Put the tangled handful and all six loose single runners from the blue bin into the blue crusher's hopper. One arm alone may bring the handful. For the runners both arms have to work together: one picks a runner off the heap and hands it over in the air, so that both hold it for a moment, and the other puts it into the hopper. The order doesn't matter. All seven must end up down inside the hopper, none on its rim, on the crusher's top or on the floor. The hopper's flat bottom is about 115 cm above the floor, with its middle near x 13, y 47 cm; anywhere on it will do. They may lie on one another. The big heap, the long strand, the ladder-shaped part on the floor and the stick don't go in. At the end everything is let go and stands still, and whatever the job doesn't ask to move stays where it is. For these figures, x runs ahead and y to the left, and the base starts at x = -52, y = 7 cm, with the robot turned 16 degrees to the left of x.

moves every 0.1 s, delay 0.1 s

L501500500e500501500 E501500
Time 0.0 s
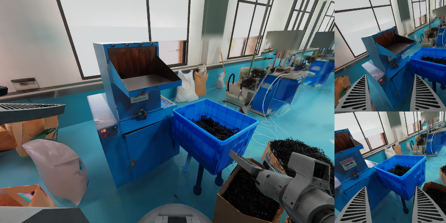C529 R572595341500536593595530489119e562558177 L427527322503533594595528487119e432542175 E500530

L502498501501501499500e498503501
L504496503502502497500e496507503
L506494504504503496500e494510505
L507490505505503495500e493514507
L511488506506504494500e490515509
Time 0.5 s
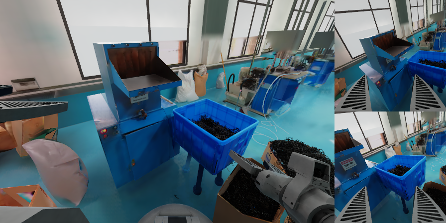C529 R572594341500536593595530489119e562558177 L429526323507530595596524485119e430545177 E500530

L513486507506505493500e487518512
L515483508507506492500e485521515
L517482508508508492500e486524518
L520481508509509491500e486527521
L521477508509509491500e484528525
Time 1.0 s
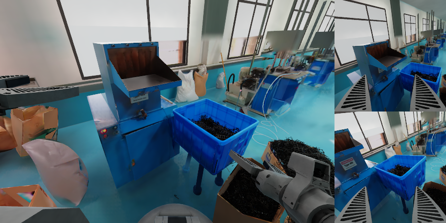C529 R572594341500536593595530489119e562558177 L438519327522517596596512476119e423555184 E500530

L522474507510510491500e482527528
L526474506510511490500e482529532
L527472505510512491500e481528536
L530471504510513491500e479525540
L531471503509514492500e479523543
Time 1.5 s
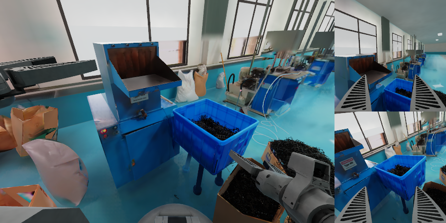C529 R572594341500536593595530489119e562558177 L452508330543497590590500457119e415569200 E500530

L533470501509515493500e478520547
L535470499509515494500e480518551
L537470496508515495500e481515554
L539471494508516496500e482510556
L543473490508517498500e484506558
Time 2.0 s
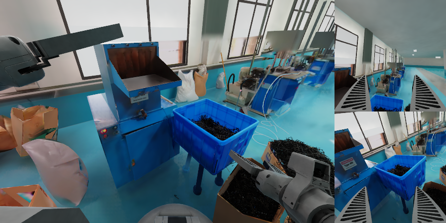C529 R572594341500536593595530489119e562558177 L472494330566479573574497432119e405577225 E500530

L543475489507517499500e485502560
L545478487506517501500e485496560
L545482485506516503500e487491559
L546486483506515504500e490487558
L546490483505515505500e492483557
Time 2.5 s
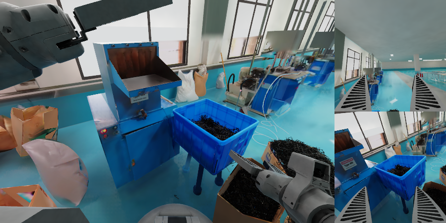C529 R572594341500536593595530489119e562558177 L497485322585474545548503412119e398576254 E500530

L546494482504514507500e492477555
L545499483504512508500e493472552
L544505481504512510500e495469548
L541509483503511511500e496466545
L539513487503509512500e497463541
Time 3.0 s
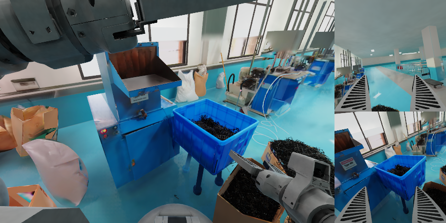C529 R572594341500536593595530489119e562558177 L522486311597485520522512403119e396564281 E500530

L536518488503507512500e499462537
L532522491503505513500e500462532
L529526494503505513500e500461528
L526528496502504513500e500460524
L522529499502502513500e501460521
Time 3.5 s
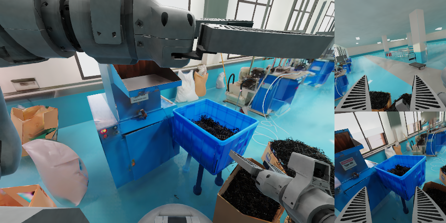C529 R572594341500536593595530489119e562558177 L541500305599508506505517402119e396545298 E500530

L517529503502501513500e502460518
L514530505502500513500e502462515
L510530509502498512500e502463511
L506529510502498512500e502466508
L504528512501498511500e502468506
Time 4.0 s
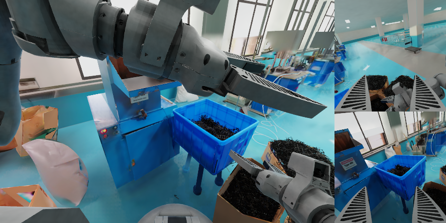C529 R572594341500536593595530489119e562558177 L549518306595531505499519402119e397527306 E500530

L501526514501497510500e502471504
L499523517502496509500e502474502
L497521516502497509500e502476501
L496518515502497508500e501478500
L495516516502496506500e501482499
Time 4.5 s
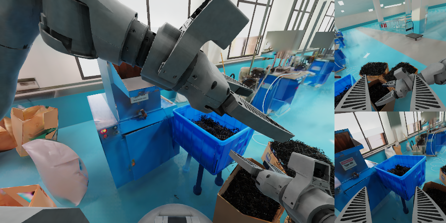C529 R572594341500536593595530489119e562558177 L549532312587548509499519402119e398514308 E500530

L495514515501496505500e500485498
L495511512501497505500e501487499
L497506511501498503500e501489499
L497505507501499502500e500493499
L498502505e500496499
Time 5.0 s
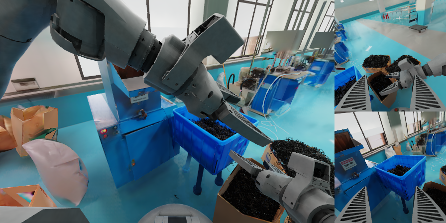C529 R572594341500536593595530489119e562558177 L547539318582555514502521402119e398508308 E500530

L499501502e501497501
hold
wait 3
B505499506
B510498511
B515497515
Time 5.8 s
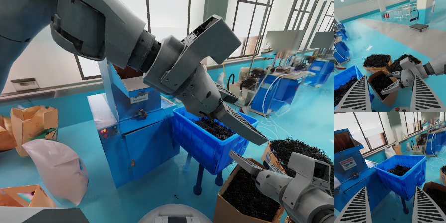C529 R572594341500536593595530489119e563558178 L546540319582555514503521402119e398507307 E500530

B519496518
B520496518
B521495518
B521495518
B521495518
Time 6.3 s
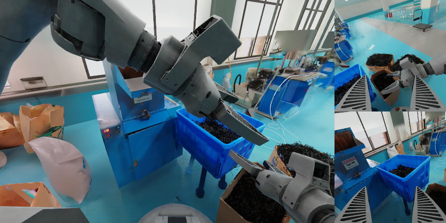C528 R570593333503536593594530485119e555556170 L544538311583555511499521402119e395506305 E500530

B521495518
B522495518
B522495518
B522495518
B522495517
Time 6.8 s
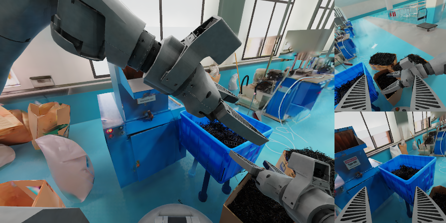C529 R571594335499536593595530489119e562557171 L546539312582555515503521402119e397506300 E500530

B521495517
B521495518
B521495518
B521495518
B521495518
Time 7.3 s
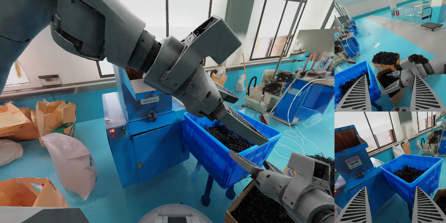C529 R571598340500536593595530489119e561562175 L545543317582555514502521402119e397511305 E500530

B521495518
B521495518
B521495518
B521495518
B521494518
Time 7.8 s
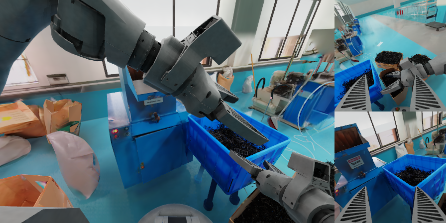C529 R571598337499536593595530489119e562561173 L546543314582555514503521402119e397511302 E500530

B522494518
B522494518
B522495517
B521495517
B521495517
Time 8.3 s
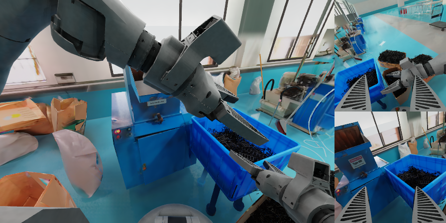C529 R570600342501536593595530488119e558564178 L544545320582555513501521402119e395513310 E500530

B521495518
B521495518
B521495518
B522496518
B522496518
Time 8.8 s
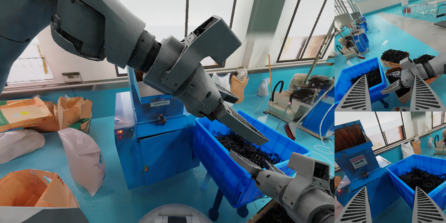C528 R571597339500536593595530489119e562560175 L546542316582555514503521402119e397510304 E500530

B522496518
B522496518
B522496518
B521497518
B521497518
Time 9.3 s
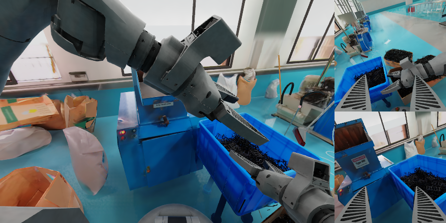C529 R571599337500536593595530488119e561562173 L545544314582555514502521402119e397512303 E500530

B521497518
B522497518
B522497518
B522497518
B522497518
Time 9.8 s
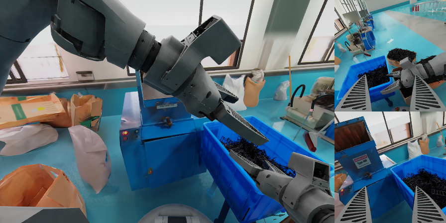C529 R568599340499536593595530489119e559562176 L543544317582555515503521402119e394512305 E500530

B522496517
B522496517
B522496517
B522497518
B522497518
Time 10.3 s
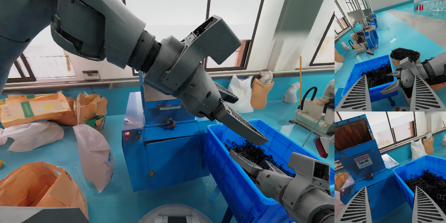C528 R571597340499536593595530489119e563561176 L546542318582555515503521402119e397510305 E500530

B522497518
B522497518
B522496518
B522496518
B521496518
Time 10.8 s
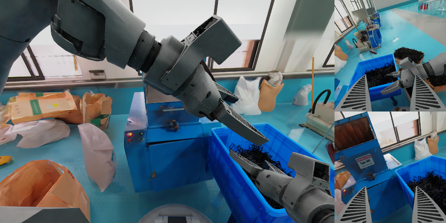C529 R571597338500536593595530488119e561560174 L546542315582555514502521402119e397509304 E500530

B521496518
B521497518
B522497518
B522497518
B522496518
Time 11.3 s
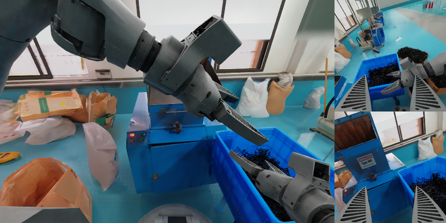C529 R572598337501536593595530488119e561561173 L547543315582555513502521402119e398510305 E500530

B522496518
B522496518
B522496518
B522496517
B522496517
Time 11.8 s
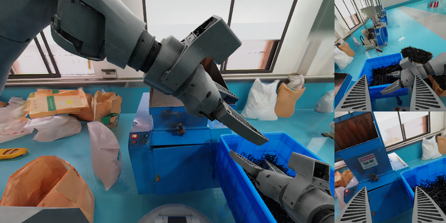C529 R570596339500536593595530488119e560560175 L545541316582555514502521402119e396509305 E500530

B522497517
B522497518
B522497518
B522496518
B522496518
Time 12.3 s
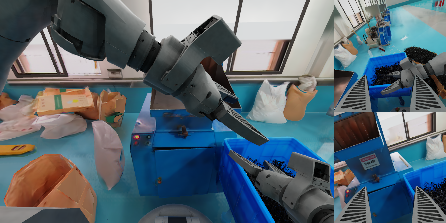C529 R569593342500536593595530489119e559556178 L543538319582555514503521402119e395505307 E500530

B522496518
B521496518
B521496518
B521496518
B522496518
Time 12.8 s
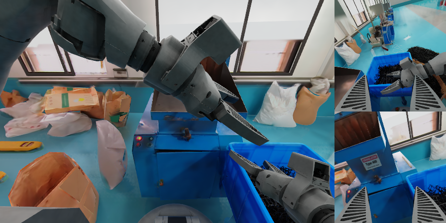C528 R568596337501536593595530488119e557560173 L543541314582555513501521402119e394509305 E500530

B522496518
B522496518
B522496518
B522496518
B522496518
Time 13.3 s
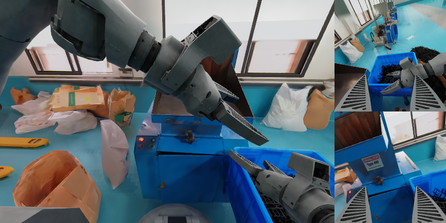C529 R569596344500536593595530489119e559559180 L543541321582555514502521402119e395508310 E500530

B522496517
B522496517
B522496518
B517497513
B512498508
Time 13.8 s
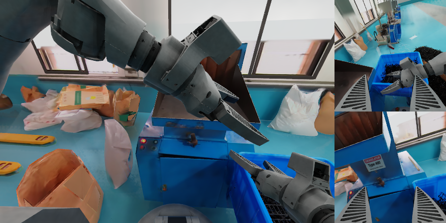C529 R572598339500536593595530488119e561562174 L546543316582555514502521402119e397511305 E500530

B507499503
hold
hold
hold
hold
R507506501499498499460
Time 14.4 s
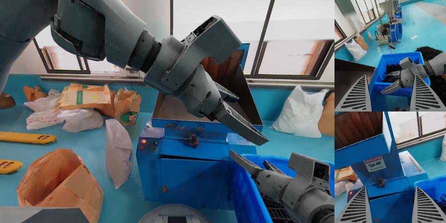C529 R572596344500536593595530489119e563561181 L547541321582555514502521402119e398509310 E500530

R515511502497496498460
R524521504494493495460
R530527506493490493479
R537534507489485490490
R543539508486482488500e582514540
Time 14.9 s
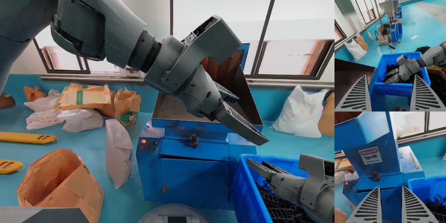C529 R585606345493546589598521498054e576568188 L547541321582555514502521402119e398509310 E500530

R540537509486480486500e586498545
R536535507485479485500
R533533506484478485500
R532531506484479485500
R529529506485479485500
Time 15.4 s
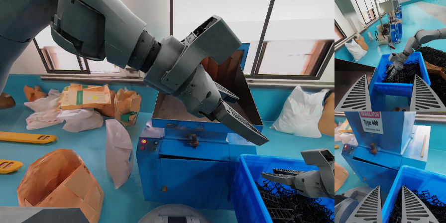C529 R604625347478571567595502530054e614565210 L547541321582555514502521402119e398509310 E500530

R527528505485479485500
R525527504485479485500
R521528503484479485500
R519528504484479485500
R518526505485479485500
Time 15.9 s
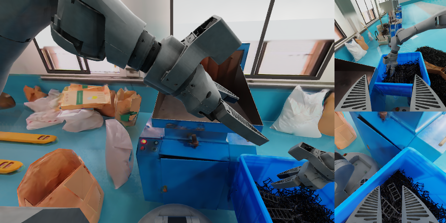C529 R618640348480591535577493563054e633549236 L547541321582555514502521402119e398509310 E500530

R515522505487481487500
R512520504489483488500
R513508518492484489500e495528540
R515505526492482488500e490537543
R511506526492483489500e487539543
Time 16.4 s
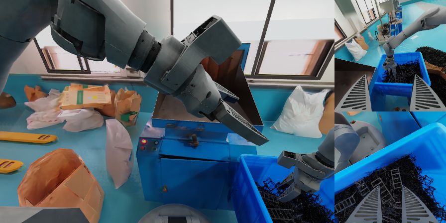C529 R624654342489599511559497581054e634547254 L547542321582555514502521402119e398509310 E500530

R505505529493483490500e485537544
R501504531495486492500e485529539
R497502531498489495500e488520532
R495497528502495499500
R498502513
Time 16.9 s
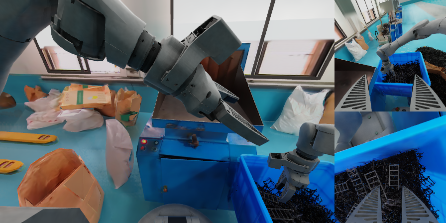C529 R627660347500600499543501590054e630558266 L547542321582555514502521402119e398509310 E500530

R499505503
R499502501
hold
hold
hold
R501508500 L500500500500499501460
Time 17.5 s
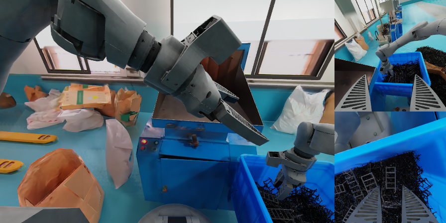C529 R627661349500600500543500590054e629560267 L547542321582555514502521402119e398509310 E500530

R502516499 L500500500500499501460
R501519499 L501498501500500500471
R500519499 L501499500500500500494
R499516499 L500500500e498493496
R499513499 Le497492495
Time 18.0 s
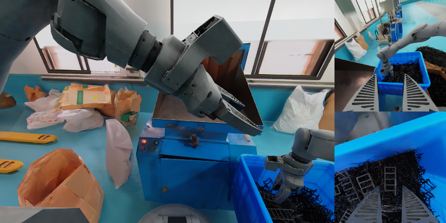C529 R627668349500600500543500590054e627563268 L547542321582556514503521402069e398508310 E500530

R500510500e500500501
R500509500e501498501
R501504504
R501503502
R499504500
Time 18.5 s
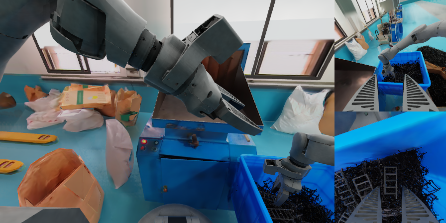C529 R628672349500600500543500591054e627564268 L547541321582556515503522402069e398507309 E500530

R498504500
R499503499500499500461 Le498495496
R499501500501499500461 Le498495496
R500500500500500500482 L500498501
R500500499500500500487
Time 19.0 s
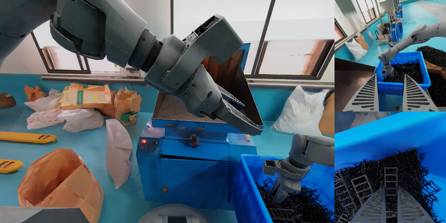C529 R627674349500600500542500591028e627564268 L547542321582556515503522402069e397505309 E500530

R500500500500500500487
R500500500500500500487
R500492500
R500484499
R500473497 L508504499501501500500
R501467494 L516508498
R503469492501500500490 L528513497504503500500
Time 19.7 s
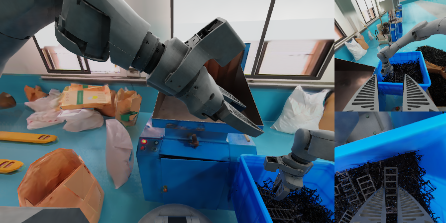C529 R626666349499600501541499591028e629559267 L549543321582556514502522402069e400506311 E500530

R504474490503500500490 L536517496507505500500
R505481489504499500490 L544526493508507501500
R506485487504499500490 L549534493510509501500
R504489483504498500490 L547541493511510502500
R500497471502498501490 L543547492510509502500e546522523
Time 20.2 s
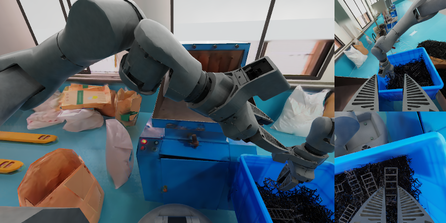C529 R627650351498599511541490591028e634548259 L569556321583554515492538408069e419511326 E500530

R498495464504497502490e493523445 L539549494509509502500
R500491461507496503490e489532433 L538548495509509501500
R502485450511496505490e482532410 L534551498508507501500
R502481446514496506490e475522401 L532552498507507501500
R496483442516495508490 L529553501506506501500
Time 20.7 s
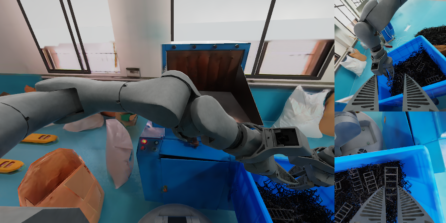C529 R627638343494595530534474590028e629555234 L587584321583555513478553418069e438522333 E500530

R495476450521494508490 L527554502506505501500
R495478457520495507490e453498423 L523548502504503500500
R493482465517496506490e458495445 L519541501501502500500
R492487475513497505490 L514532502
R494489484511498504490 L511526502
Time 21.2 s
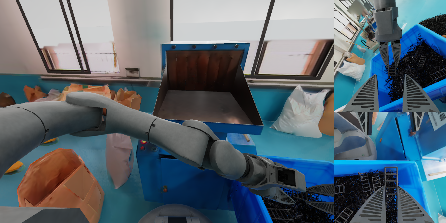C529 R623626324479578559529448580028e609559197 L599608322583554512472559424069e451532334 E500530

R495492492508499502490 L507518500
R496496496505499501490 L505512499
R498499498 L503506500
L501502500
hold
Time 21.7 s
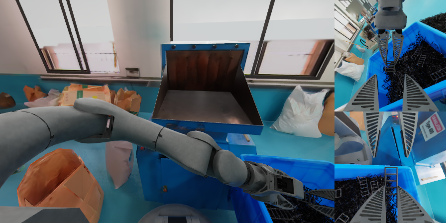C529 R621623321476571566529440575028e602559192 L601615322583555512472559424069e455536333 E500530

hold
L508505501
L515510502
L523515502
L529517501
L526514499
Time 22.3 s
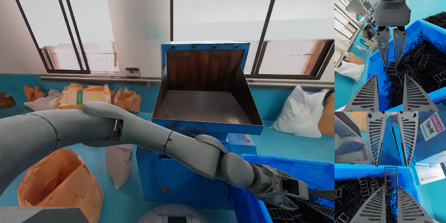C529 R621623321476571566529440575028e602560192 L608619324583555512472559424069e460538332 E500530

L520510497
L513506498
L509504498
L504502499500500500460
L501502499500500500460
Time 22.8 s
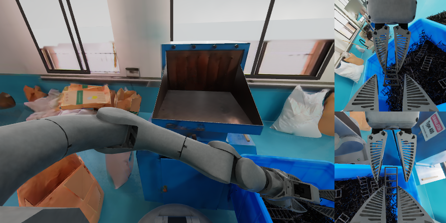C529 R621623321476571566529440575028e602559192 L616623324583554512472559424059e468541330 E500530

L500501499500500500468
L500500500500500500479
L500501500500500500479
L500501500500500500479
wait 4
R500500500500500500532
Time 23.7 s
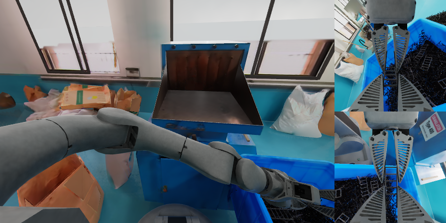C529 R621623321476571566529440575028e602559192 L616623323583554512472559424038e469541330 E500530

R500500500500500500532
R500500500500500500521
hold
hold
hold
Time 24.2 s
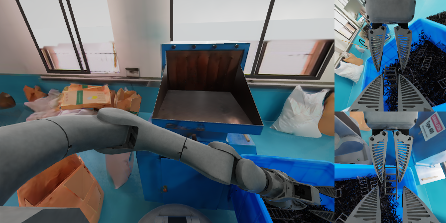C529 R621623321476571566529440575059e602559192 L616623323583555512472559424038e468541330 E500530

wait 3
R508503498 L495493500
R517507496 L489486500
R525513489495505500500 L484473501
R530517483490510501500 L481463502499498500490
R533522474484516501500 L479452503496496499490
R532525467480519500500 L476446503494495499490
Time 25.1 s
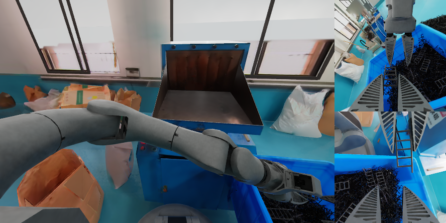C529 R632630314481578560537449578059e604558192 L610610322583554511473557423038e461535332 E500530

R526527465479520500500e505494500 L474444505494494500490
R524528465479520500500e510495505 L472446506494493500490
R520532466479520500500 L471448508493493500490
R518536466479520500500 L469449509492493500490
R516542469479520500500 L467451514492493500490
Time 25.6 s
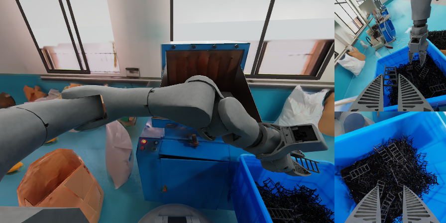C529 R644647295496595530566480573059e609555195 L598580324583554513484546413038e447526334 E500530

R516547472479520499500e530501536 L465454516492493500490
R514544482484516499500e527502536 L463456521491491499490
R512540489488511499500 L461459524491491499490e463471490
R509532497494506499500 L459465529490491500490e459467486
R507524505 L459460539491489498490
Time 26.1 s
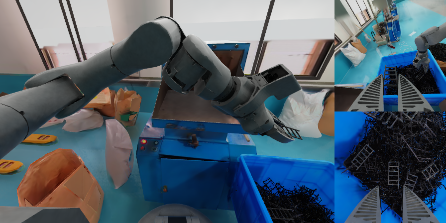C529 R648671281499600500583501555059e619558208 L580557333582556514496529404038e430517331 E500530

R503516505 L457471542489489498490
R501510506 L455481544488490499490
R501505505 L456493549488490499490e469488481
R501501505e503497502 L459502551488489499490e475490483
R500499504e503496501 L465511553491490499490
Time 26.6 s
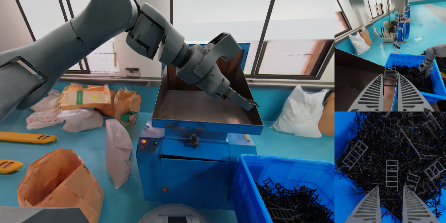C529 R650677281500600500584500554059e619561211 L560547354580557517514509401037e414510324 E500530

R501499502 L471523551492493499490
R501499502 L481532539495496499490
R501499503 L489534529
R501499503 L496531515
R500499502 L498526509
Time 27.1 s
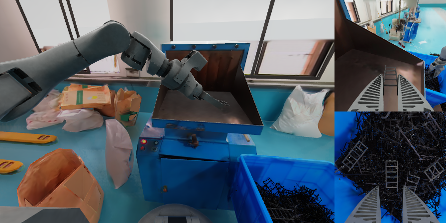C529 R650677282500600500584500554059e620560212 L550560375579558519523501403037e409514321 E500530

L499518503
L499512501
L500506499
L500502498
hold
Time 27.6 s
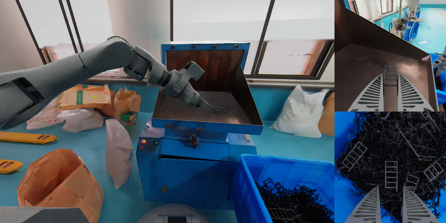C529 R650677282500600500584500554059e620560212 L549567377580558519523500403037e409518321 E500530

hold
R500508500 L501500499500501500532
R500516499 L501500499499501500532
R499519499 L500500500500500500525
R500517501500501500500 L500499500500500500505
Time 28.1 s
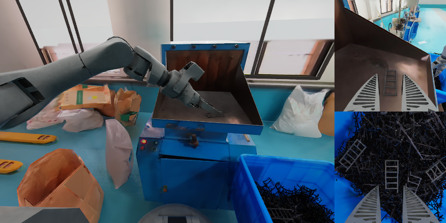C529 R650681281500600500584500554059e619562212 L549567377580558518523500403065e409518321 E500530

R500515502
R500512502
R499510502
R499509501
R499507500
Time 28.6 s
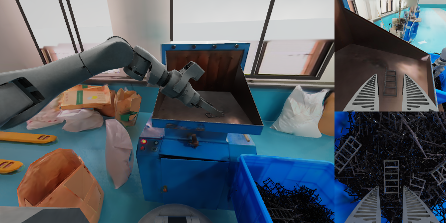C529 R650688282500600500585500553059e618565214 L549567377580558518523500403067e409518321 E500530

R500506500
R499505500
R499504500
R499503499500500500460 L500491498
R499502499500500500460 L500482496
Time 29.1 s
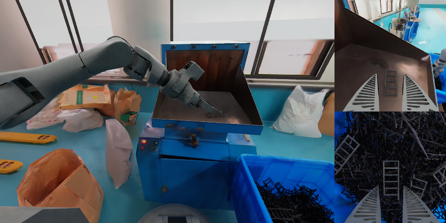C529 R650689282500600500585500553048e618566215 L549566377580558518522499403067e409517321 E500530

R499502499500500500477 L503472487
R499502499500500500480 L505467478
R499493499500500500480 L514470460506504501500
R499484500500500500480 L521474450511508502500
R498471500 L528485443515512503500
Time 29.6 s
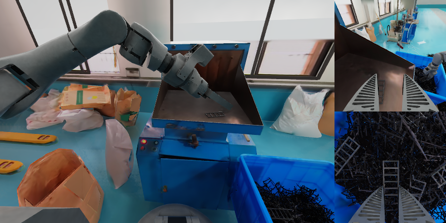C529 R650688283501600501584499554035e618565214 L553552364580557518519503402067e410512321 E500530

R496463500 L532493443518514503500
R491454505503496500490 L535505445519515503500
R488448510507492500490 L538514448518514503500e526495515
R483450512511488500490 L540525451517514502500e531501517
R481452516514485500490 L540530457518514501500
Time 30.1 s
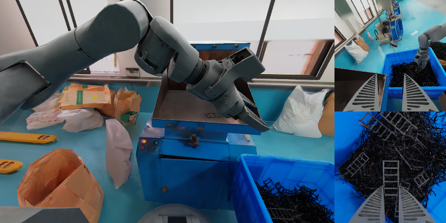C529 R647664290501599511580493560035e618556207 L570555338581556516495533406067e419510326 E500530

R479455519516483500490 L538540463515513501500
R478456523517482500490 L536546468513512501500
R478458527518482500490 L532551476510510501500
R477460530518482500490e476511484 L529554480508509501500
R475464531519483500490e477518491 L525557489506507500500
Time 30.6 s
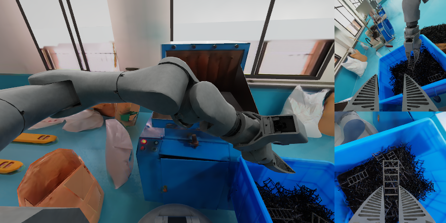C529 R636640304494592540558471576035e610551193 L587579324582555514476555420067e437518333 E500530

R476464535520483499490 L523558493504505499500
R480471529517485499490 L518551497
R482477523514487499490 L515544499
R486484516511490500490e492516504 L511533502
R488489510509492500490e492516504 L508526501
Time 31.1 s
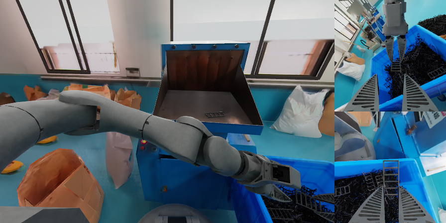C529 R624625319480576561535447577035e603557191 L595607322583555512471559424067e447531334 E500530

R492495505506495500490 L506516501
R495498502504496500490 L504510501
L503504501
L502500500
L502498500
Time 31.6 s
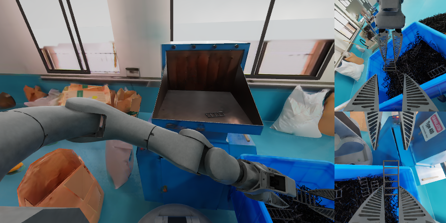C529 R621623321475571566529441575035e601561192 L597614323583555511472559424067e450535333 E500530

L502498500
L502498500
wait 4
L508505501
L515510502
L523515500
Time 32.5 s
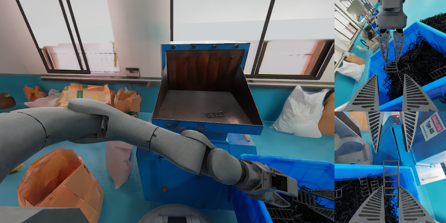C529 R621623321475571566529441575035e601561192 L599615324583554512473559424067e452536333 E500530

L529517499
L525515497
L519511496
L513508496
L509506496
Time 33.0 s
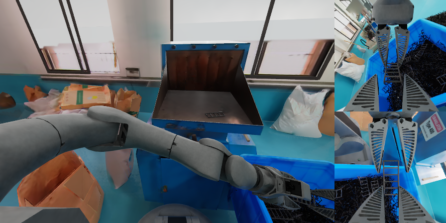C529 R621623321475571566529441575035e601561192 L611620325583554512473560424067e462540331 E500530

L504503497500500501460
L500502497500500501460
L499501499499500501468
L499501499499500501469
L499501499500500500469
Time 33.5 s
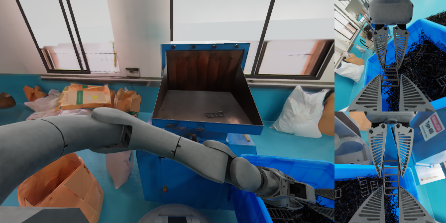C529 R621623321475571566529440575035e601561192 L612622324583554512472559424048e465541330 E500530

L499501499500500500469
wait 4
R500500500500500500525
R500500500500501500525
R500500500500501500519
R501500501
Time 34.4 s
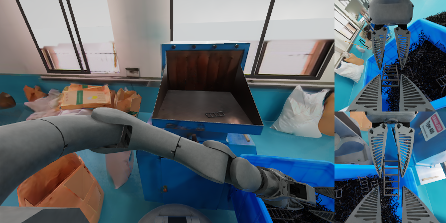C529 R621623321475571566529441575057e601561192 L612622323583554512472559424048e465541330 E500530

hold
hold
hold
hold
hold
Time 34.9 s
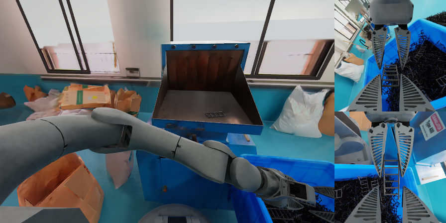C529 R621623321476571566530441575058e601561192 L612622323583554512472559424048e464541331 E500530

R508504498 L494493501
R515509496 L488486501
R513511493499492496500 L483471503499499500490
R508512490498485492500 L482461503498498500490
R503514487496478489500 L479449504496496500490
R500514486495475487500 L476442505494495500490
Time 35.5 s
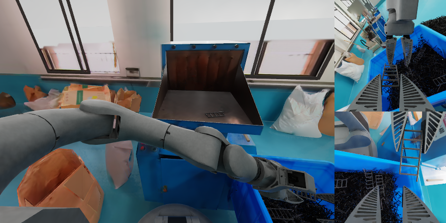C529 R626629316472575560515442580058e606560196 L606608323583554511474557422048e456535333 E500530

R497513486495474487500 L473441508494494499490
R495514485495474487500 L472443510493493499490
R494515485495474487500 L471445512492493500490
R492515485495474487500 L469446514492493500490
R490517484495473487500 L467448519492492500490
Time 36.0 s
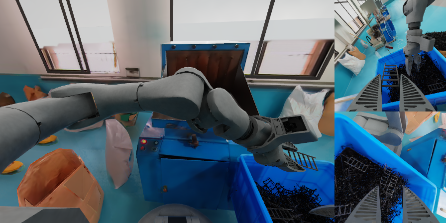C529 R624638308469587538465452581058e618557206 L593577326583554513484544412048e441525334 E500530

R489518484495473487500 L465450522492492500490
R487519485495474487500 L463454528491491499490
R487520486495474487500e511493514 L462457533490490499490e463468486
R487522486495474488500e511492514 L460463541489489499490e462467482
R486525484494473488500 L460459548490489498490
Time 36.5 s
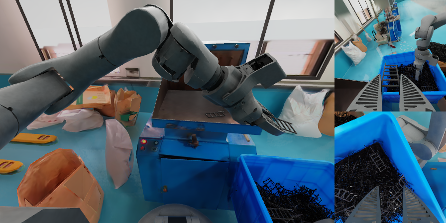C529 R620649300479596517423474559058e623556213 L575553338581556514498527404048e425514330 E500530

R487530485495473488500 L460471551489490498490
R487531489496474488500 L460481554489490498490
R489532493496478489500e511492520 L462495558489489498490
R491533497497481491500e514488524 L465503561490490499490e487492490
R496529498498489495500 L471518558491492499490e494496495
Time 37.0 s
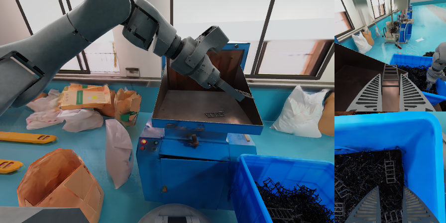C529 R614667292497600501402496521058e626556221 L556544364580557517516507401048e413508323 E500530

R498524501500497498500 L477520559494493498490
R502516505 L486528545496497498490
R501510505 L493532533
R502505504 L498529520
R502501503 L500525512
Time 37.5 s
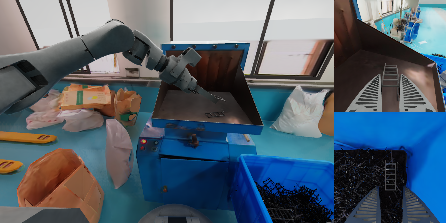C529 R612677291500600500401500515058e628555225 L547558387579558518523500403048e413511323 E500530

R502499502 L502517505
R501499501 L502511502
L501505500
hold
hold
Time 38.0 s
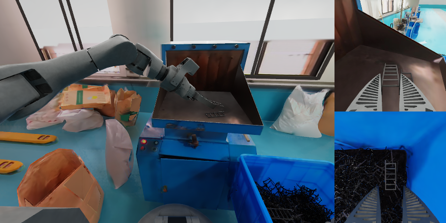C529 R612678291500600500401500515058e628556226 L548565390580558518523499403048e413514324 E500530

hold
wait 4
R501508503 L500500500500500500522
R501515505 L500500500500500501522
R501517507 L500500500500500500519
R502516508
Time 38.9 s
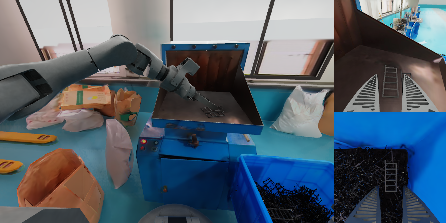C529 R613682291500600499401500515058e628557227 L548565389580557518522499403065e413514324 E500530

R501513506e495513503
R501511505e494514501
R498510501
R498508500
R499506500
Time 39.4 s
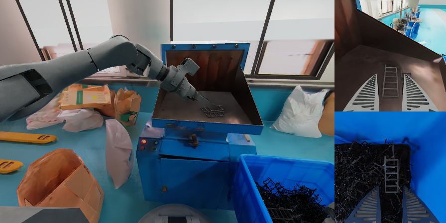C529 R613688293500600500401500515058e627561229 L548565389580558518522499403067e413514324 E500530

R499506500
R499505500
R499504500
R499502500500500501460e496506498
R498501500500500501460e496506498
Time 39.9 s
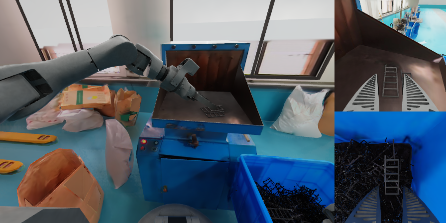C529 R613690293500600500401500515048e626562229 L548565389580558518522499403067e413514324 E500530

R498501499500500501477
R499501499500500500484
R500500499500500500484
R500500499500500500484
L501491498
L501482496
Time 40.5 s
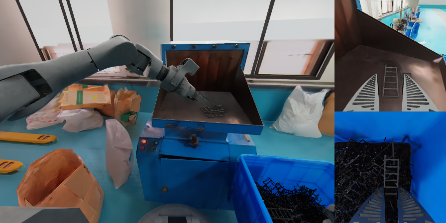C529 R613690294500600500401499516032e626563229 L548565389580557518522499403067e413514324 E500530

R501491499 L503473484
R502481500 L506470474
R501469498 L512474459504503502500
R503459498 L517478448508506503500
R504454499500508505490 L522486442511509503500
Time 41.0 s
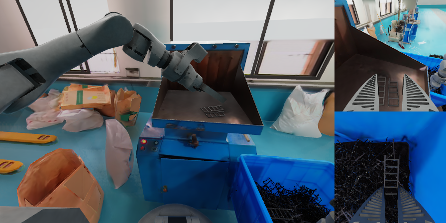C529 R615679297500600502401499517032e627560227 L552551376580557518520503402067e412510322 E500530

R504451501502517510490 L524493442513510503500
R505458501503523513490 L528502441514512503500
R506464502503525514490e499486479 L531507441515513503500
R507467506503526513490e499485480 L533515445515512502500
R507470508503527513490 L535521447514512502500
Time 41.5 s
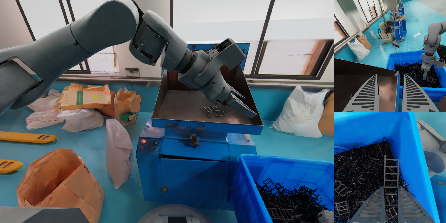C529 R617654302482598512415478547032e626554219 L565550348581556517501528404067e415509324 E500530

R509472511504527513490 L535530451514513502500
R510473513505527513490 L536535456514513502500
R510474514505527513490 L534542462512511502500
R510475514504527513490 L533546467511510501500
R510477514504527513490 L529551474509509501500
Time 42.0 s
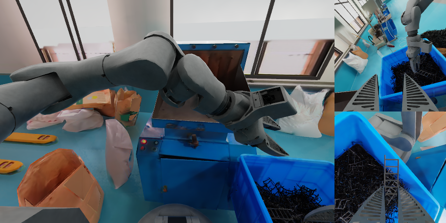C529 R620638310469589533453455576032e622552209 L582569328582555515481550416067e430515331 E500530

R509478514505526513490e480512479 L527554480508508501500
R506479514505526513490e475517478 L523556490505506501500
R505478518506527513490 L521557494503504500500
R502482515505524512490 L516552498
R500486511504521511490 L513545499
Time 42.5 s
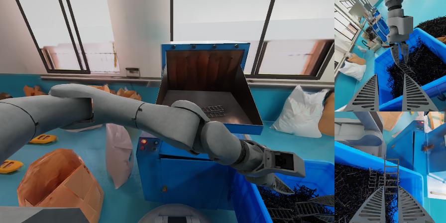C529 R623627318470578555502443582032e612556198 L593598322583555512472559425067e444527334 E500530

R498490508503516508490 L510534502
R496494504502512507490 L507527502
R495497502502508505490e483511493 L505518502
R496499501501506503490e485511495 L504512501
R498499502501503502490 L502506501
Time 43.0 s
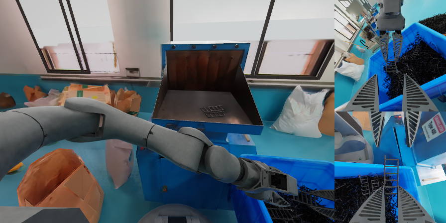C529 R622623321475572565527441576031e603559192 L597612322583555511472559424067e449535333 E500530

L501502501
hold
R498501500
R498501500
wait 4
L507505501
L514510502
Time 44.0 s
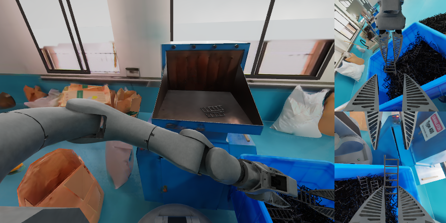C529 R621623321475571566529441575031e601561192 L598614323583554512472559424067e451536333 E500530

L523513500
L528516499
L525513497
L519510496
L513506496
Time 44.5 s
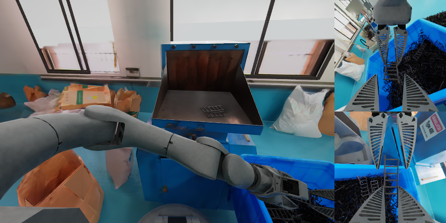C529 R621623321475571566529441575031e601561192 L609620324583554512473560424067e460540331 E500530

L508504496
L504502497500500500460
L501501498500500500460
L500501499500500500468
L500501500500500501473
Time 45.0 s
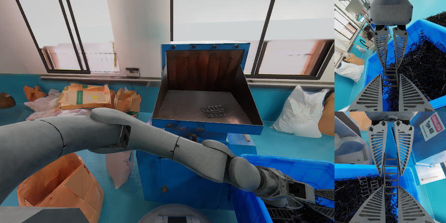C529 R621623321475571566529441575031e601561192 L612621323583554512473559424044e464541331 E500530

L500501500500500501473
L500500500500500500473
hold
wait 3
R500500500500500500529
R500500500500500500529
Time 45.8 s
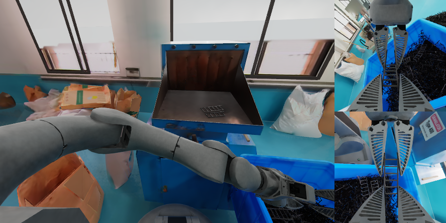C529 R622623321475571566529441575035e601561192 L612621323583554512472559424044e464541330 E500530

R500500500500500500520
hold
hold
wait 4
R508503499 L494493500
R516507499 L488486500
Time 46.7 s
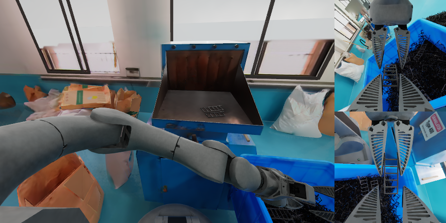C529 R622623321475571566529441575059e602561193 L611621323583554512472559424044e463541331 E500530

R526511499499496497500 L483473502499499500490
R532513499498491494500 L481463503498499500490
R536515499496484489500 L479451505496497500490
R539515500495479485500 L477444506494494500490
R538514501495477484500 L475443507494494500490
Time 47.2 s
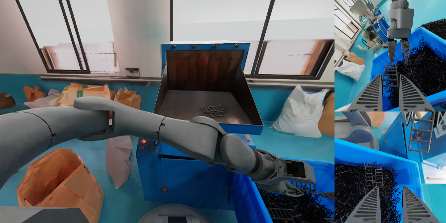C529 R636631319473577558510442581059e613560203 L603602324583554512475555420044e453533333 E500530

R536514501495477485500 L474444509494494500490
R532515502495477485500 L473445514493493499490
R531514503496477485500 L472446516493493499490
R529514504496477486500 L470449520492492500490
R528514505496478486500e515490548 L470450523492492500490
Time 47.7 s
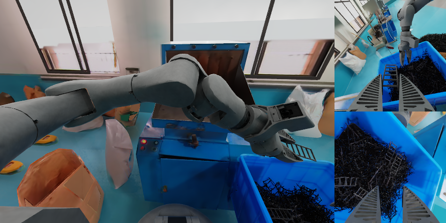C529 R653641316475589537462455581059e627557227 L591571329583554513486543411044e439523333 E500530

R528513508497478486500e511489542 L468454529491492500490e471469492
R527516505496477486500 L467456535491491499490e469466489
R526518506496477486500 L467455543491490498490
R527522507496476485500 L466460545490490498490
R525527508497475484500e506481511 L466471551490490499490
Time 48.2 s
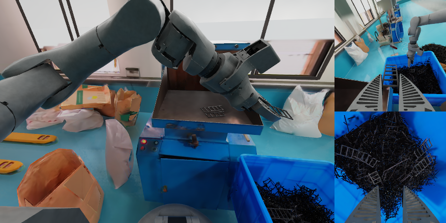C529 R666654313486597520424477561059e632554244 L575547344582555515500526404044e425510329 E500530

R525529511498476484500e505482508 L466479555490490499490e481479487
R521536500495480486500 L468488559489490499490e486482489
R516533506497484490500 L471492562490491498490
R512522517502491494500 L476505562491492498490
R509513524505498497500e493525508 L480514561492492498490
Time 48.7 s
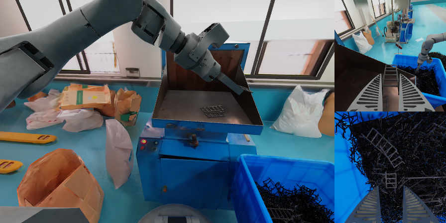C529 R675673310502600508405499532059e633550248 L560541373580557517515507401044e418504325 E500530

R504511516503500499500e491527505 L486524557494494499490
R494511508502501502500 L490532553496497499490
R498503507 L496534541
R501501503 L499534531
R502500503e496509501 L502530519
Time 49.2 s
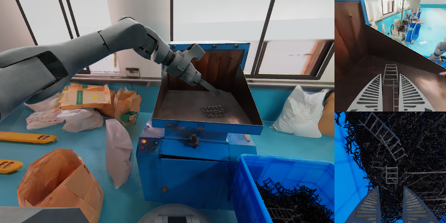C529 R676677315503599511405500531059e631557250 L553556399580558518523500403044e423507328 E500530

R502500503e496510501 L502526512
R496501501 L502518505
R498499502 L501513502
R502499501 L501506500
R502499501 L501503500
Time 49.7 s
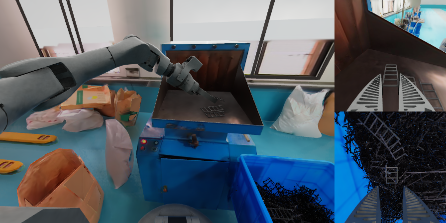C529 R676678315503599512405499531059e630559250 L554566404580557518523499403044e425511330 E500530

R502499501
hold
hold
hold
hold
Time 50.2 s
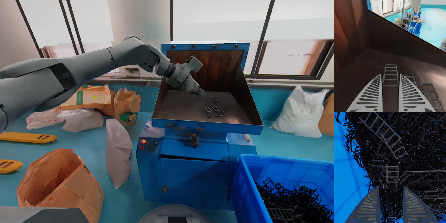C529 R677677316504599512405500531059e630560250 L554566403580557518522499403044e425512330 E500530

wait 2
R498508499 L500500500500500500526
R496515498 L500500500500500500526
R496518499 L500500500500500500522
R499517502
R500514503
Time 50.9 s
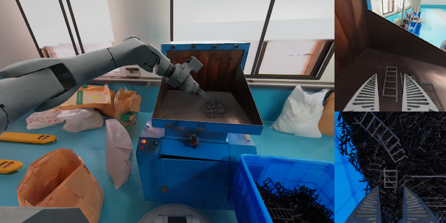C529 R675683314503599511405500531059e629563250 L554566403580557518522499403067e426512330 E500530

R500511504
R501509504
R501508504e494510506
R501506504
R498506502
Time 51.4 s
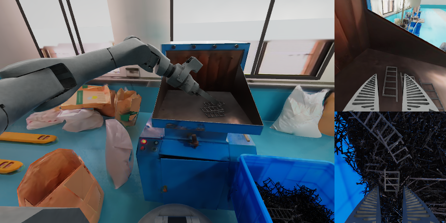C529 R675688315504599512405500531059e627567252 L554566403580557518522499403067e426512330 E500530

R500504500
R500504500
R501502500500501500460
R501501501500501500460
R501501501500500500476
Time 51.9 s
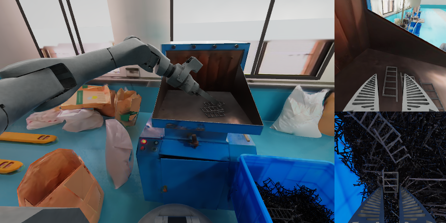C529 R675689315503599512405499532036e626568253 L554566403580557518522499403067e426512330 E500530

R500501499500500500482
R501501499500500500482
R501500500500500500482
L500491498
L500482496
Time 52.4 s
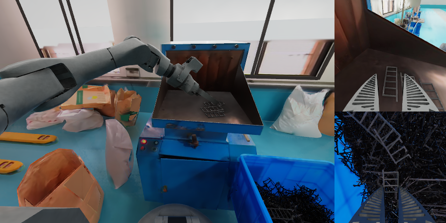C529 R675690314503599511405499532034e626568253 L554566404580557518523499403067e425511329 E500530

R500497501 L503472483
R500493501 L506467471
R499487500 L510471457503502501500
R499483497 L514476447506504502500
R496473495 L517484441508507502500
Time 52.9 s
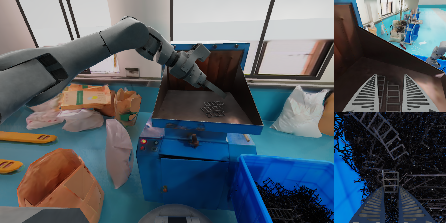C529 R675686316503599513405499532034e627566252 L558552390580557518521502402067e422508328 E500530

R493464494 L519490440510509502500
R485457490500507504490 L522497439512510502500
R477455488501515508490 L524502439512510503500
R472463483501519512490 L526508440512510503500
R468467487503521514490e496505481 L529511440512511502500
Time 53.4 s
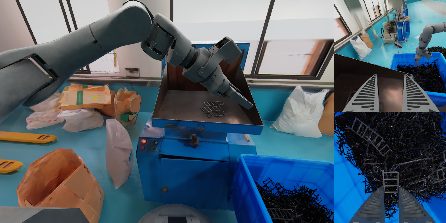C529 R669662319499598518412490546034e630560244 L569549361581556518506523403067e420508327 E500530

R467469493505523514490e497500473 L530519442512512502500
R471467492504525513490 L530524446513511502500
R469466493505527514490e496490450 L532530449513511502500
R466464493506529516490e492488442 L532536453512511502500
R465469488504529516490e486492439 L531541460511510501500
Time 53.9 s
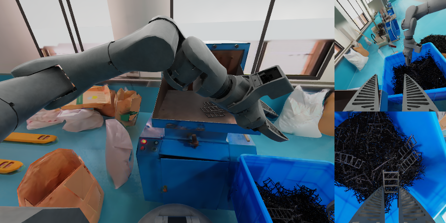C529 R653645321485593533439465571034e627561231 L584562335582555515487544411067e432512331 E500530

R467477486503527515490 L530545465510510501500
R468481491504525513490 L527550473508509501500
R469480496505524512490 L526552481508507500500
R468479498506524513490 L522555489505505500500
R468479499506524513490e465500458 L520556493502503500500
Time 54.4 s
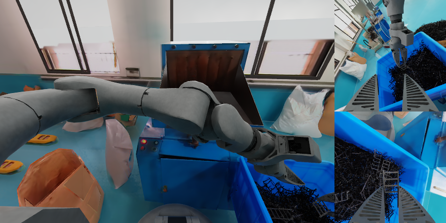C529 R635631320481584550487447584034e615561206 L597589322583555513473558423067e448522334 E500530

R474483498505521511490e468497465 L516550498
R479487497504518509490 L513543499
R483491499503514508490 L509533501
R486494500503511506490 L507526502
R492496500502507504490 L505516502
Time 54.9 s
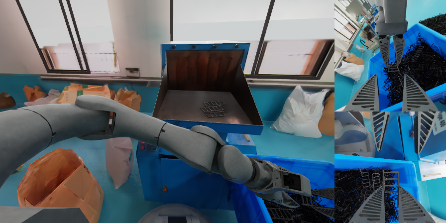C529 R623624321486577563523441577034e599563192 L603612322583555511472559424067e456534333 E500530

R496498499501505503490 L503510501
R498500499501503501490 L502504501
R498500499
hold
hold
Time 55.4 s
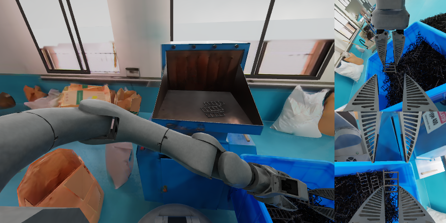C529 R622623321487575565530440575034e595564190 L604616322583555511472558424067e458537333 E500530

hold
L506504502
L512509503500501499500
L519513502499502498500
L524516501499502498500
L521513499
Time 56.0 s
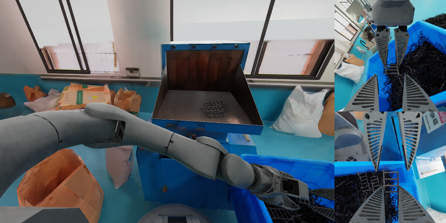C529 R622623321488575565529440575034e595564190 L610620324584553511473559424067e461539332 E500530

L517509497
L511505496
L507503496
L504502498499501500460
L501502499499501500460
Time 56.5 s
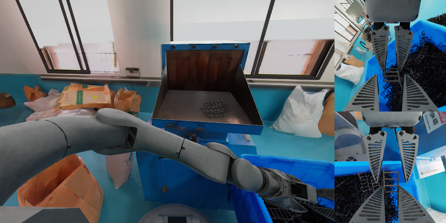C529 R622623321488575565529440575034e595564190 L616623324585552510472559424058e468542330 E500530

L500501499500500500467
L500500500500500500474
L500500500500500500474
L499500500500500500474
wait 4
R500500500500500501527
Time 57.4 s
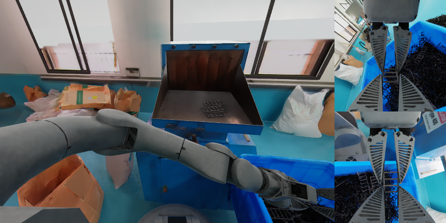C529 R622623321488575565529440574034e595564190 L617624323585552509472559424043e468542330 E500530

R500500500500500501527
R500500501500500500519
R499499502
hold
hold
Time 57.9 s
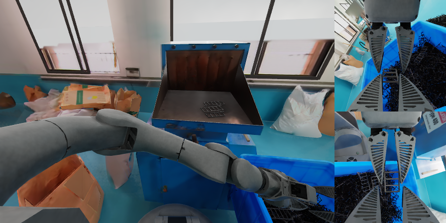C529 R621623321487575565530441575058e595564190 L617624323585552509472559424043e467542330 E500530

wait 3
R508502500 L495493500
R516506499 L489486500
R521512503494498498500 L484473502
R523515508488496496500 L482464503499498500490
R519518514482494493500 L480452505497496500490
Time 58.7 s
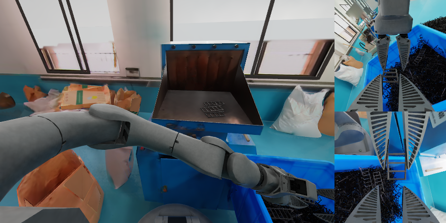C529 R627628320487580559528446579058e602563195 L612616322585552508472558424043e462538332 E500530

R512522518478494492500e564474553 L477445505494494500490
R504526521476493492500e564465566 L475444506494493500490
R500531517475492491500 L473446507494493500490
R498534518477493491500 L472447509493493500490
R498533521480494492500e526467588 L471448512492493500490
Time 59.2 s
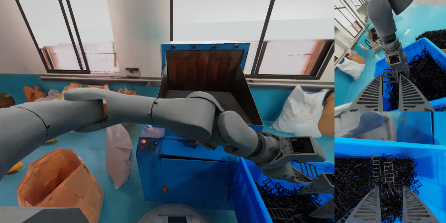C529 R631644327493598521514481597058e628553223 L601586324585552511481549415043e449527334 E500530

R501525519486495494500e515469571 L469451515492493501490
R503519516492496495500 L467452518492492501490
R503516513497498497500 L465455522491491500490
R503509520501499498500 L463458526491491500490
R501503522503500499500 L461463532490490500490
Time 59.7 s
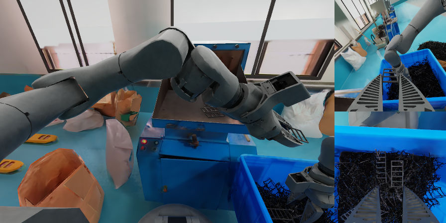C529 R629661326499600496507504600058e634545250 L585559331583554513493533406043e434518332 E500530

R502496525505500499500 L459465539489489499490e464473484
R502497514503500500500e496516497 L458473545489489499490e464475482
R502499506e495521493 L459474550489488499490
R496500503 L461487552488488499490
R497500501 L462498554488489499490
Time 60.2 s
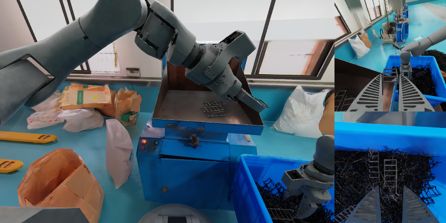C529 R630661332500600500508500600059e633551251 L566545351581556517511514402043e418509326 E500530

L468514554489491499490
Re497511496 L473525555491492499490e492504495
Re496512495 L482533541495496500490e496507498
R497500502 L490528534
R500499502 L497528519
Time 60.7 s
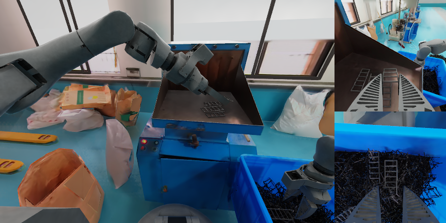C529 R630662332500600500507500600059e632554250 L553555375579558519522501403043e412511323 E500530

L499525511
L500518505
L500512502
L500506501
L500502500
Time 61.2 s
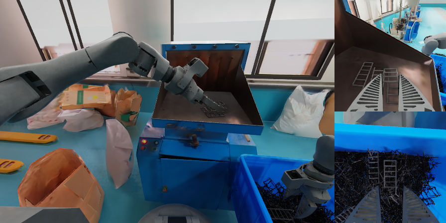C529 R630661333500600500507500600059e632555250 L553565380579558519523500403043e413515323 E500530

hold
hold
R500507500 L500500500499500499527
R499515500 L500500500499500499527
R500517503 L500500500500500500522
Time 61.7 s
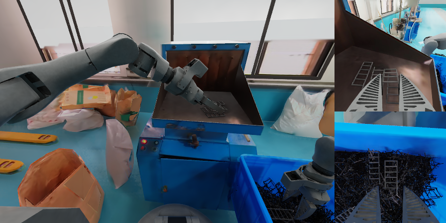C529 R630664332500600499507501600059e632556250 L553565379580558518523500403055e412516323 E500530

R500515506 L500500500500500500505
R500512506
R500510505
R500509503
R500508502
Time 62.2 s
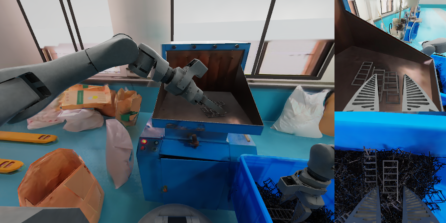C529 R629671332500600499507501600059e630560251 L553565379580558518523500403067e412516323 E500530

R500506502 L500491498
R500505501 L500481496
R501505501 L503472485
R501504500 L505468475
R500502501501500500460 L513471457506505502500
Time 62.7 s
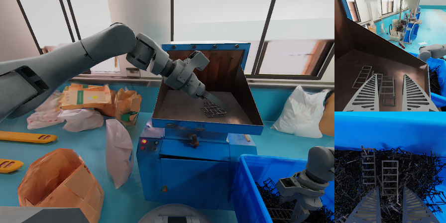C529 R629673333500600500507500600059e629562252 L553557376580557518523499403067e412513323 E500530

R500502501501500500460 L519476446511509502500
R501501500500500500477 L525486439515512502500
R501500500500500500479 L528496440517514503500
R500492500500500499479 L533507441518515503500
R500484499500500499479 L536514445518515503500
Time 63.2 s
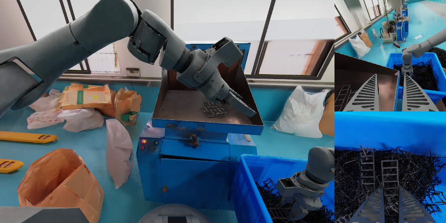C529 R629673333500600501507499600037e630561251 L564550349581556517505522402067e415509324 E500530

R501470496 L537526448517515502500
R501461491 L537533454516514502500
R500463485503501502490 L535542460514513502500e535512516
R498470478506502505490e495506453 L534546467513512501500
R496471465512503509490e484518424 L531551475511510501500
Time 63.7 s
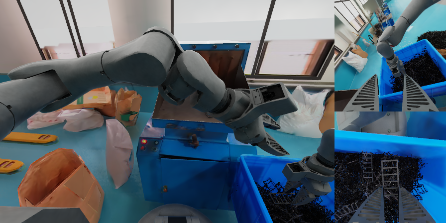C529 R630652338499600510508491599037e631554244 L581568328582555514482549415067e430514331 E500530

R493466463518505512490 L528554480509509501500
R491468462520506514490 L525556489506506500500
R490466469523506514490e459500417 L522558493503504500500
R489471475522505513490e462491432 L517552496
R490480474517504510490 L514544500
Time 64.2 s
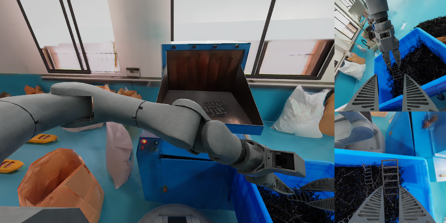C529 R627630327482586547519456588037e617560208 L593598322582555512471559424067e445526334 E500530

R490484483514504508490 L511534501
R490487491511503506490 L508526501
R492491496508502504490 L506516501
R492494498505501503490 L504511501
R494498499502501502490 L503504501
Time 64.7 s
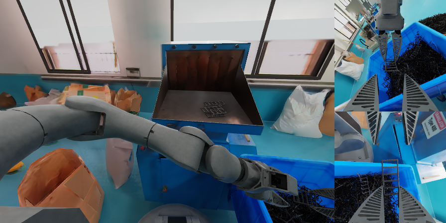C529 R623623321477573565528441576037e603560193 L597613322583555511471558424067e450534333 E500530

R496500500
L502499500
hold
L501498501
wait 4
L507505501
L515510502
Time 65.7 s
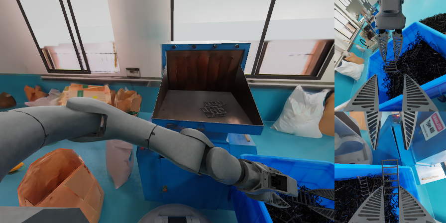C529 R621623321476572566529441575037e601561192 L598614323583555512472559424067e451535333 E500530

L523515501
L528518500
L524516497
L519512495
L512508496
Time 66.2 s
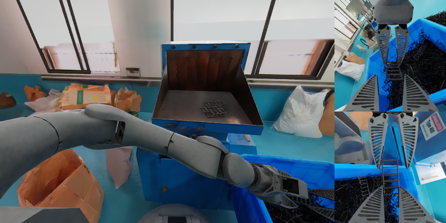C529 R621623321476572566529441575037e601561192 L609620325583554513473559424067e461539332 E500530

L508506496
L504504497500501500460
L501502497500501500460
L501500500500500500467
L500500500500500500468
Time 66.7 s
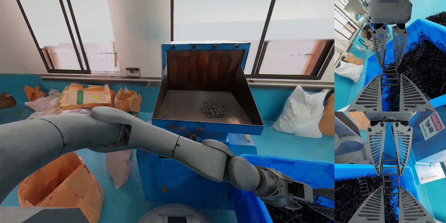C529 R622623321476571566530441575037e601561192 L611622324583555511472559424048e464541331 E500530

L500500500500500500468
L500500500500500500468
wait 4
R499500499500499500524
R499500499500499500524
R499500499500499500518
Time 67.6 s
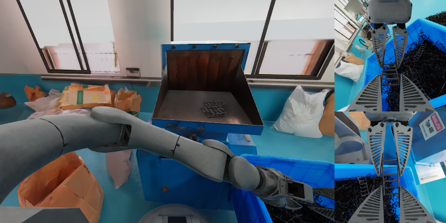C529 R621623321476571566530441575049e601561192 L612622324583555511472559424048e464541331 E500530

hold
hold
hold
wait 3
R508503500 L494492500
R515507500 L488485500
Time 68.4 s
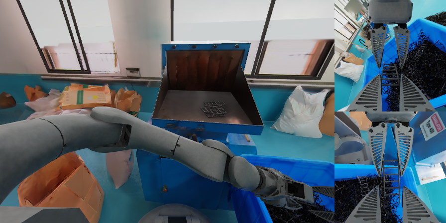C529 R622623321476571566529441575058e602561192 L611621323583554511472559424048e463540331 E500530

R517513500495499497500 L482473502499499500490
R515518500489498495500 L480463503499498500490
R511524497482497491500 L478448506497496499490
R504523499479496489500 L475443505494494500490
R495524501478495489500 L472443507493493500490
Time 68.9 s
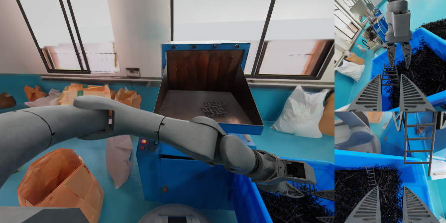C529 R628632319480584550522454586060e612558200 L603601323584554511476555420048e453532333 E500530

R492525501478495489500e542474543 L471445508493493500490
R490528502479495489500e541472553 L468447511492493500490
R486535498477494488500 L467448513492493500490
R489535500481495490500 L465451518492492500490
R494532507486496491500 L463452521491492500490
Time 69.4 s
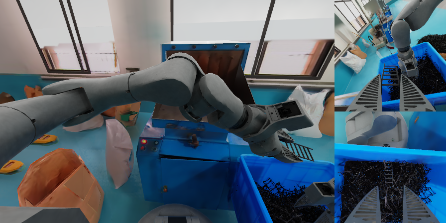C529 R622648317493599511509490599060e630548223 L589570328583554513487542410048e437522333 E500530

R498526507492498494500 L461456526490491500490e464470488
R502519510498498496500 L460459532490491500490e463467485
R502514506 L459459542491490499490
R502509505 L457465543490490499490
R502504503 L456476547489490499490
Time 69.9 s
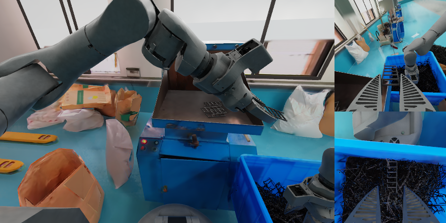C529 R620660318500600499504501600060e634544240 L570548343582555515502525403048e420510327 E500530

R502501502 L457483551488490499490
R502500502e499507496 L459494555488490499490e480487484
R502500502e498508496 L462501558489490499490e486488488
R501497507 L468509560492491498490
R502499504 L474521558493493499490
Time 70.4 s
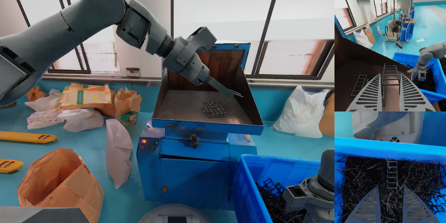C529 R621661318500600499505501600060e634546240 L551543370580557518518505402048e410506320 E500530

R501500502 L483531544495496499490
L491532534
Re498508496 L496530520
Re498508495 L499526512
R499498503 L501519504
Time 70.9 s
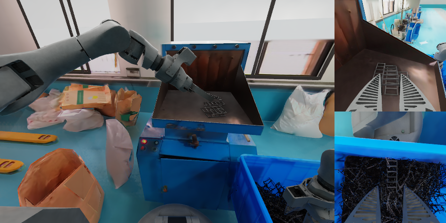C529 R621661319500600500505500600060e634547240 L544558389580557519523500403048e411510322 E500530

L501514500
L501507499
L501503498
hold
hold
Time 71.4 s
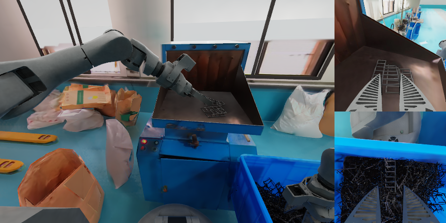C529 R621661319500600500505500600060e633548240 L544562390580557519523500403048e411513322 E500530

hold
hold
hold
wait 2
R500507500 L500500499500501500522
R500515500 L500500500500501500522
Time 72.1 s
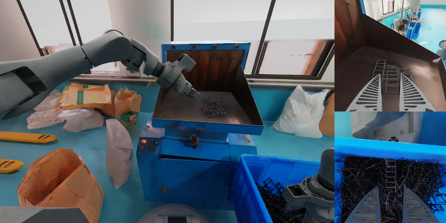C529 R621662318500600500505500600060e633548240 L544562390580557518523499403049e411513322 E500530

R501516503 L499500502500500500519
R501515505e499507504 L499500502
R501512505e497511501
R501506512
R501506508 L500491498
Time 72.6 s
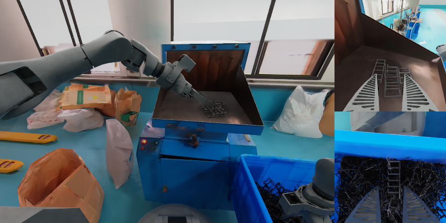C529 R621670317500600499505501600060e633550241 L544562390580557518523499403067e411513322 E500530

R500506505e496512497 L500482495
R500504504e494516494 L504475483
R498503506 L507472471
R500503504 L514476456504503502500
R501502503 L518481447508506502500
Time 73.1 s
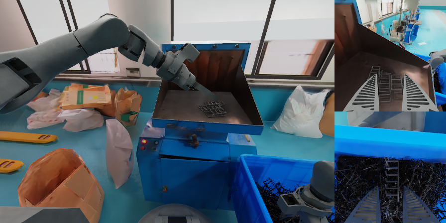C529 R621673318500600499505501600060e632555241 L547552381580557518522500402067e410509321 E500530

R500500503501499500460e495511494 L524490441511510502500
R500500502501499500460e495512493 L526497442513511503500
R497500502501500502477 L530503442514512503500
R497499502500500501485 L532508442514512502500
R504492500500500500485 L534515446515512502500
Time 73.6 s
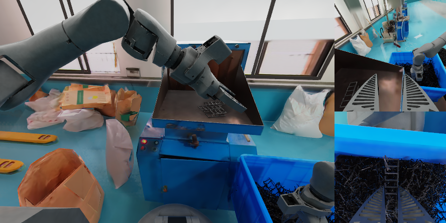C529 R621674319500600500504500600030e630557239 L559548353581556517505522403067e411508322 E500530

R508483500500501500485 L535522447514513502500
R508474494 L536529451513513502500
R508467491 L536535455513512502500
R508458490506501504490 L535541461512511501500
R508450491514503507490 L533545466511511501500
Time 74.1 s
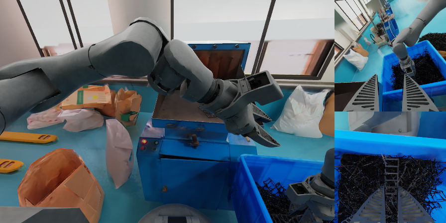C529 R625658322499600505505496600030e630555234 L576563332582555515485546413067e424513329 E500530

R504457483517505511490e480496429 L530550474509509501500
R502461485520505512490e476489431 L528552480508508501500
R501467484520505511490 L524555488506506500500
R500468488521506512490 L521556493504504500500
R498472493519506510490 L517549497
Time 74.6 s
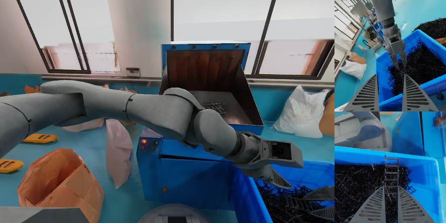C529 R625634322483590541516461591030e618555206 L589592322583555512472559424067e440524334 E500530

R498478495517506508490e466508469 L514542500
R496484496513504506490 L510533501
R496490495510503505490 L508526501
R497494496506502503490 L506517501
R496499496504502502490 L504511500
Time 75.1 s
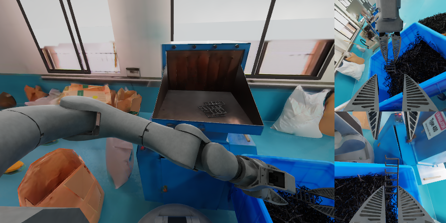C529 R622623322476573564528442577030e605559193 L594611323583555512471559425067e447534333 E500530

R498500497e490508497 L502504500
R500501497
R502502497
R502503496
R502503496
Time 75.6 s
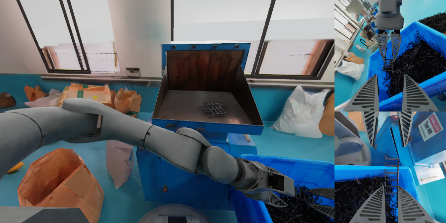C529 R621622322475570567530440574030e601560192 L595613323583555512471559425067e448535333 E500530

R502503496
R501502498
R501501498
hold
hold
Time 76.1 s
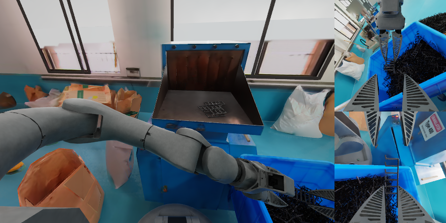C529 R621623321476571566530440575030e601561192 L595613323583555512472559424067e448536333 E500530

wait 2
L507505501
L514510502
L522514501
L527516500
L523514497
L518510496
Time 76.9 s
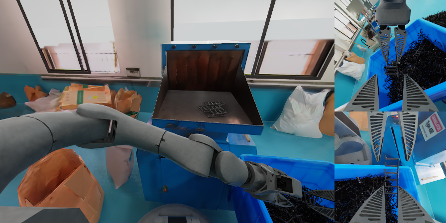C529 R621623321476571566530440575030e601561192 L604618325583554513473560425067e456539332 E500530

L512506496
L508505496
L504503497499501500460
L501502497499500500460
L499501498500500500468
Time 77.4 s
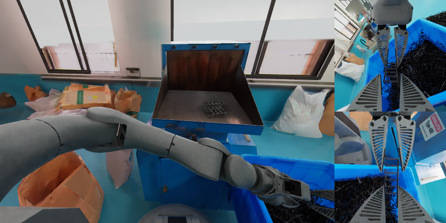C529 R621623321476571566530440575030e601561192 L609620324583554512472559424044e461541331 E500530

L499500500500500500478
L499500500500500500478
L499500500500500500478
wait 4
R500500501500500500530
R500500501500500500530
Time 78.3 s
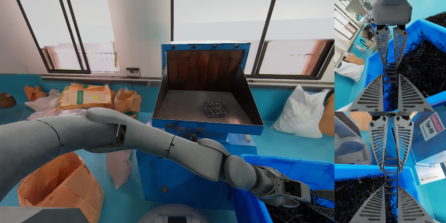C529 R621623321476571566530440575035e601561192 L609620324583554512472559424039e461541331 E500530

R500500500500500500520
hold
hold
hold
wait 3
R509504500500500500540 L494493500
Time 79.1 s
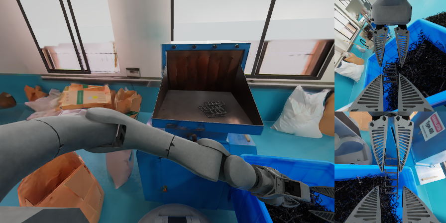C529 R621623321476571566530440575058e601561192 L609620324583554512472559424039e460541331 E500530

R517507500500500500540 L488486500
R520508502500507503529 L484473503499499500490
R519508503501514507512 L482463505
R521510503501521510505 L479452506496496500490
R523511503501525512500 L477445506494494500490
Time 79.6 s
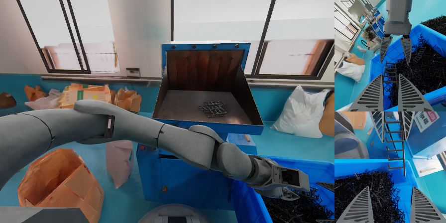C529 R630627321481570569543442570106e600563193 L603607323584554511474557422039e453535333 E500530

R521510503501527512500 L475444508494494500490
R519510503501527512500 L474444510493494500490
R517510504501527512500 L472446514493493500490
R517511504501527512500 L471447516493492499490
R515510504501527512500 L470449519492492499490
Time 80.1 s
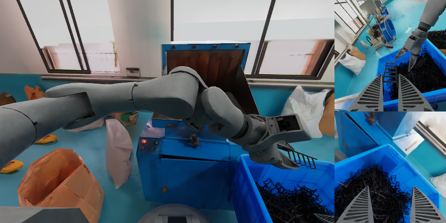C529 R641632322502567575580454539106e588570192 L590576327583554513483546413039e439524333 E500530

R514510504501527513500e481518509 L469452522491492500490
R513511505502526513500e483521514 L467454529491492500490e469469490
R513512505501526512500 L466455535491491499490e468466486
R512512506501527512500 L465455541491490498490
R511512507502527512500 L465460543491491498490
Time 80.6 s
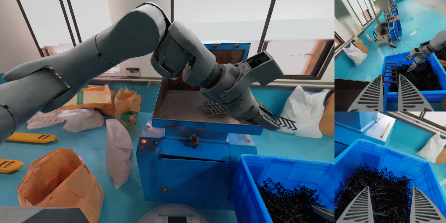C529 R650638323523568570596473494106e578581200 L575552339582556515496530405039e424512329 E500530

R510513507502526512500 L464469548490491499490
R509514508502526513500 L463475552489490499490e480479484
R508515510502526513500 L465484556489490499490e484482487
R508515511503526513500 L468487559490491498490
R509517511503526512500 L472498561491491498490
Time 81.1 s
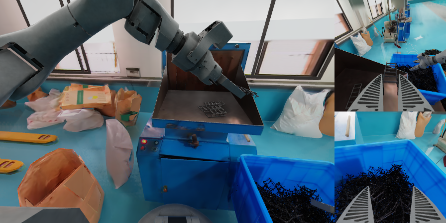C529 R657646325539573556586493449106e568596224 L558540364580558516512512401039e414504323 E500530

R509521510502527513500 L476507561491491498490
R505522511502523512500e509505536 L482518558494494498490
R504522508500519511500e515502528 L486525555496496498490
R510521501498517508500e513501523 L492530542497498499490
R509521503499513506500e506501520 L497531533
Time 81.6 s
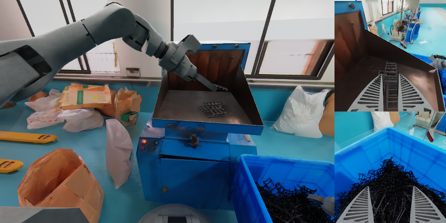C529 R661656328544579542560508421106e563601247 L547549393579558519523500403039e416505324 E500530

R507514505501506503500 L501527521
R504509504 L502523513
R502504503 L502517506
R501501502e509500486 L501512502
Re509500486 L500506501
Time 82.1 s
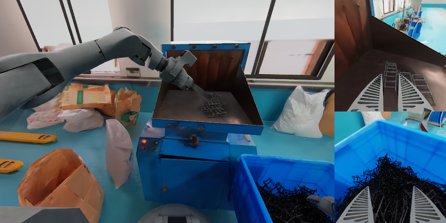C529 R662662330544581539553512416106e565601251 L547561402579558519523500403039e420509327 E500530

R504501495 L500502501
hold
hold
hold
hold
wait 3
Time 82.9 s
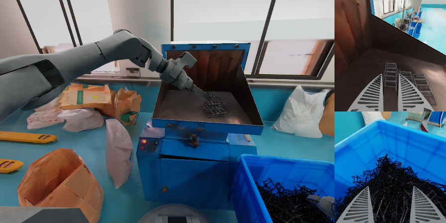C529 R663662329544581538553511416106e567601248 L547562402579558519523499403039e420510327 E500530

hold
R504507504 L500500500500500500531
R507514508 L500500500500500500531
R511522510 L500500500500500500524
R514528511e517498495 L500500500500500500505
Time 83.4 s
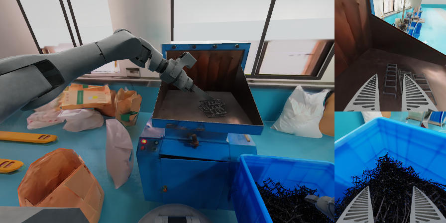C529 R664666332544581538553511416106e569601248 L547562402579558519523499403065e420510327 E500530

R514532510e518498496
R515533507
R511527505 L495494499
R508520505 L491487498
R506514506 L481478495
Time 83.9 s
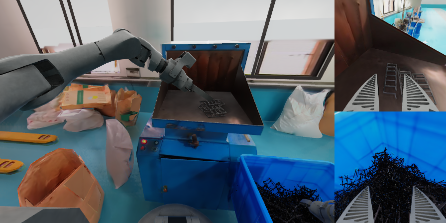C529 R670682335544581538553511416106e575601247 L546561402579558518523499403067e419509326 E500530

R505510505 L474472492
R503506504 L463468491
R502504504 L456465490
R501501503500500499460 L452465490
R501499503500500499460 L451467489
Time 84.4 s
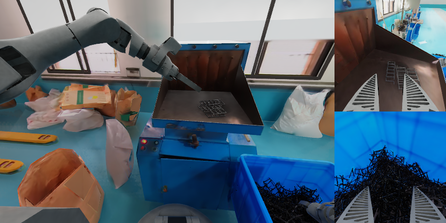C529 R671687336544581538553510416096e576600249 L530547398579558518523499403067e409503319 E500530

R501498502500500500460 L456472490
R501499502500500500466 L461476493
R501499501500500500471 L470481494
R501499501500500500471 L476485495
R500499500500500500471 L484490496
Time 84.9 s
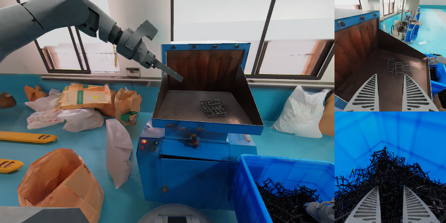C529 R671686337545581538553511416060e576600249 L511536394580558518523499403067e400499309 E500530

L489492498
L495495498
L498497499
L499499500
hold
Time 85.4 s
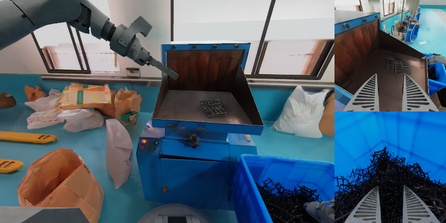C529 R671686337545581538553510416059e576600249 L508534393580558518523499403067e398498307 E500530

hold
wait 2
R500492500500499499490
R500484500
R498472499501497498490
R496464500501494497490
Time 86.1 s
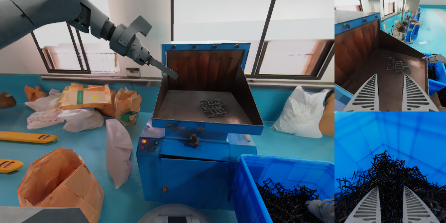C529 R672681338546580539554510416059e577600247 L507533393579558518523499403067e398498307 E500530

R493451498501490495490
R491439498501486493490
R488435498501484492490
R485435498500482492490
R482436499500482492490e533480459
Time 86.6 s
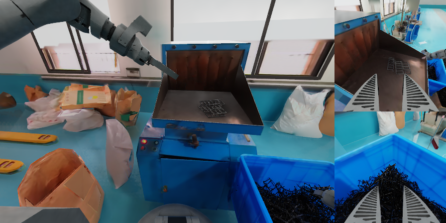C529 R668652337544574550571505430059e581597235 L507533393579558518523499403067e398498307 E500530

R481437499501482492490e537474456
R482438497501482491490
R477438499501481491490
R472441500501481492490e534462463
R470442500501481493490e534456463
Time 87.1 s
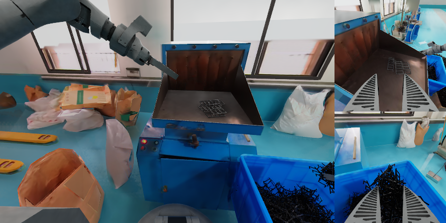C529 R658618338537566565589495456059e597585217 L507533393579558518523499403067e398498307 E500530

R469442502502482493490
R467443503503482493490
R464444504503482494490e521455474
R463445504503482494490e521452476
R459449505503482495490
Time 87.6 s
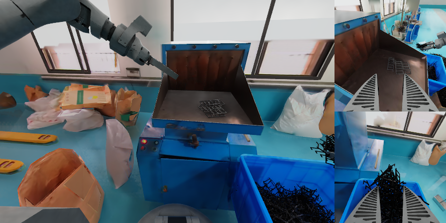C529 R644586339522558578597484484059e609565203 L507533393579558518523499403067e398498307 E500530

R458449506503482496490
R456448508504483497490e517470498
R454449509504483497490e517470501
R451453510504483498490
R449454512504483499490
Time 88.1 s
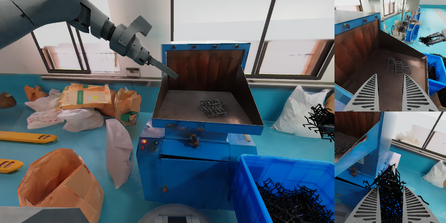C529 R623558342502552585596476512059e618550201 L507533393579558518523499403067e398498307 E500530

R448455515504483500490
R445458516504484500490
R442463519503484501490e522475529
R440468521503484502490e521475534
R438476524502485503490
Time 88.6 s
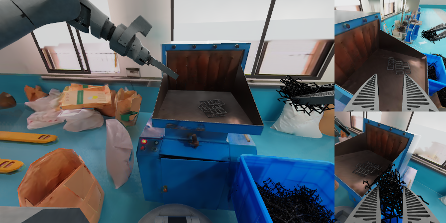C529 R596537350478547586589474537059e629539213 L507533393579558518523499403067e398498307 E500530

R436481526501486504490
R436492530500488505490
R436504532499489505490
R439518531498490505490
R443527531497492506490e502501543
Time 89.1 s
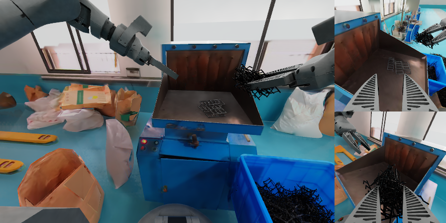C529 R567534365458544580582480554059e636531234 L507533393579558518523499403067e398498307 E500530

R457532527497495505490e499505534
R468525524500496503490
R478524518500498503490
R484525512
R490521508
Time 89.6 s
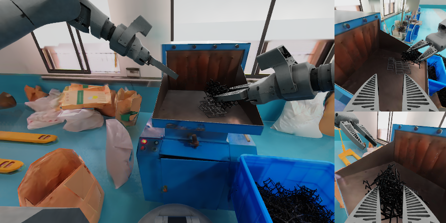C529 R550550377450544575579487560059e636533247 L507533393579558518523499403067e398498307 E500530

R493517505
R495512503e499508504
R496508502e499508504
R498494504
R499497502
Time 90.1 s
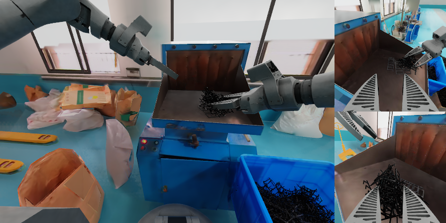C529 R548557379450544574579488560059e636535248 L507533393579558518523499403067e398498307 E500530

hold
hold
hold
R499500500499499501540
R499499501500499501540
R500500501500500500540
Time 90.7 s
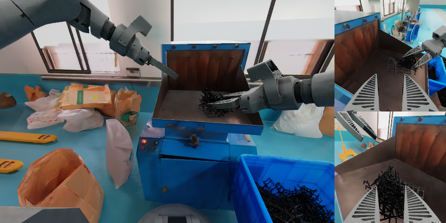C529 R548557379449544574579488561079e636535248 L507533393579558518523499403067e398498307 E500530

R499501499499500500518
R500501499499500500508
hold
hold
hold
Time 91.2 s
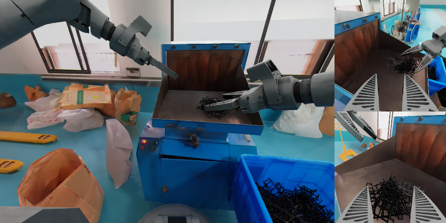C529 R547557379449544574579488561108e636535248 L507533393579558518523499403067e398498307 E500530

hold
R503494495
R507489490
R513483481
R518479475
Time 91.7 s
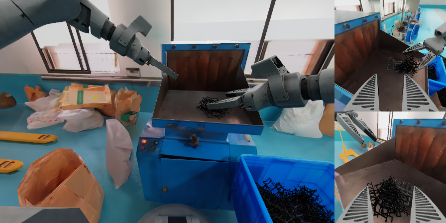C529 R550554376449544574578488561108e636535246 L507533393579558518523499403067e398498307 E500530

R525475468
R529473462
R528478464
R525483469
R519488476
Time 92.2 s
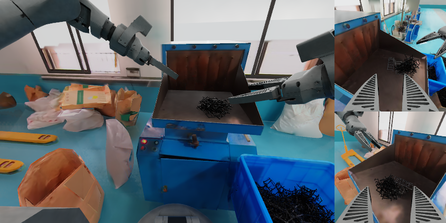C529 R561541359449544574578488561108e635539233 L507533393579558518523499403067e398498307 E500530

R515491481
R510494487
R507497492
R504499496
R502501499
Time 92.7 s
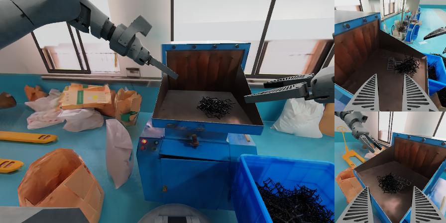C529 R566537351449544574578489561108e634541227 L507533393579558518523499403067e398498307 E500530

hold
hold
hold
hold
hold
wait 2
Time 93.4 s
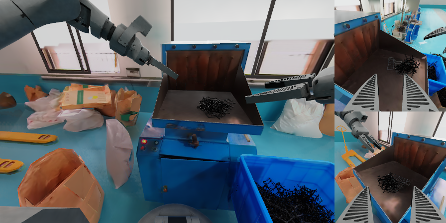C529 R567537351449544574579488561108e633541227 L507533393579558518523499403067e398498307 E500530

hold
hold
hold
hold
hold
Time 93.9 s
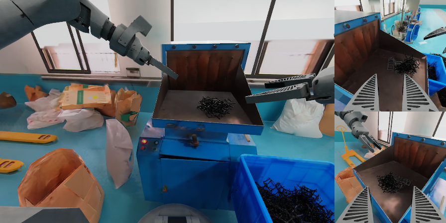C529 R567537351450544574579488561108e633541227 L507533393579558518523499403067e398498307 E500530

hold
hold
hold
hold
hold
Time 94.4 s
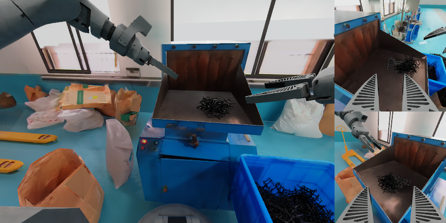C529 R567537351450544574579488561108e633541227 L507533393579558518523499403067e398498307 E500530

done
